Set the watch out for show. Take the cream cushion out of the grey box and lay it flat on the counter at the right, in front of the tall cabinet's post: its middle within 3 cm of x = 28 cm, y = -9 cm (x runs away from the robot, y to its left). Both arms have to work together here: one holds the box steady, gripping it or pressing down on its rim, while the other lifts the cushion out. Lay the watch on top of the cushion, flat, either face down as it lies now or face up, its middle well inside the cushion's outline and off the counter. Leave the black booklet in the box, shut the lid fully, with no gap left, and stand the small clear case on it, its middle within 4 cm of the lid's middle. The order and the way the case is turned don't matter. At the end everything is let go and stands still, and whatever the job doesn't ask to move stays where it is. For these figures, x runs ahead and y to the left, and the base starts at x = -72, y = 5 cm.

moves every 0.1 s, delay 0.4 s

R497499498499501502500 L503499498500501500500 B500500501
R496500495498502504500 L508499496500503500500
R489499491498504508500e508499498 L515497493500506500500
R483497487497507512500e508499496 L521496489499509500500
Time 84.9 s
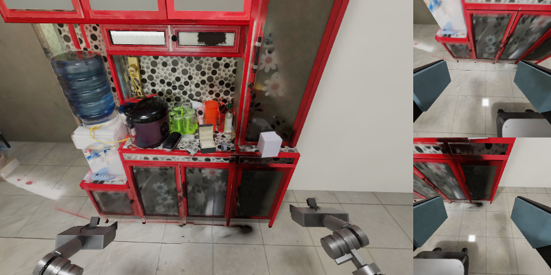C537 R599677366500569572600501499083e605638251 L402689355501568573600499500082e396640238 E500537

R475496482494508517500 L529494485499513500500
R468494479493510521500 L535491483499515500500
R460491475492513525500 L540491480499517500500
R453490470489515529500 L545489478499520500500
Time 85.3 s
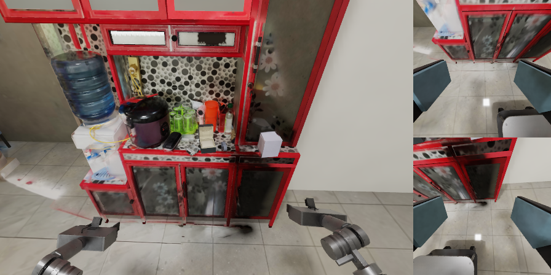C537 R594675364496570571599511495083e604638251 L406688353505568573600500493082e395640237 E500537

R449489468484517529500 L544489476499520501500
R446488467481518529500e469498501 L545489477499520500500
R445487467479519527500e471496503 L545489477498520500500
R448489466476520523500 L546488477499520501500
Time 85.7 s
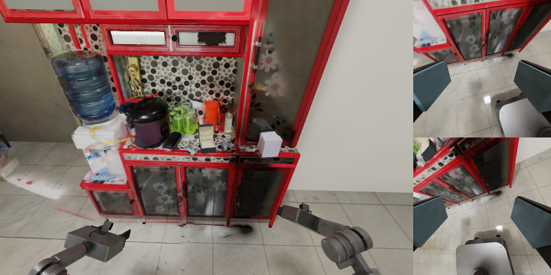C537 R575671352479575563584547472083e594639248 L425684345525570567594501465082e386639236 E500537

R445487467475521521500 L546488478499520500500
R445487467473521520500e477492508 L545489477498519500500
R446488467473520515500e497496514 L545488477499519501500
R453490469473520509500 L546487477499520500500e499495532
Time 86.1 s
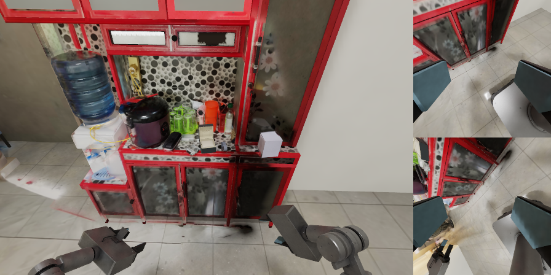C537 R552666336462581545546559434083e580637248 L444679334542572555578502438082e380637242 E500537

R460491474476518506500 L541488480499518500500e502495531
R466492479480515504500e502495519 L536489482499517500500
R474495483484512503500e504496516 L530491485499513500500
R481497487487509502500 L524493489500510500500e517503509
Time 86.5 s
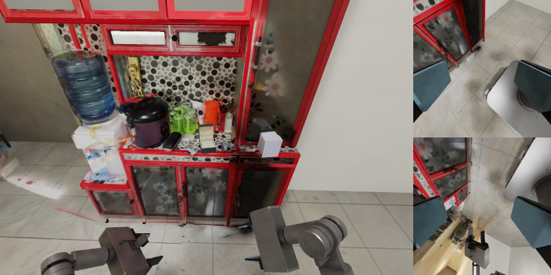C537 R528660322453585524507531405083e571634253 L463674324556574539556501417082e379636252 E500537

R488499492491507501500 L517495491500507499500e517505500
R493500496495505500500e507500507 L512496494499504499500
R499501498498502500500e508501506 L506499496
R503502501 L503499498
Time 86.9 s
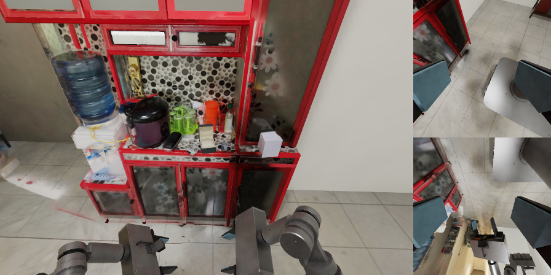C537 R515657314450586510488505401083e571632259 L476670318561575526537502407082e382634262 E500537

R502502501 L502500498
R502502501 L502500498
R502503500 L501500498
R502502500 L501500498
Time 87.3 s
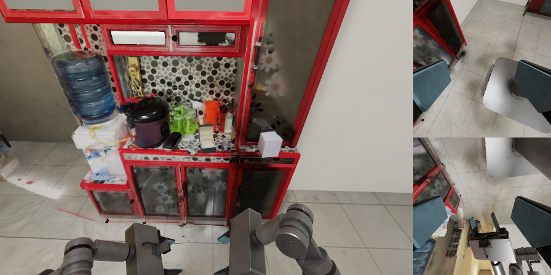C537 R512656312449586508485501401083e571631261 L478669317562575523534501406082e386635263 E500537

L501500498e503502496
B505500500
B510500500
B515500500
B518499500
B519499500
B519499500
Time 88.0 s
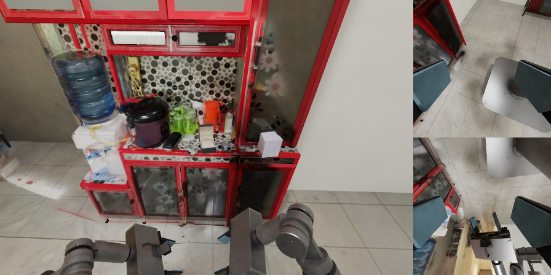C537 R513656312450586508485501401083e571631261 L478670316562575523534501406082e386635263 E500537

B519499500
B519499500
B519499499
B519499499
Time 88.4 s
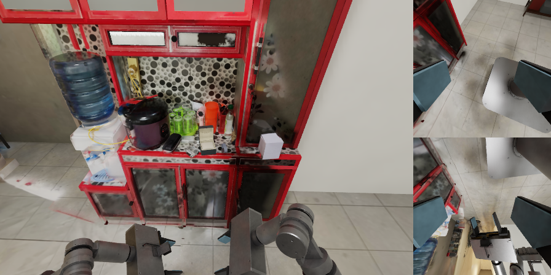C537 R513656312450586508485501401083e571631261 L478670316562575523534501406082e386635262 E500537

B519499500
B519499500
B519499500
B519499500
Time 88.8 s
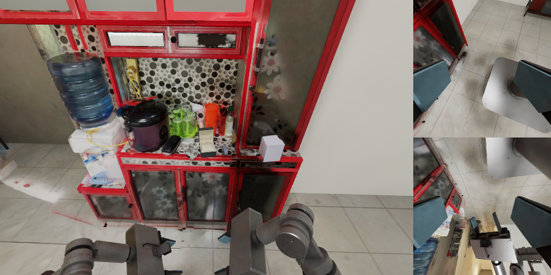C537 R513656312450586508485501401083e571631261 L478670316562575523534501406082e386635262 E500537

B519498500
B519498500
B519498499
B519499499
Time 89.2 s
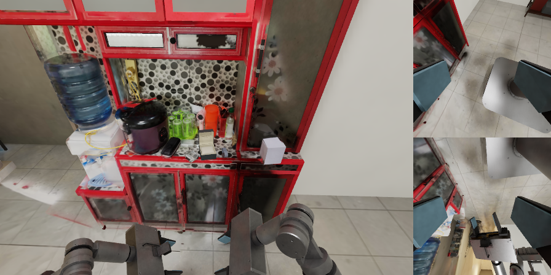C537 R513656312450586508485501401083e571631261 L478670316562575523534501406082e386635262 E500537

B519499500
B519499500
B519499500
B519499500
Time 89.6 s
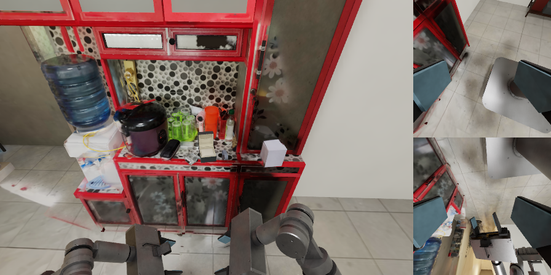C537 R513656312450586508485501401083e571631261 L478670316562575523534501406082e386635262 E500537

B519499500
B519499499
B519499499
B519498500
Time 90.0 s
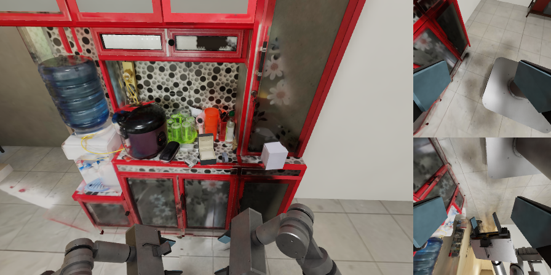C537 R513656312450586508485501401083e571631261 L478670316562575523534501406082e386635262 E500537

B519498500
B519498500
B519499499
B519499499
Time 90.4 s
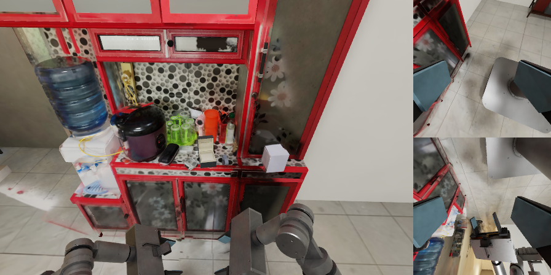C537 R513656312450586508485501401083e571631261 L478670316562575523534501406082e386635262 E500537

B519499500
B519499500
B519499500
B519499500
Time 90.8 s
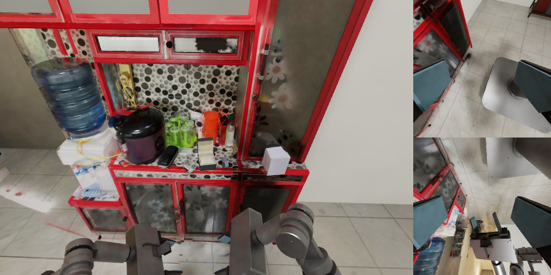C537 R513656312450586508485501401083e571631261 L478670316562575523534501406082e386635262 E500537

B520499499
B520498499
B520498500
B519498500
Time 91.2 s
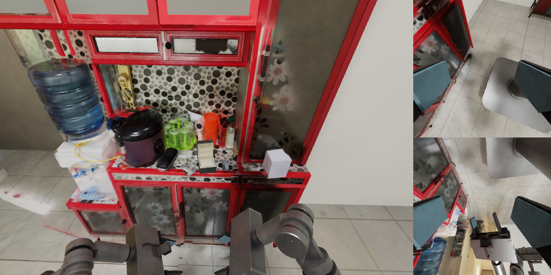C537 R513656312450586508485501401083e571631261 L478670316562575523534501406082e386635262 E500537

B519499499
B519499499
B519499500
B519499500
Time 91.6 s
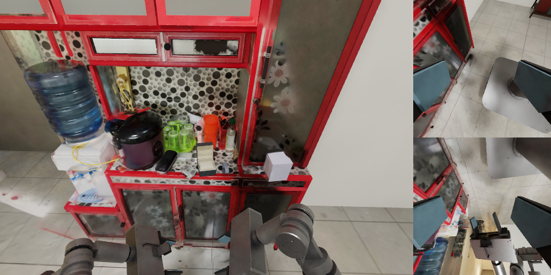C537 R513656312450586508485501401083e571631261 L478670316562575523534501406082e386635262 E500537

B519499500
B519499499
B519499500
B519499500
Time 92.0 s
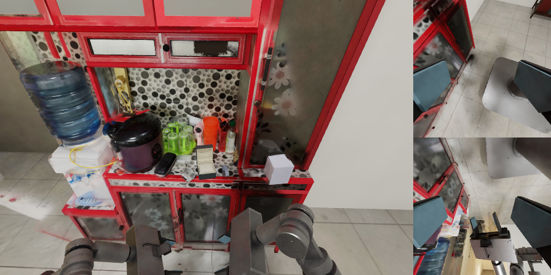C537 R513656312450586508485501401083e571631261 L478670316562575523534501406082e386635262 E500537

B519498499
B519498499
B519498500
B519499500
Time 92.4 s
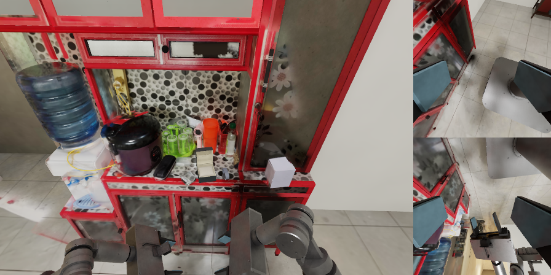C537 R513656312450586508485501401083e571631261 L478670316562575523534501406082e386635262 E500537

B519499500
B519499499
B519499499
B519499500
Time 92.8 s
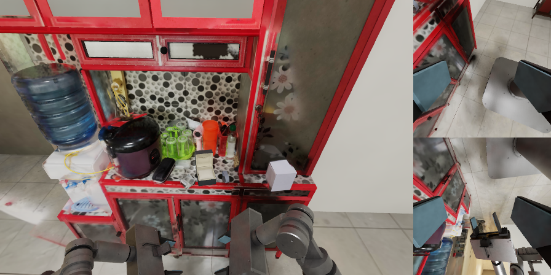C537 R513656312450586508485501401083e571631261 L478670316562575523534501406082e386635262 E500537

B519499500
B519499500
B519498500
B519498499
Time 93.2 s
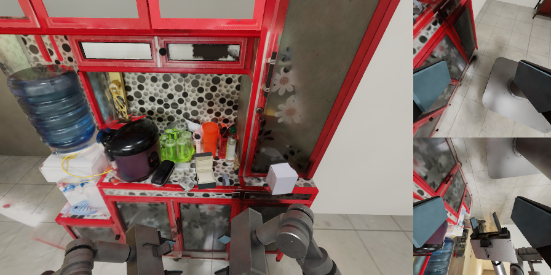C537 R513656312450586508485501401083e571631261 L478670316562575523534501406082e386635262 E500537

B519498499
B519499499
B519499500
B519499500
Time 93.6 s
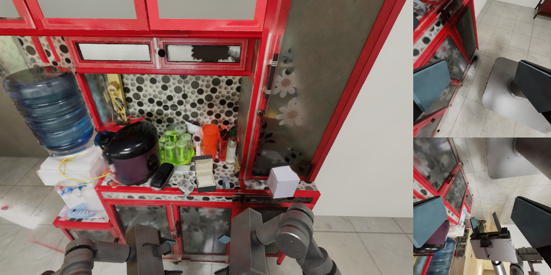C537 R513656312450586508485501401083e571631261 L478670316562575523534501406082e386635262 E500537

B519499500
B519499500
B519499499
B519499499
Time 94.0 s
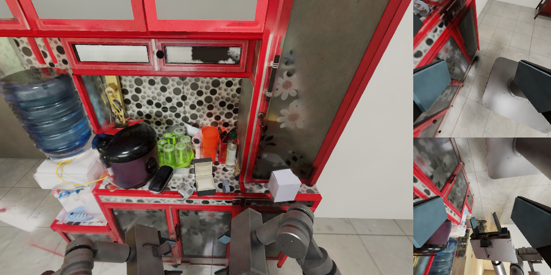C537 R513656312450586508485501401083e571631261 L478670316562575523534501406082e386635262 E500537

B519499500
B519498500
B520498499
B520498500
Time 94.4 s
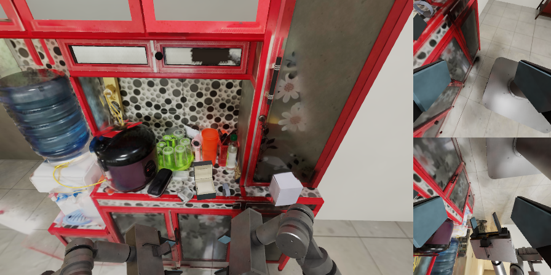C537 R513656312450586508485501401083e571631261 L478670316562575523534501406082e386635262 E500537

B520499500
B519499499
B519499500
B519499500
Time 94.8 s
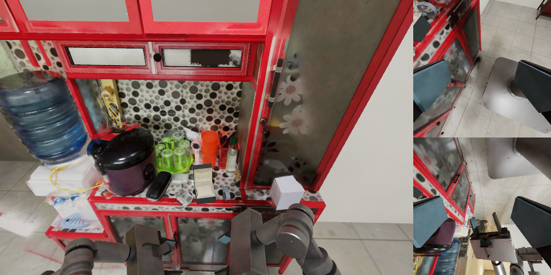C537 R513656312450586508485501401083e571631261 L478670316562575523534501406082e386635262 E500537

B519499500
B519499499
B519499499
B519499500
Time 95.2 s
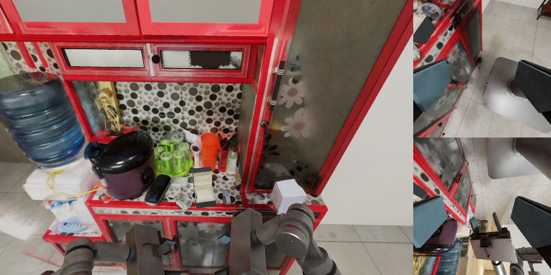C537 R513656312450586508485501401083e571631261 L478670316562575523534501406082e386635262 E500537

B519498500
B519498499
B519498499
B519499500
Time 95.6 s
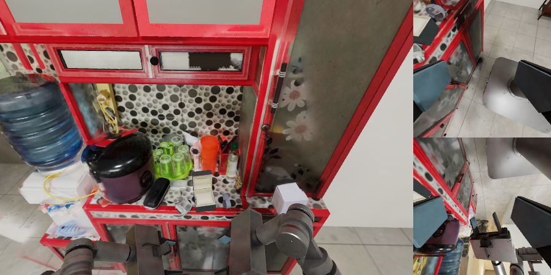C537 R513656312450586508485501401083e571631261 L478670316562575523534501406082e386635262 E500537

B519499500
B519499500
B519499500
B519499499
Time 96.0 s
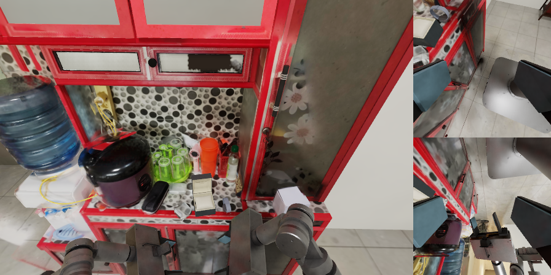C537 R513656312450586508485501401083e571631261 L478670316562575523534501406082e386635262 E500537

B519499500
B519499500
B519498499
B519498499
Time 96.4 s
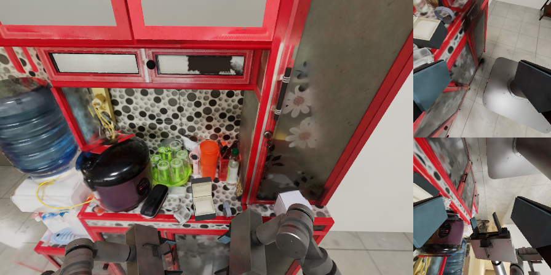C537 R513656312450586508485501401083e571631261 L478670316562575523534501406082e386635262 E500537

B519498500
B519499500
B519499500
B519499500
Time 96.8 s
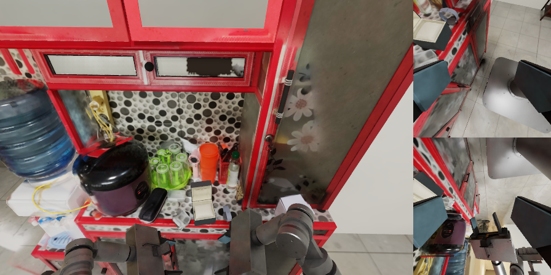C537 R513656312450586508485501401083e571631261 L478670316562575523534501406082e386635262 E500537

B519499500
B519499499
B519499499
B519499500
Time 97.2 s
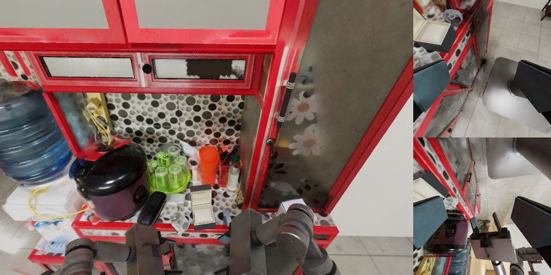C537 R513656312450586508485501401083e571631261 L478670316562575523534501406082e386635262 E500537

B519498500
B519498500
B519498499
B519499499
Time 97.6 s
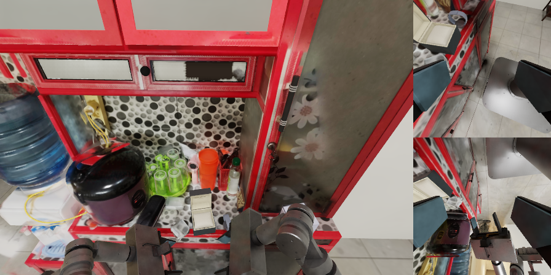C537 R513656312450586508485501401083e571631261 L478670316562575523534501406082e386635262 E500537

B519499500
B519499500
B520499500
B519499500
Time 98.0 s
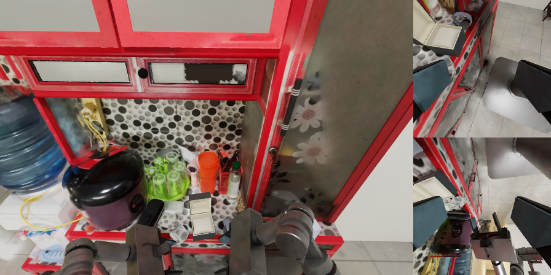C537 R513656312450586508485501401083e571631261 L478670316562575523534501406082e386635262 E500537

B519499499
B519499499
B519499500
B519498500
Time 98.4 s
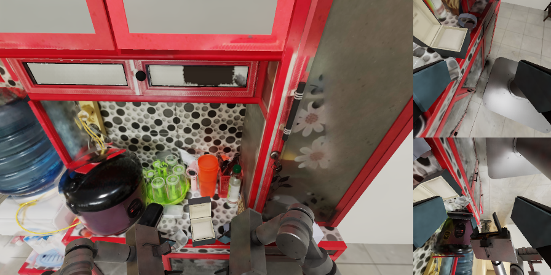C537 R513656312450586508485501401083e571631261 L478670316562575523534501406082e386635262 E500537

B519498500
B519498499
B519499499
B519499500
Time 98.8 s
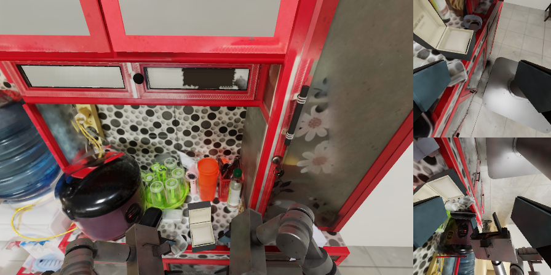C537 R513656312450586508485501401083e571631261 L478670316562575523534501406082e386635262 E500537

B519499500
B519499500
B520499500
B520499500
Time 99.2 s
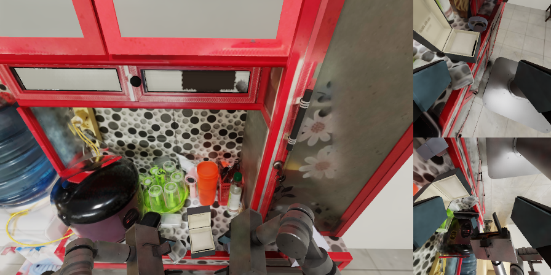C537 R513656312450586508485501401083e571631261 L478670316562575523534501406082e386635262 E500537

B520499499
B519498499
B514498500
B509499500
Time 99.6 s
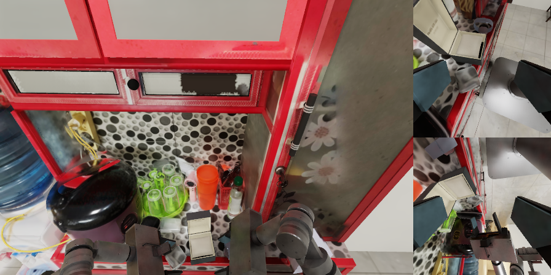C537 R513656312450586508485501401083e571631261 L478670316562575523534501406082e386635262 E500537

hold
hold
hold
hold
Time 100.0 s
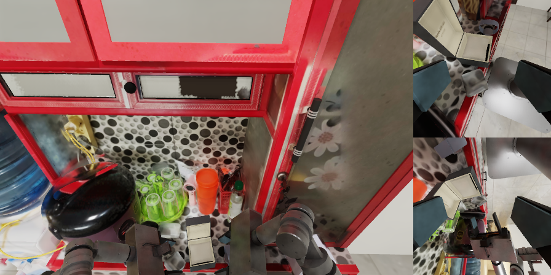C537 R513656312450586508485501401083e571631260 L478670316562575523534501406082e386635262 E500537

E500577
E500577
E500529
hold
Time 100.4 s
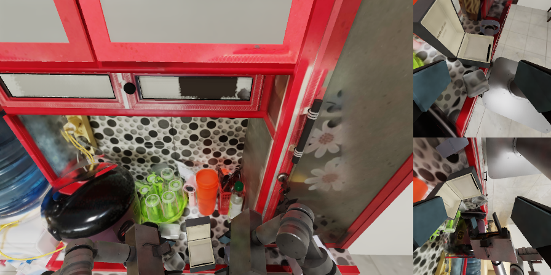C537 R513656312450586508485501401083e571631261 L478670316562575523534501406082e386635262 E500541

hold
hold
R497503503500499499474 L503501500501499498460
R494505505501497498474 L506503500501499497460
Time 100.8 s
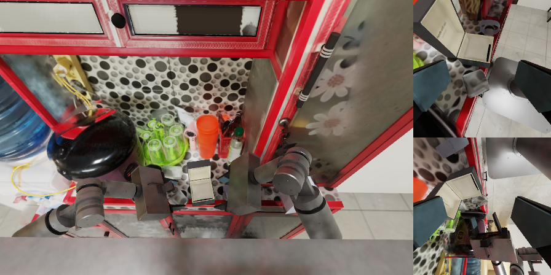C552 R513652311450586509485501401083e571627259 L479666315563575523533501406082e386632261 E500553

R489509510503493497488e511495521 L513507498501498495460
R483514515504490495500e512491530 L519508498503497492460e517511471
R481520521505487492500 L523511496504496490464e519511463
R474522525506484492500 L526513496504495487483
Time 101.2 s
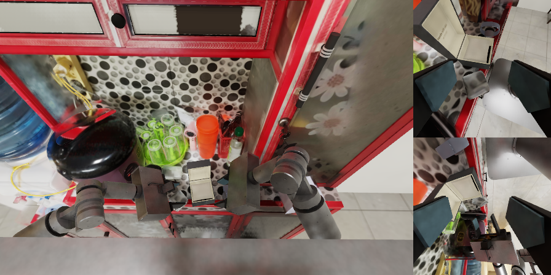C552 R512654312451587508486501401060e572626262 L480666315564573524534501406048e388633257 E500553

R478518524505487493500 L519518497502497493500
R483513521504489494500e495475531 L512523499
R488506521502494497500e500477530 L508516501
R496502525 L503510501
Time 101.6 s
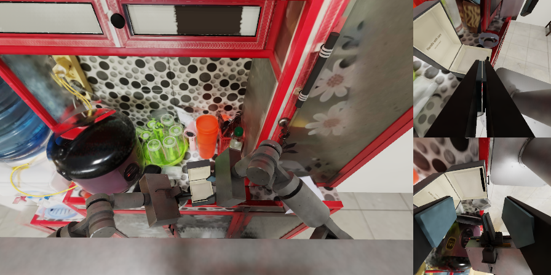C552 R502662320458591505507509401058e572621273 L490670314574559532539501408000e393636248 E500553

R496500523 L501505500
R497500521
R498500514e504485516
R499499507e507490512
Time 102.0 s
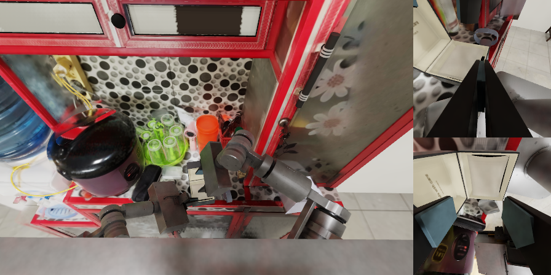C552 R497666330463593504517511402058e569611284 L494677314574559533540500409000e396637244 E500553

R502500503 Le505501496
R501501500 Le505501495
R503506492498500500500
R505510485496500499500e511502503
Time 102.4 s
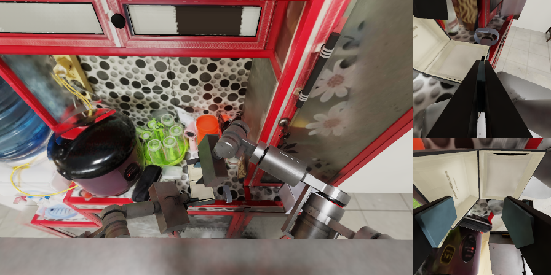C552 R495666336462592504517511402058e569606289 L494678314573559533540500409000e397637244 E500553

R506514478495500499500e514504502
R510517475494500498500
R507516478494500499500
R505512485496500499500
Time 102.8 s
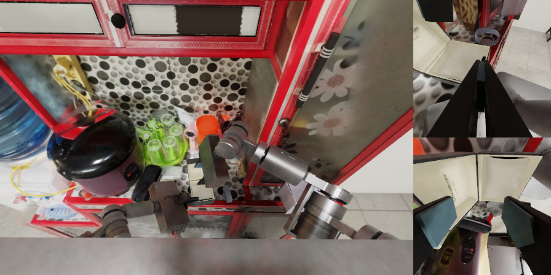C552 R496668332463593501517508402058e571606289 L494678314573559533541500409000e397637243 E500553

R503510494
R500509502e503495506
R499505502e504494507
R501501502
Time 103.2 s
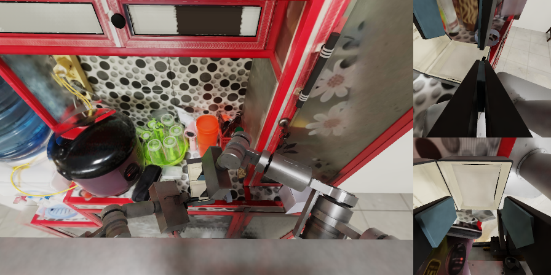C552 R499674324465593494517500401058e574608289 L494678314573559533540501409000e398637243 E500553

hold
hold
L500501501
L500503501
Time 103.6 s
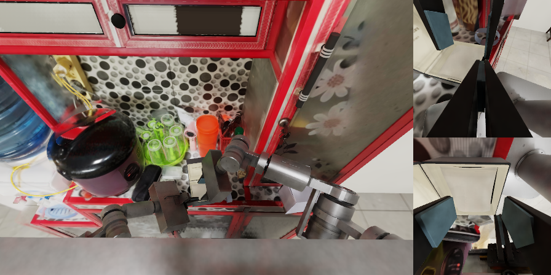C552 R499676323465593494517500402058e575608290 L494678314573559533540501409000e398637243 E500553

L500505502
L501506502
L501505501
L500504500
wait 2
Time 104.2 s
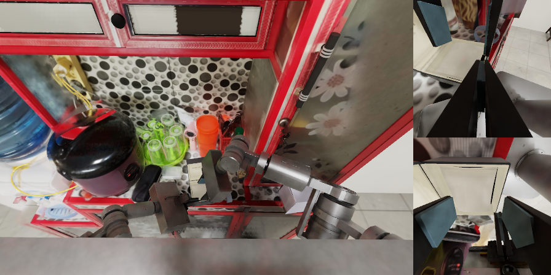C552 R499676323465593494517500402058e575608290 L494679315574559533540500409000e398637243 E500553

hold
hold
hold
hold
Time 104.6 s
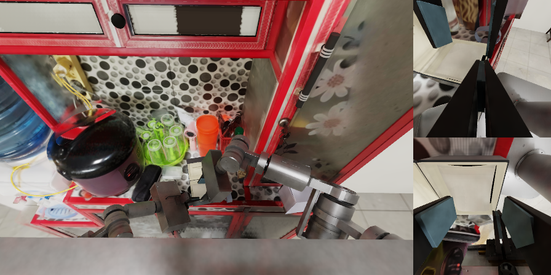C552 R499676323465593494517500402058e575608290 L494679315574559533541501409000e398637244 E500553

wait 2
R500502502
R500503504
R500504504500499500500
R500504505
R500504504e501492507
R500503504500499500500e502492508
R502502504
hold
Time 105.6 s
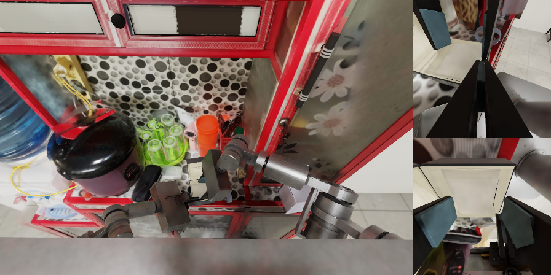C552 R499678326465593493517499402058e574606291 L494679315574559533541501409000e398637244 E500553

hold
hold
R500501501
R500502502
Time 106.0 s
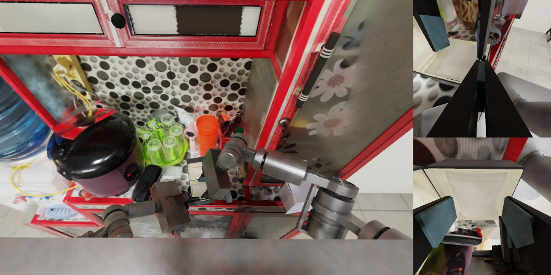C552 R499679326465593493518499402058e574604292 L494679315574559533541501409000e398637244 E500553

R500503502
R499503502
R500504502
R500505501e502496504
R500505500e502495505
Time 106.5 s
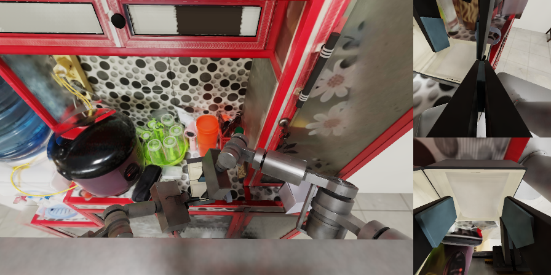C552 R499680327465593493518499402058e573604292 L494679315574559533541501409000e398637244 E500553

R502505501
R501503500
hold
hold
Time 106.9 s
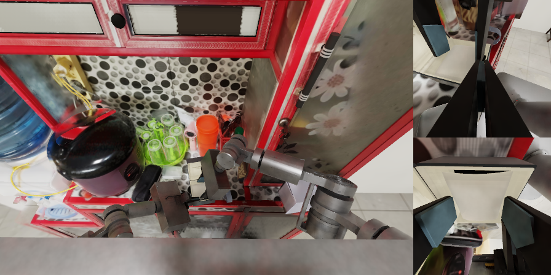C552 R499682327465593493519500402058e572603293 L494679315574559533541501409000e398637244 E500553

hold
R500501501
R500502501
R500502500500500500492
R500500500500500500492
R500500500500500500495
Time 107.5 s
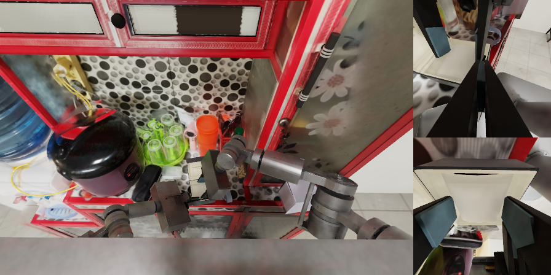C552 R499682327465593493519500402058e572603293 L495679315574558533541501409000e398637244 E500553

hold
hold
hold
R500496500500500500506 L500501500
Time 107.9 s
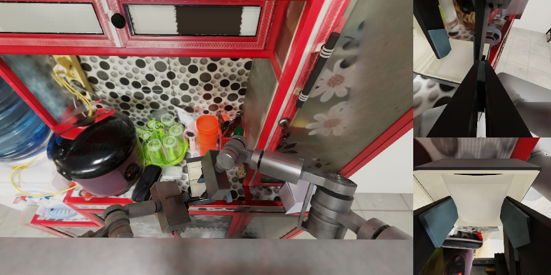C552 R499682327464593493519500402054e572603293 L495679315574558533541501409000e398637244 E500553

R500491500
R501488502
R502486502
R507483502e516494510
R511482502e520494511
R509485502
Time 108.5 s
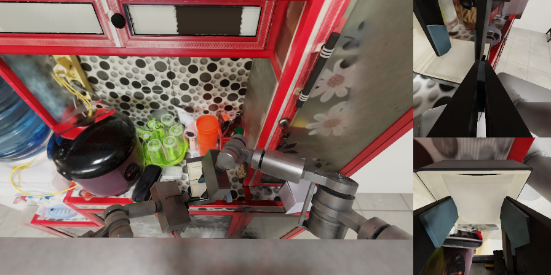C552 R499680327465593493519499402054e574602294 L495679315574558533541501409000e398637244 E500553

R504488500
R501494500
hold
hold
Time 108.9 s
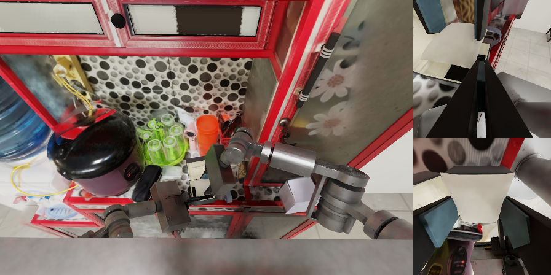C552 R502674328465593493519499402054e579600297 L495679315574558533541501409000e398637244 E500553

hold
R502499497502501499500 L498497499499500501500
R505498495504503498500 L496493498499500503500
R511497491508505495500 L493484497497500507540
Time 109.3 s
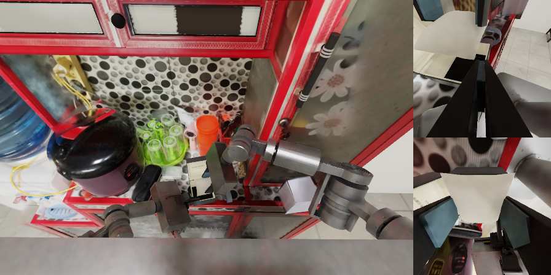C552 R503671328465593493519499402054e581600298 L495679315574558533541501409000e398637244 E500553

R516497486511508493500 L491477496495500510540
R524499481507514498500 L495468514494505510540
R530500479502519503500 L497464530491511510540
R535502480498522505500 L498461540491513510533
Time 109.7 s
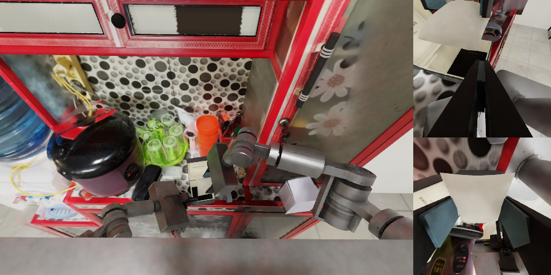C552 R506670326469595502513506401054e586603296 L491678313569566530540500409013e399636249 E500553

R537502479497523507500 L498460545491513511516e519454588
R540503480497523507500e539531459 L504468547493511509500e524450572
R541505480497523507500e536529453 L510475547495508506500
R544507480497519504500 L514490543498504503500
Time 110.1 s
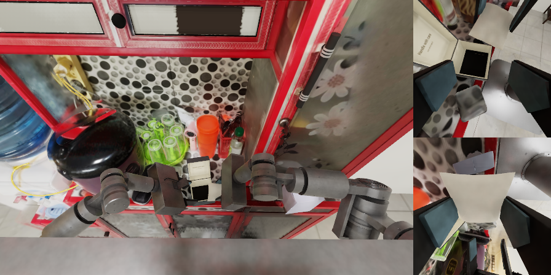C552 R518669318471594515485511402054e599612289 L489665322560580511528492404079e404628271 E500553

R550508480496514501500 L521501539
R551507482496514500500 L514514521
R553508484497514500500e532507455 L506522507e502493505
R544507485497511500500e524506456 L503525500e497499502
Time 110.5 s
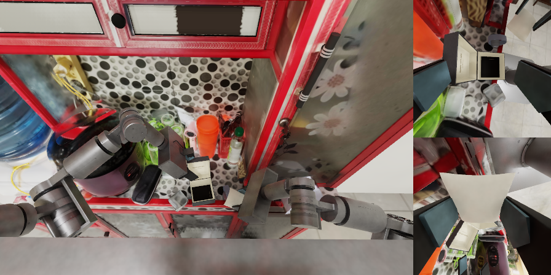C552 R536671310468592522453505412054e615622272 L493655341552585497517486402082e413611296 E500553

R535506486497509500500 L500527499
R523504491499506500500 L501517496
R514502495499504500500 L502506493
R506501497 L502496491
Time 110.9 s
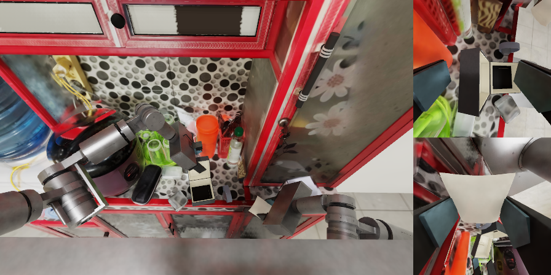C552 R557674302472593523436500423054e628624257 L497664346552585497517486402082e418605300 E500553

Re495504492 L502489489e490503500
Re493505492 L502487489e490502501
L502487490
L504487489
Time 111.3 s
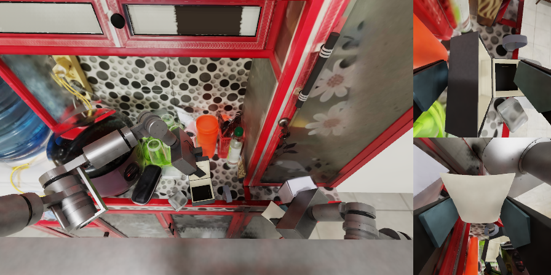C552 R564674300474593524432500427054e633624249 L497667344552586497517486402082e418607299 E500553

L503488488
L503489487
L503491486
Re493505494 L503494487
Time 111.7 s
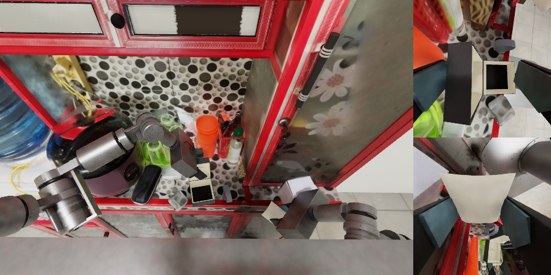C552 R564674300473593524432499427054e632625248 L498662339552586497517486402082e415608299 E500553

Re493505493 L503496489
L502498494
Le504503497
Le504503497
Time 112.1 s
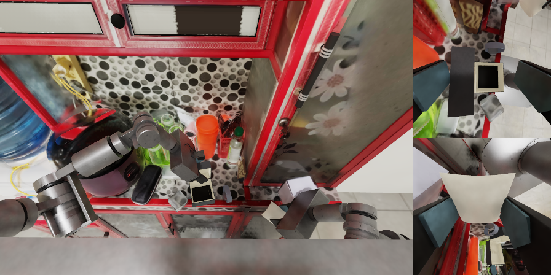C552 R564674300473593524432499427054e632625248 L499658334552586497517486402082e414610297 E500553

hold
hold
hold
hold
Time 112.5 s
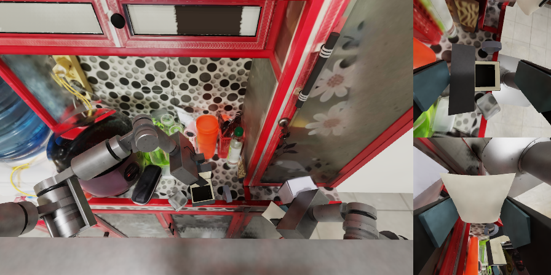C552 R563674300473593524432499427054e631626246 L499658331551586497517486402082e414611296 E500553

hold
L500501499503500501500
L500502497505500501500
L501504490508500501500
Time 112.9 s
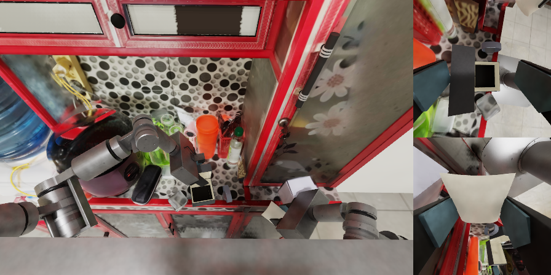C552 R563674300473593524431499427054e630626246 L499658331551586497517486402082e414612295 E500553

L501506486511500502500
L503508477506501502500e507522474
L505508471e512522471
L507511471
L505515474
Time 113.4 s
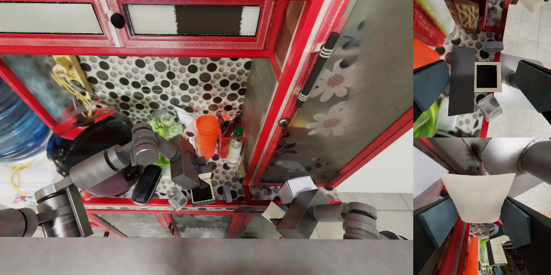C552 R563674300473593524431499427054e630626246 L500659329550586506517497402082e413616292 E500553

L504519478e506517471
L503521480e509517469
L503518485
L501513492
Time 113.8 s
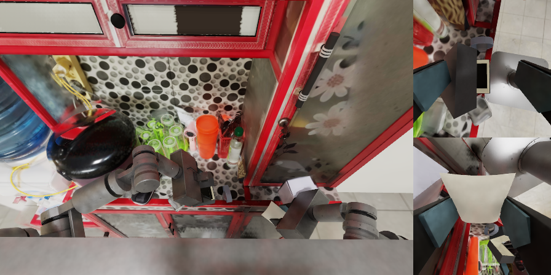C552 R563674300473593524432499427054e630626246 L502664317549587509517501401082e416624280 E500553

L500509495
L500507497e506505486
L500504499e507504488
L501501499
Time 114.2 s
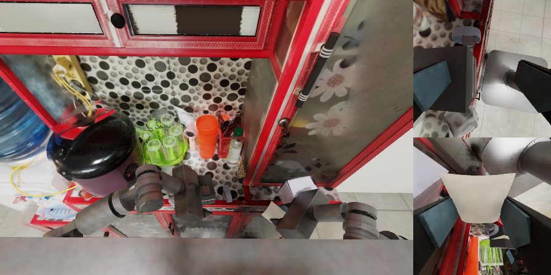C552 R563674300473593524432499427054e630626246 L503671311549587508517500401082e418629272 E500553

hold
hold
L500502499
L500503500
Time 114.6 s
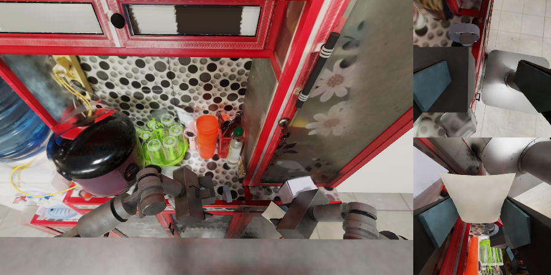C552 R563674300473593524431499427054e630626246 L503673310549587509516501401082e419630268 E500553

hold
hold
hold
hold
L500495499500500500467
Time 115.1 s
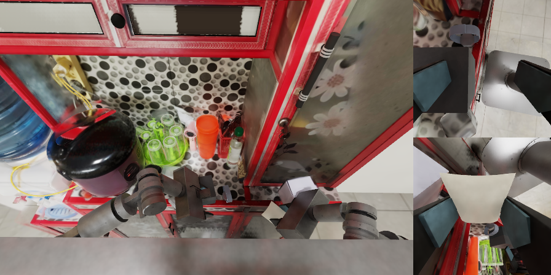C552 R563674300473593524431499427054e630626246 L503673311550586509516501401082e419630268 E500553

L500490499500500500467
L503488503500494499482
L506486505500487499500
L509490505500481499500e522503479
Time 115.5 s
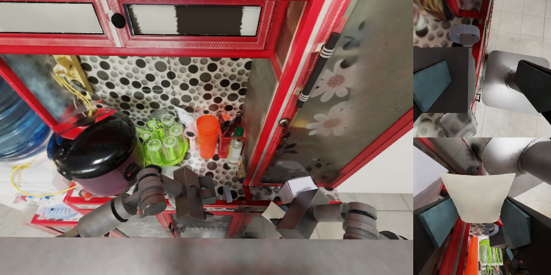C552 R563674300473593524431499427054e630626246 L503673310549587509516501401067e420630268 E500553

L512493506501477498500
L512495505500478498500
L511496504500480498500
L508496503500486499500
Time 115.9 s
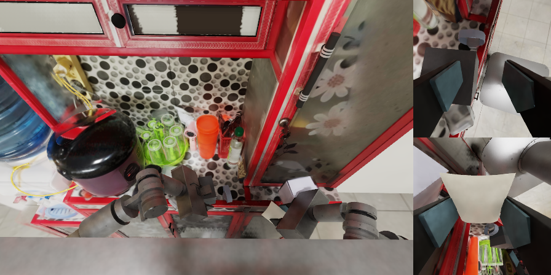C552 R563674300473593524431499427054e630626246 L505668313547586519535501406050e424631264 E500553

L505498500500492499500
L503499501500496499500e500500501
Le497500505
hold
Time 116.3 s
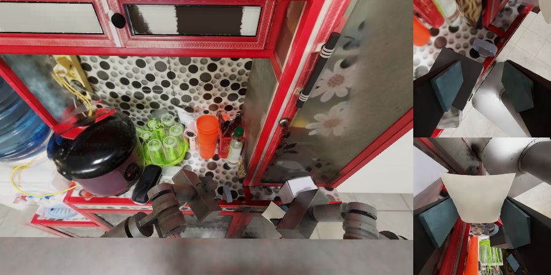C552 R563674300473593524432499427054e630626246 L509666314542585532560500420050e433631256 E500553

hold
hold
R495500501 L494500501 B500494500
R490500502 L490500501 B499490500
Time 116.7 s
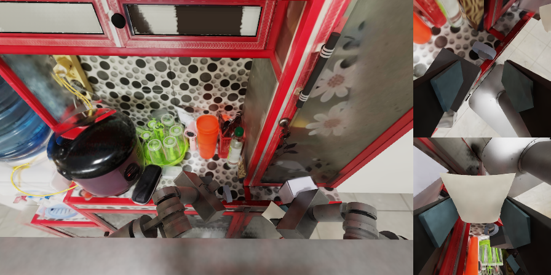C552 R563674300473593524432499427054e630626246 L510666315541585533563500422050e434631256 E500553

R488500502 L489500501 B498485500
R489499502 L489500502 B497482500
R489499501 L489500502 B497481500
R488500502 L489500502 B497481500
R488500502 L489500502 B497481500
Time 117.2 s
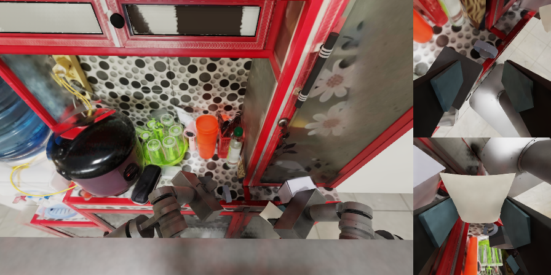C552 R560674301473593524432499427054e628627247 L507665315541585534563500422050e432632255 E500553

R488500502 L489500501 B497481500
R488500501 L489500501 B496482500
R489500501 L489501502 B496482500
R488500502 L489500502 B496482500
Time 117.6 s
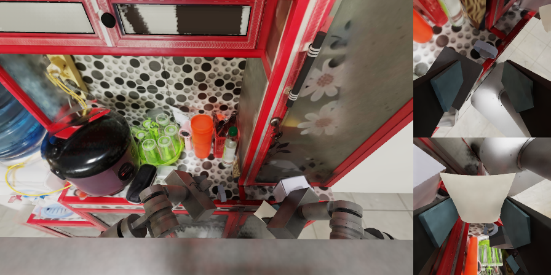C552 R556674301473593524432499427054e624628249 L502666316541585533563500422050e429633255 E500553

R488499502 L488500502 B497481500
R488499502e486504500 L488500502 B497481500
R489500502e486504499 L489500502 B497481500
R488500501 L489500502 B496481500
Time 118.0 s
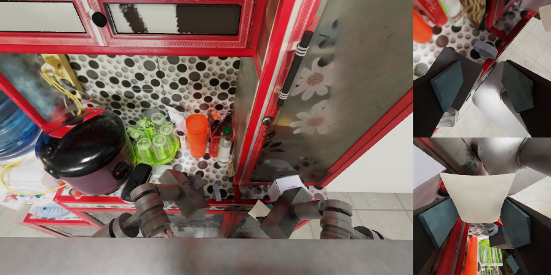C552 R551674302473593524432499427054e618630252 L497666317541585533563500422050e425634255 E500553

R488500501 L489500501 B496482500
R488500501 L489500501 B496482500
R489499502 L489500502 B497482500
R489499502 L489500502 B497481500
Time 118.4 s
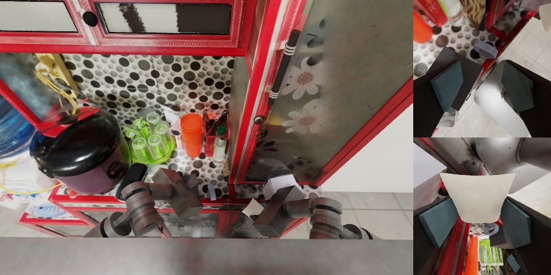C552 R546674303473593524432499427054e613631253 L492666317541585533563500422050e421634255 E500553

R488500502 L489500502 B497481500
R488500501 L489500502 B496481500
R489500501 L489500502 B496481500
R489500502 L488500502 B496482500
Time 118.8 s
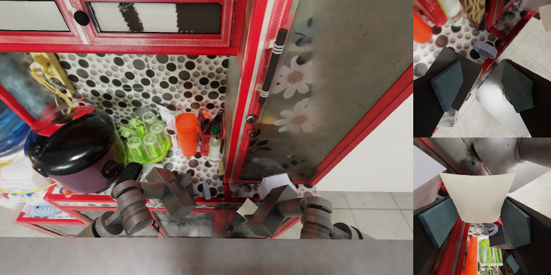C552 R541674303473593524432499427054e609631254 L487666318541585533563500422050e418635255 E500553

R489499502 L488500502 B497482500
R488499502 L489500501 B497482500
R488500502 L489500501 B497482500
R489500501e487501499 L489500502 B496481500
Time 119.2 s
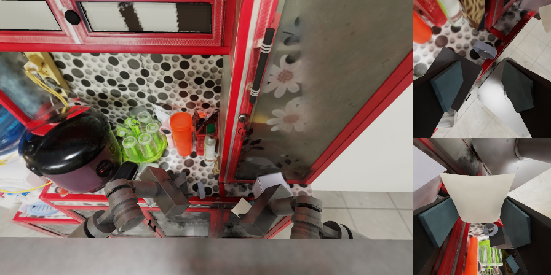C552 R536674304473593524432499427054e604631256 L482666319542585533563500422050e414635255 E500553

R489500501e487501498 L489500502 B496481500
R488500501 L489500502 B496481500
R488499502 L488500502 B496481500
R489499502 L489500502 B497481500
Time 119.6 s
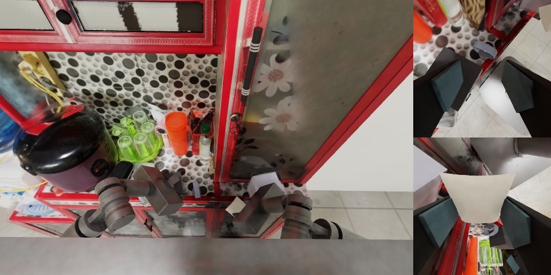C552 R531674305473593524432500427054e600631257 L477666319541585533563500422050e410636255 E500553

R489500501 L489500502 B497481500
R488500501 L489500501 B497482500
R488500502 L489500501 B497482500
R493500501 L493501501 B497487500
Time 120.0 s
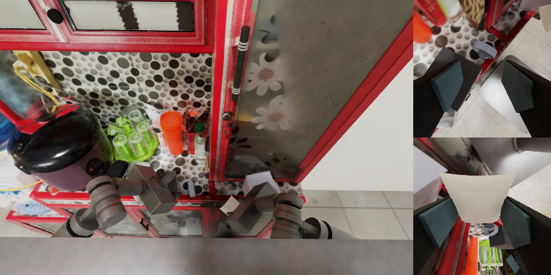C552 R527674306473593524432499427054e595631258 L473666320541585533563500422050e406636255 E500553

L498500501 B498491500
hold
hold
hold
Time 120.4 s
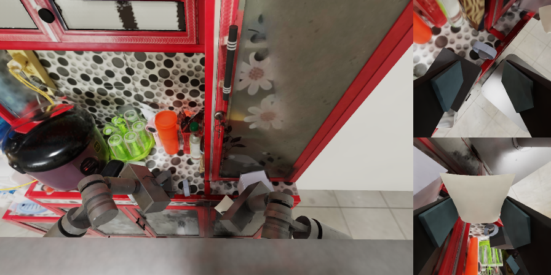C552 R522674306473593524432499427054e591631259 L468666321541585533563500422050e403636255 E500553

hold
hold
L501500501501497500495
L502501502501494500495
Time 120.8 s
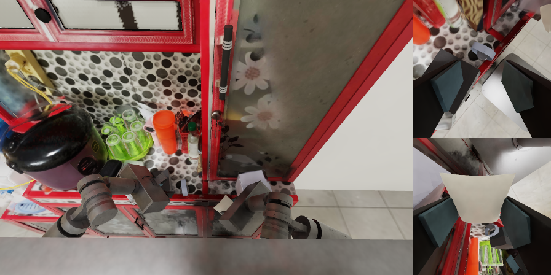C552 R522674306473593524432499427054e592631259 L468666321541585533563500422050e404636254 E500553

L505502504501488500500
L508502506501482500500
L512502507502474499500
L512502510503468499500
L515503509502467498500
L516503510503465498500
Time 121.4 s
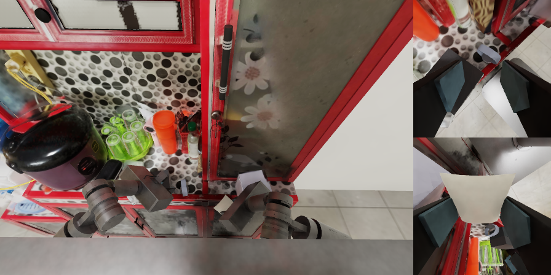C552 R522674306473593524432499427054e592631259 L469666324535584541574502433046e410636251 E500553

L515503509503466499500e531489515
L515503508502469499500e512490545
L509503511503476500500
L506505509503482501500
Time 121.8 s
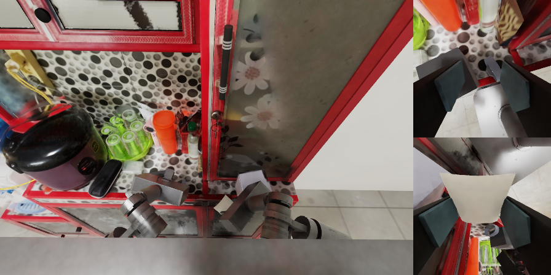C552 R522674306473593524432499427054e592631259 L475667329507580559599502485045e430634245 E500553

L504507506502491500500
L501508504
L500506500
hold
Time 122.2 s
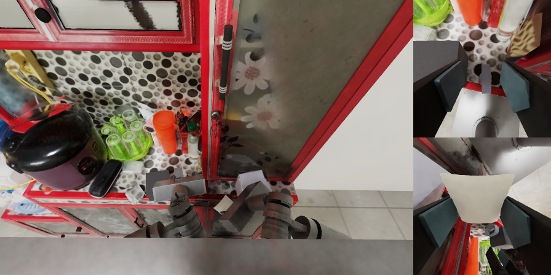C552 R522674306473593524432499427054e592631259 L479670332485579559597501525045e437630256 E500553

hold
hold
L500504499
L500508499
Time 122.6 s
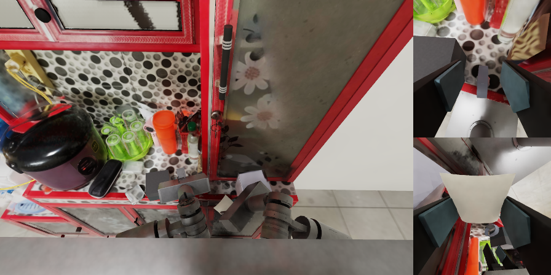C552 R522674306473593524432499427054e592631259 L480671333484578560597500525045e437628260 E500553

L501518498500501501500
L501526498
L499526499e502503488
L499525499e503502489
L500520498
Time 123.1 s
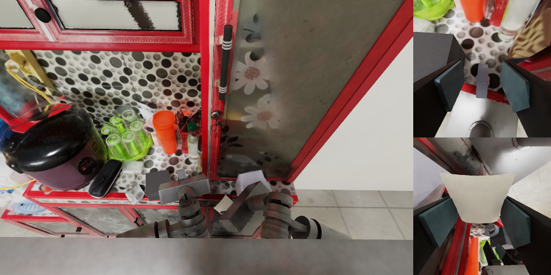C552 R522674306473593524432499427054e592631259 L480676333484578560597500525045e437629259 E500553

L500513499
L500509500
L499507500
L500504500
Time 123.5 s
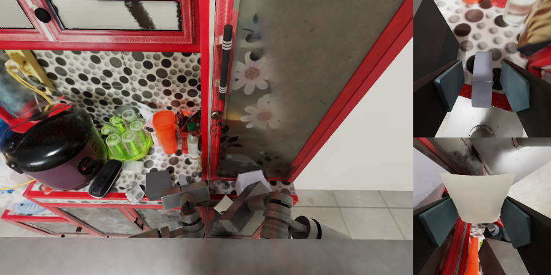C552 R522674306473593524432499427054e592631259 L480687332484578560597501524045e437629257 E500553

hold
hold
hold
L499498502
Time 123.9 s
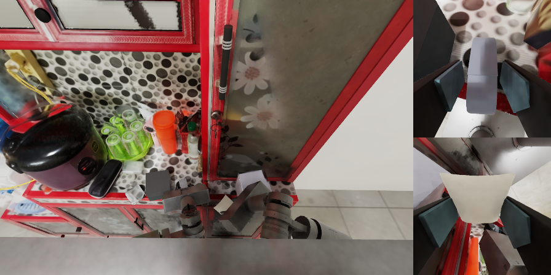C552 R522674306473593524432499427054e592631259 L480690332484578560597501524045e437629257 E500553

L499496503
L499498502500500500494
L500499501500500500494
L500500500500500500488
L500500500500501500488
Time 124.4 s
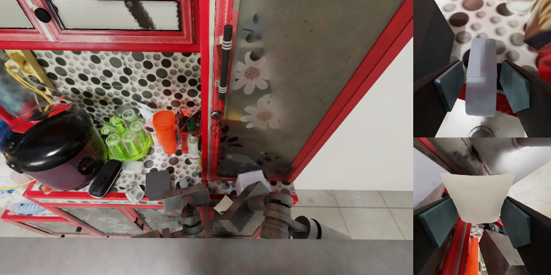C552 R522674306473593524432499427054e592631259 L480689332484578560597501524045e437629257 E500553

L500500500500501500488
L500500500500500500490
L500500500500500500491
L500500500500500500494
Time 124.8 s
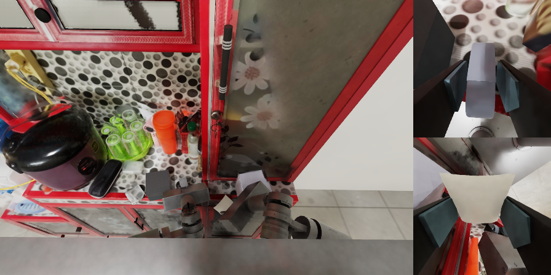C552 R522674306473593524432499427054e592631259 L480689333484578560597501524032e437629257 E500553

L500500500500500500494
L500500500500500500504
hold
hold
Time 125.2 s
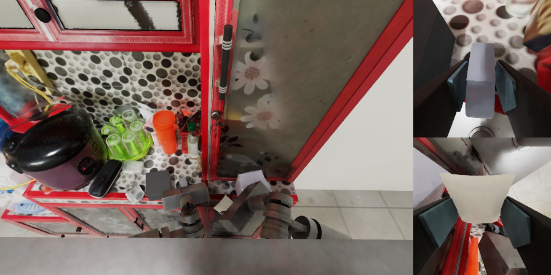C552 R522674306473593524432499427054e592631259 L480689333484578560597501524031e436629257 E500553

hold
L500494500
L500488500
L501477500
L500468500
L500472501500503499500
L499479501500506499500
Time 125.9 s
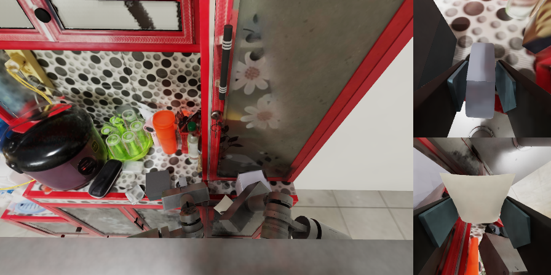C552 R522674306473593524432499427054e592631259 L480687333484578560597501524031e436629257 E500553

Re504498505 L497485501500516500500
Re505498506 L496490500500525500500
L493493500500529500500e460513490
L492494500500532500500e459511491
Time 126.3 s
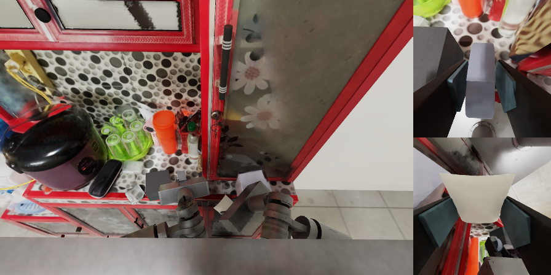C552 R522674306473593524432499427054e592631260 L480674333487579560598501520031e433630257 E500553

L492496499500532500500
L491496500501533500500
L489497502501533501500e453496514
L489496502501533501500e459491516
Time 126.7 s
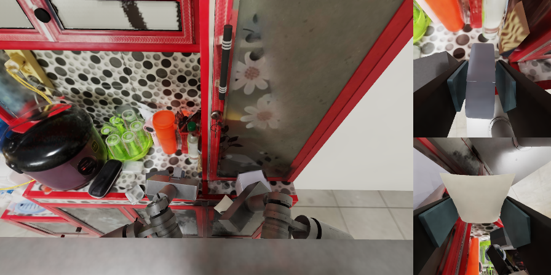C552 R522674306474593524432499427054e592630261 L478671332515579559597501474031e418634257 E500553

R496500503500502500500 L491496501500532499500
R492501505500503500500 L489498502500532500500
R482503511500507500500 L489497503501528501500e469477531
R474505516500510500500 L490497503501524501500e483481523
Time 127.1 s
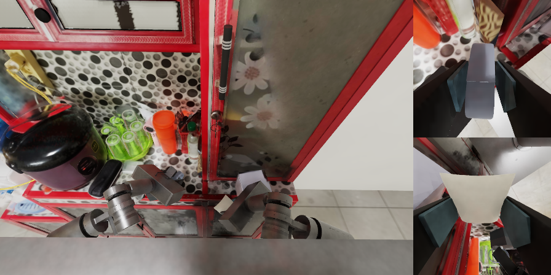C552 R522674306474593524432499427054e591630261 L476670331543579543570500429031e397632264 E500553

R463505522500514501500e463487515 L496498502500515500500
R457507526500517500500e454481518 L496499503501509501500
R455506528501517500500 L498499501500504500500
R454506528501517500500 Le506506495
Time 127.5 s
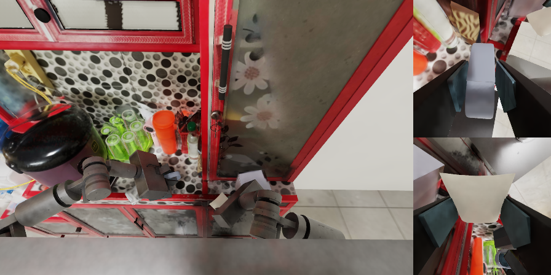C552 R517675310476593526426499433054e586628263 L472668331557579523536500407031e383624275 E500553

R466509524500507500500 Le509508493
R482508529502498499500e487456544
R493509519501497499500e492470528
R501507513502497499500
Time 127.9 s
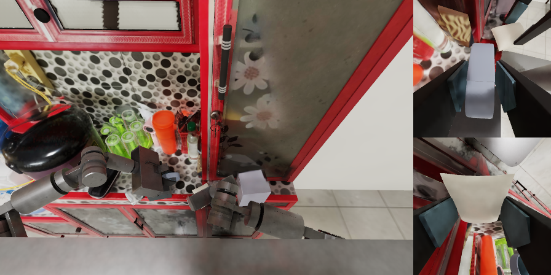C552 R495680321483594531409497458054e567618272 L471668332559579516526501403031e381621279 E500553

R500508505
R500507501e497494503
R500504500 Le505504496
Le505504496
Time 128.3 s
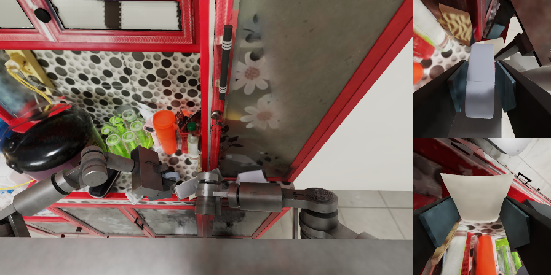C552 R490684330482593532411499455054e561605285 L471668332559579516526500403031e382622278 E500553

hold
hold
hold
R501500500500500500515
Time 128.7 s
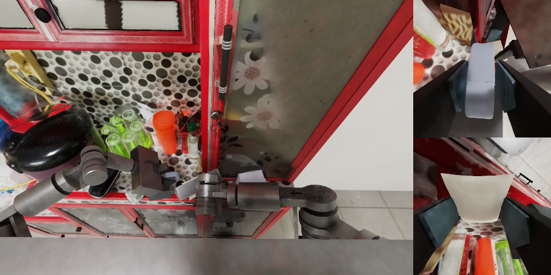C552 R490686330482593532411499454054e561604286 L471668332559579516525500403031e383623278 E500553

R501500500500500500515
R500500500500500499506
hold
hold
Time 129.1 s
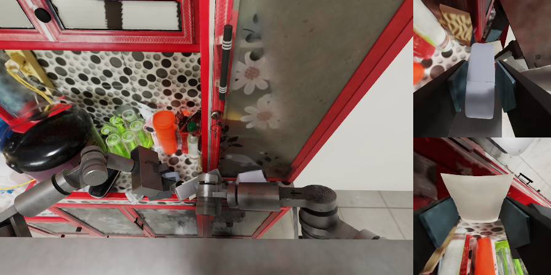C552 R490686330483593532411499454062e560604286 L471668332559579516526500403031e383623277 E500553

hold
R502497497
R503494494
R506489487 L504501500
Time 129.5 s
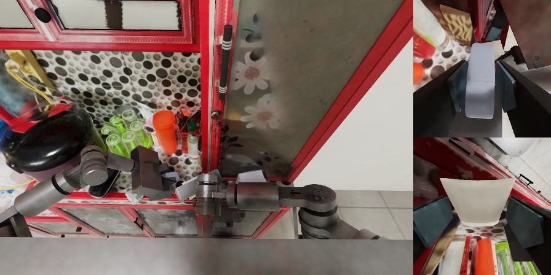C552 R490686330483593532411500454068e561604286 L471668332559579516526500403031e383623277 E500553

R511485482 L508503500
R518487476502493502500 L518506500
R524491470505487504500 L526508500
R529495468505486504500 L534511500
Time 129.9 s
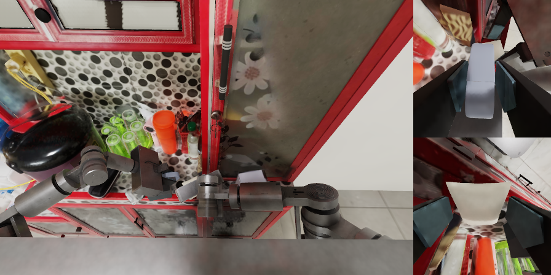C552 R492683327484593532411500454068e566605288 L472668332559579516525501403031e385623277 E500553

R529496467505486504500 L539513500e542509496
R525497474504489503500 L530515499e535509492
R520498477502491502500 L521518499
R513499486502494501500e520509490 L509516499
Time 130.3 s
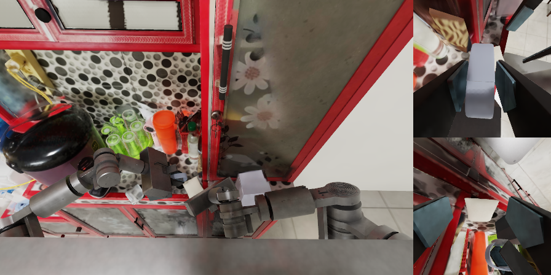C552 R501677315473590535419499441068e582610289 L482672332559579516526501403031e393625277 E500553

R508501491501496500500e511508491 L503511499
R503501494 L500509500
R501501499 L500507500
L500504500e505502495
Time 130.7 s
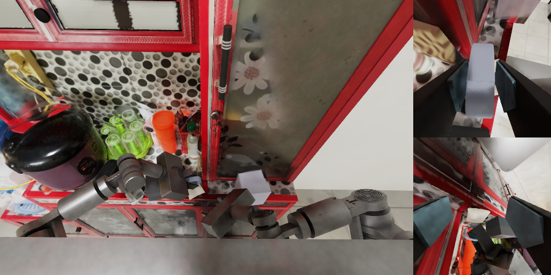C552 R508675306465587535428499431068e596614288 L491678332559579516525501403031e403628276 E500553

Le504502496
hold
hold
hold
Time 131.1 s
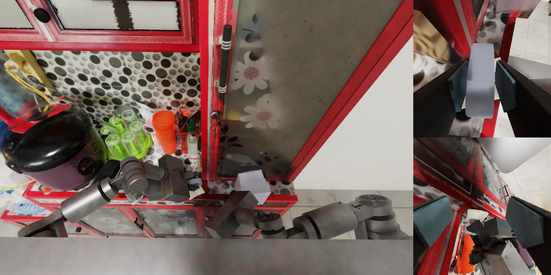C552 R510675305464586535429499429068e599616286 L492681332559579516525501403031e404628275 E500553

L500500500500500500519
L500500500500500500519
L500500500500500500509
hold
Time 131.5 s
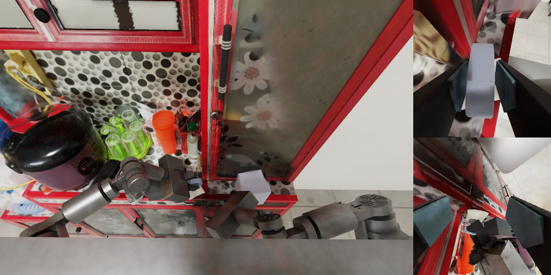C552 R510676305464587535429499429068e599616286 L492681332560579516525501403031e405628274 E500553

hold
hold
L498495499
L496490499
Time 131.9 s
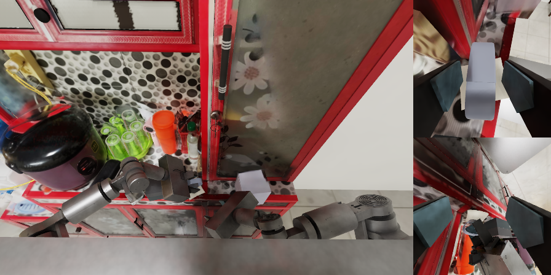C552 R510676305464587535430499429068e599616286 L492681332560579516525501403050e405628274 E500553

L493479498
L490469497
L480473497502508502527
L471479496502515505527
L459488496503522507512e469480524
L450495495504529509500e466475525
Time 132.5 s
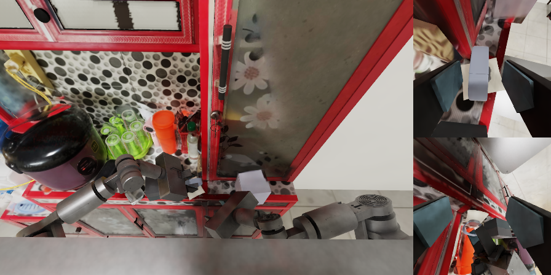C552 R510676305464587535430499429068e599616286 L489673330559579516526500403050e401627276 E500553

L445497495503530510500
L444496496504531510500
L444496495504532510500
L444496495503532510500
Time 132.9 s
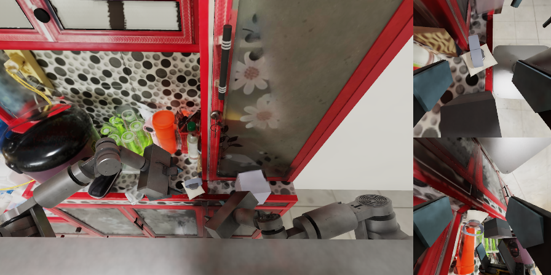C552 R510676305464587535430499429068e599616286 L475668327555583501496504400077e391621283 E500553

L450496496503528509500
L456497496503525508500e492490504
L468505497502518506500e498500498
L481513498501511503500
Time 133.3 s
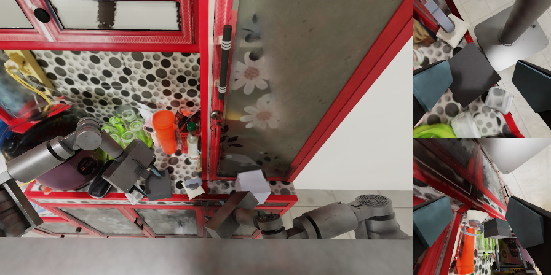C552 R510676304464587535430499429068e599616286 L447666324535592481443504418077e379608293 E500553

L490514498501506502500
L498512500
L500506499
Le503506497
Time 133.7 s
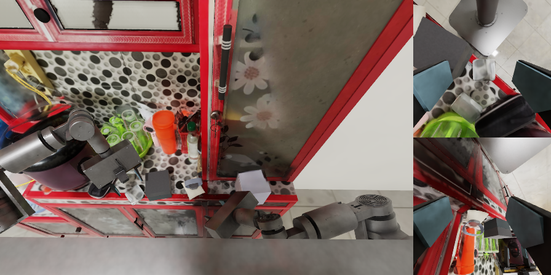C552 R510676304464587535430499429068e599616286 L432668323520595476421501439077e376604295 E500553

Le504505497
hold
hold
hold
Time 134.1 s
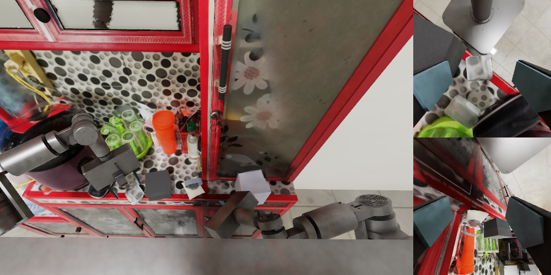C552 R510676304464587535430499429068e599616286 L431671323518596476421500439077e376605294 E500553

L500502504
L499504508
L498512508
L499518507
L500520502
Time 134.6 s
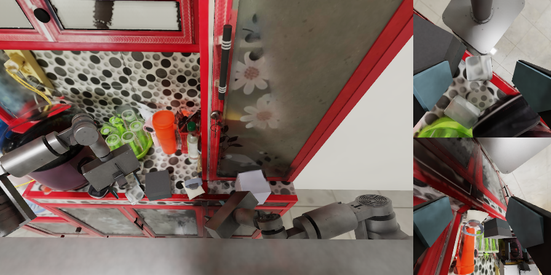C552 R510676304464587535430499429068e599616286 L431672323518595476420500440077e377606294 E500553

L500521500
L500516499e508510495
L500511499e507509495
L501511499
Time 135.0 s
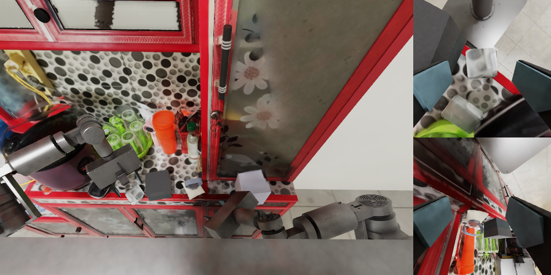C552 R510676304464587535430499429068e599616286 L431678326518595476420500439077e379607294 E500553

L500511499
L501509500
L500507500
L500504499
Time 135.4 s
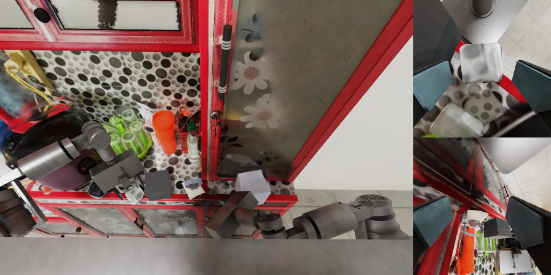C552 R510676304464587535430499429068e599616286 L431684326518595476420500440077e382610293 E500553

hold
hold
hold
hold
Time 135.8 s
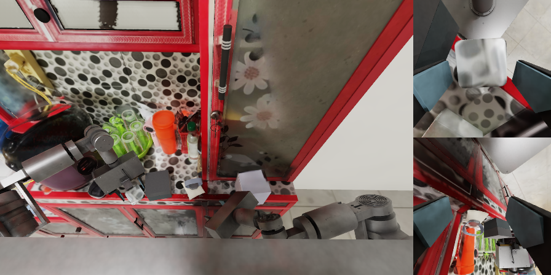C552 R510676304464587535430499429068e599616286 L430687326518595476420500440077e382611292 E500553

L500500500500500500495
L500500500500500500495
L500500500500500500493
L500500500500500500493
L500500500500500499493
L500500500500500500493
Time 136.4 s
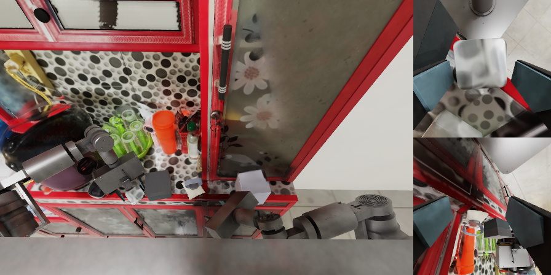C552 R510676304464587535430499429068e599616286 L431687326518595476420500440073e383611292 E500553

L500500500500500500493
L500500500500500500493
L500500500500500500493
L500500500500500500495
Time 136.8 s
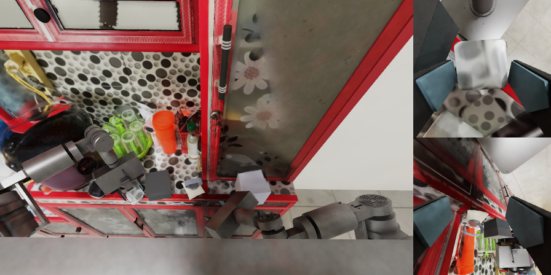C552 R510676304464587535430499429068e599616286 L431687326518595476420500439063e383611292 E500553

L499500500500500500495
L500500500500500500506
hold
hold
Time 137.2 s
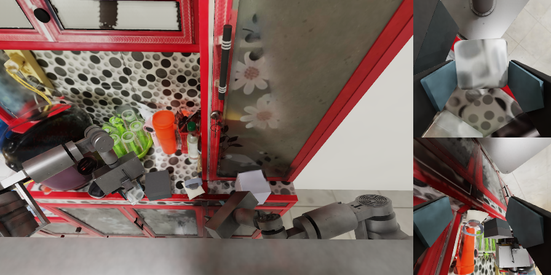C552 R510676304464587535430499429068e599616286 L431687326518595476420500439060e383611292 E500553

hold
L500494500
L500488500
L500475500
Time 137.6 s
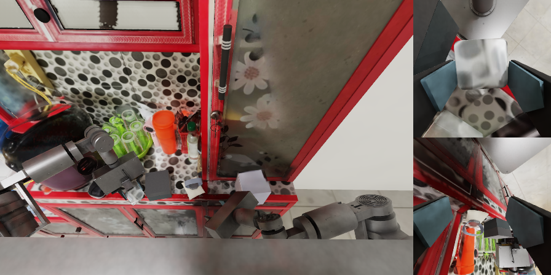C552 R510676304464587535430499429068e599616286 L431687326518595476420500440060e382611292 E500553

L500463501
L503457503
L505452503
L525471510
L544491516
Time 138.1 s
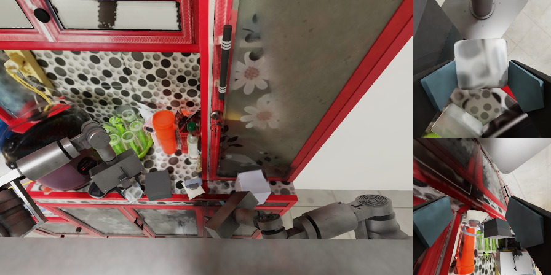C552 R510676304464587535430499429068e599616286 L431677325518595475420500440060e381608294 E500553

L548499514
L546501514
L528507508
L511513503
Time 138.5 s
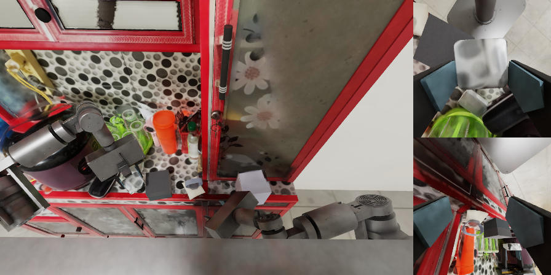C552 R510676304464587535430499429068e599616286 L438665329518595476421500439060e384604299 E500553

L503513500e510508495
L501509499e507508495
L501505500
hold
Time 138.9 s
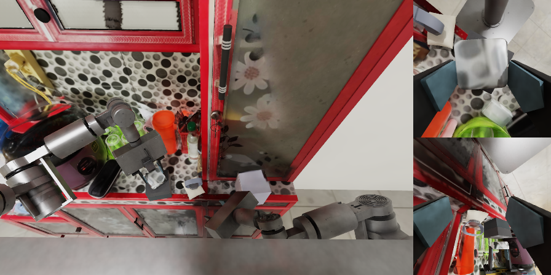C552 R510676304464587535430499429068e599616286 L453668334518595477421500439060e399602303 E500553

hold
hold
L500500500500500500515
L500500500500500500515
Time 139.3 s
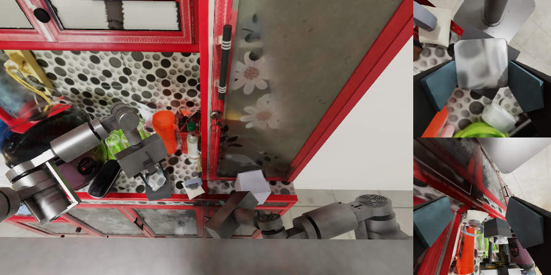C552 R510676304464587535430499429068e599616286 L454670333518595476420500440060e401604302 E500553

L500500500500500500506
hold
hold
hold
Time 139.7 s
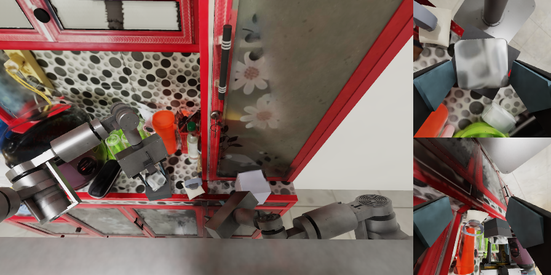C552 R510676304464587535430499429068e599616286 L454670333518595476420500440075e401604302 E500553

L500496500
L500491500
L500482498
L499475496
L494480481
L490486466
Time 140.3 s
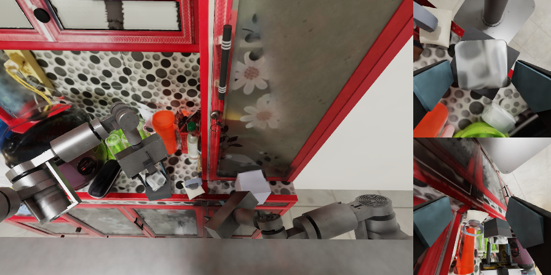C552 R510676304464587535430499429068e599616286 L454669333518595476420500440075e400604302 E500553

L490492466
L492495472
L494497481
L497498488
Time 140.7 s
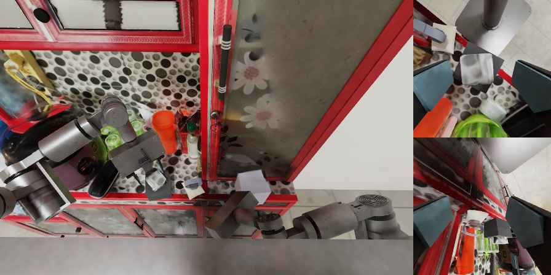C552 R510676304464587535430499429068e599616286 L453660327519595477421501439075e397605301 E500553

L498499495e501506495
Le503504497
hold
hold
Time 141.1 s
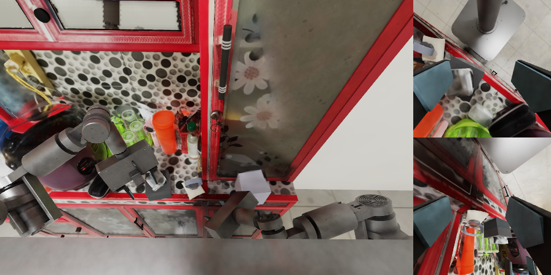C552 R510676304464587535430499429068e599616286 L450658317519595476421501439075e391609296 E500553

hold
hold
hold
hold
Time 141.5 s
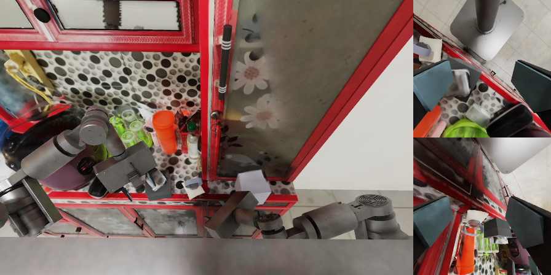C552 R510676304464587535430499429068e599616286 L449658316518595476420500439075e391611295 E500553

hold
hold
hold
hold
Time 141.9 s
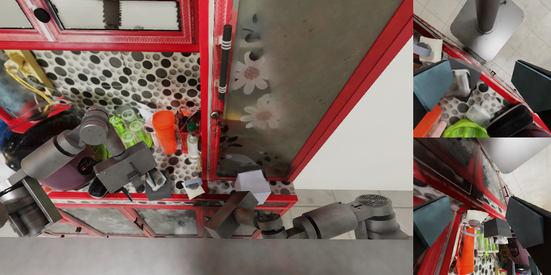C552 R510676304464587535430499429068e599616286 L449658316518595476420500439075e391611295 E500553

hold
hold
hold
hold
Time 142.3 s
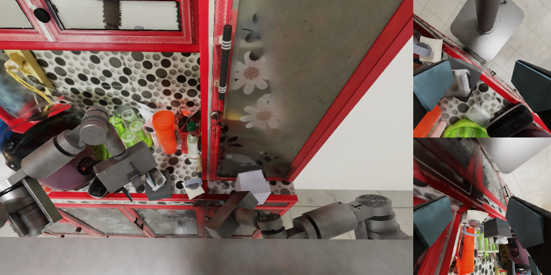C552 R510676304464587535430499429068e599616286 L449658316518595476420500439075e391611295 E500553

hold
hold
hold
hold
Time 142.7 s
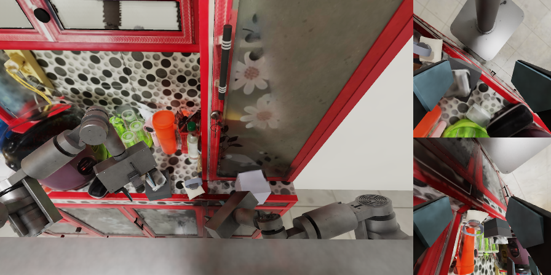C552 R510676304464587535430499429068e599616286 L449658316518595476420500439075e391611295 E500553

done
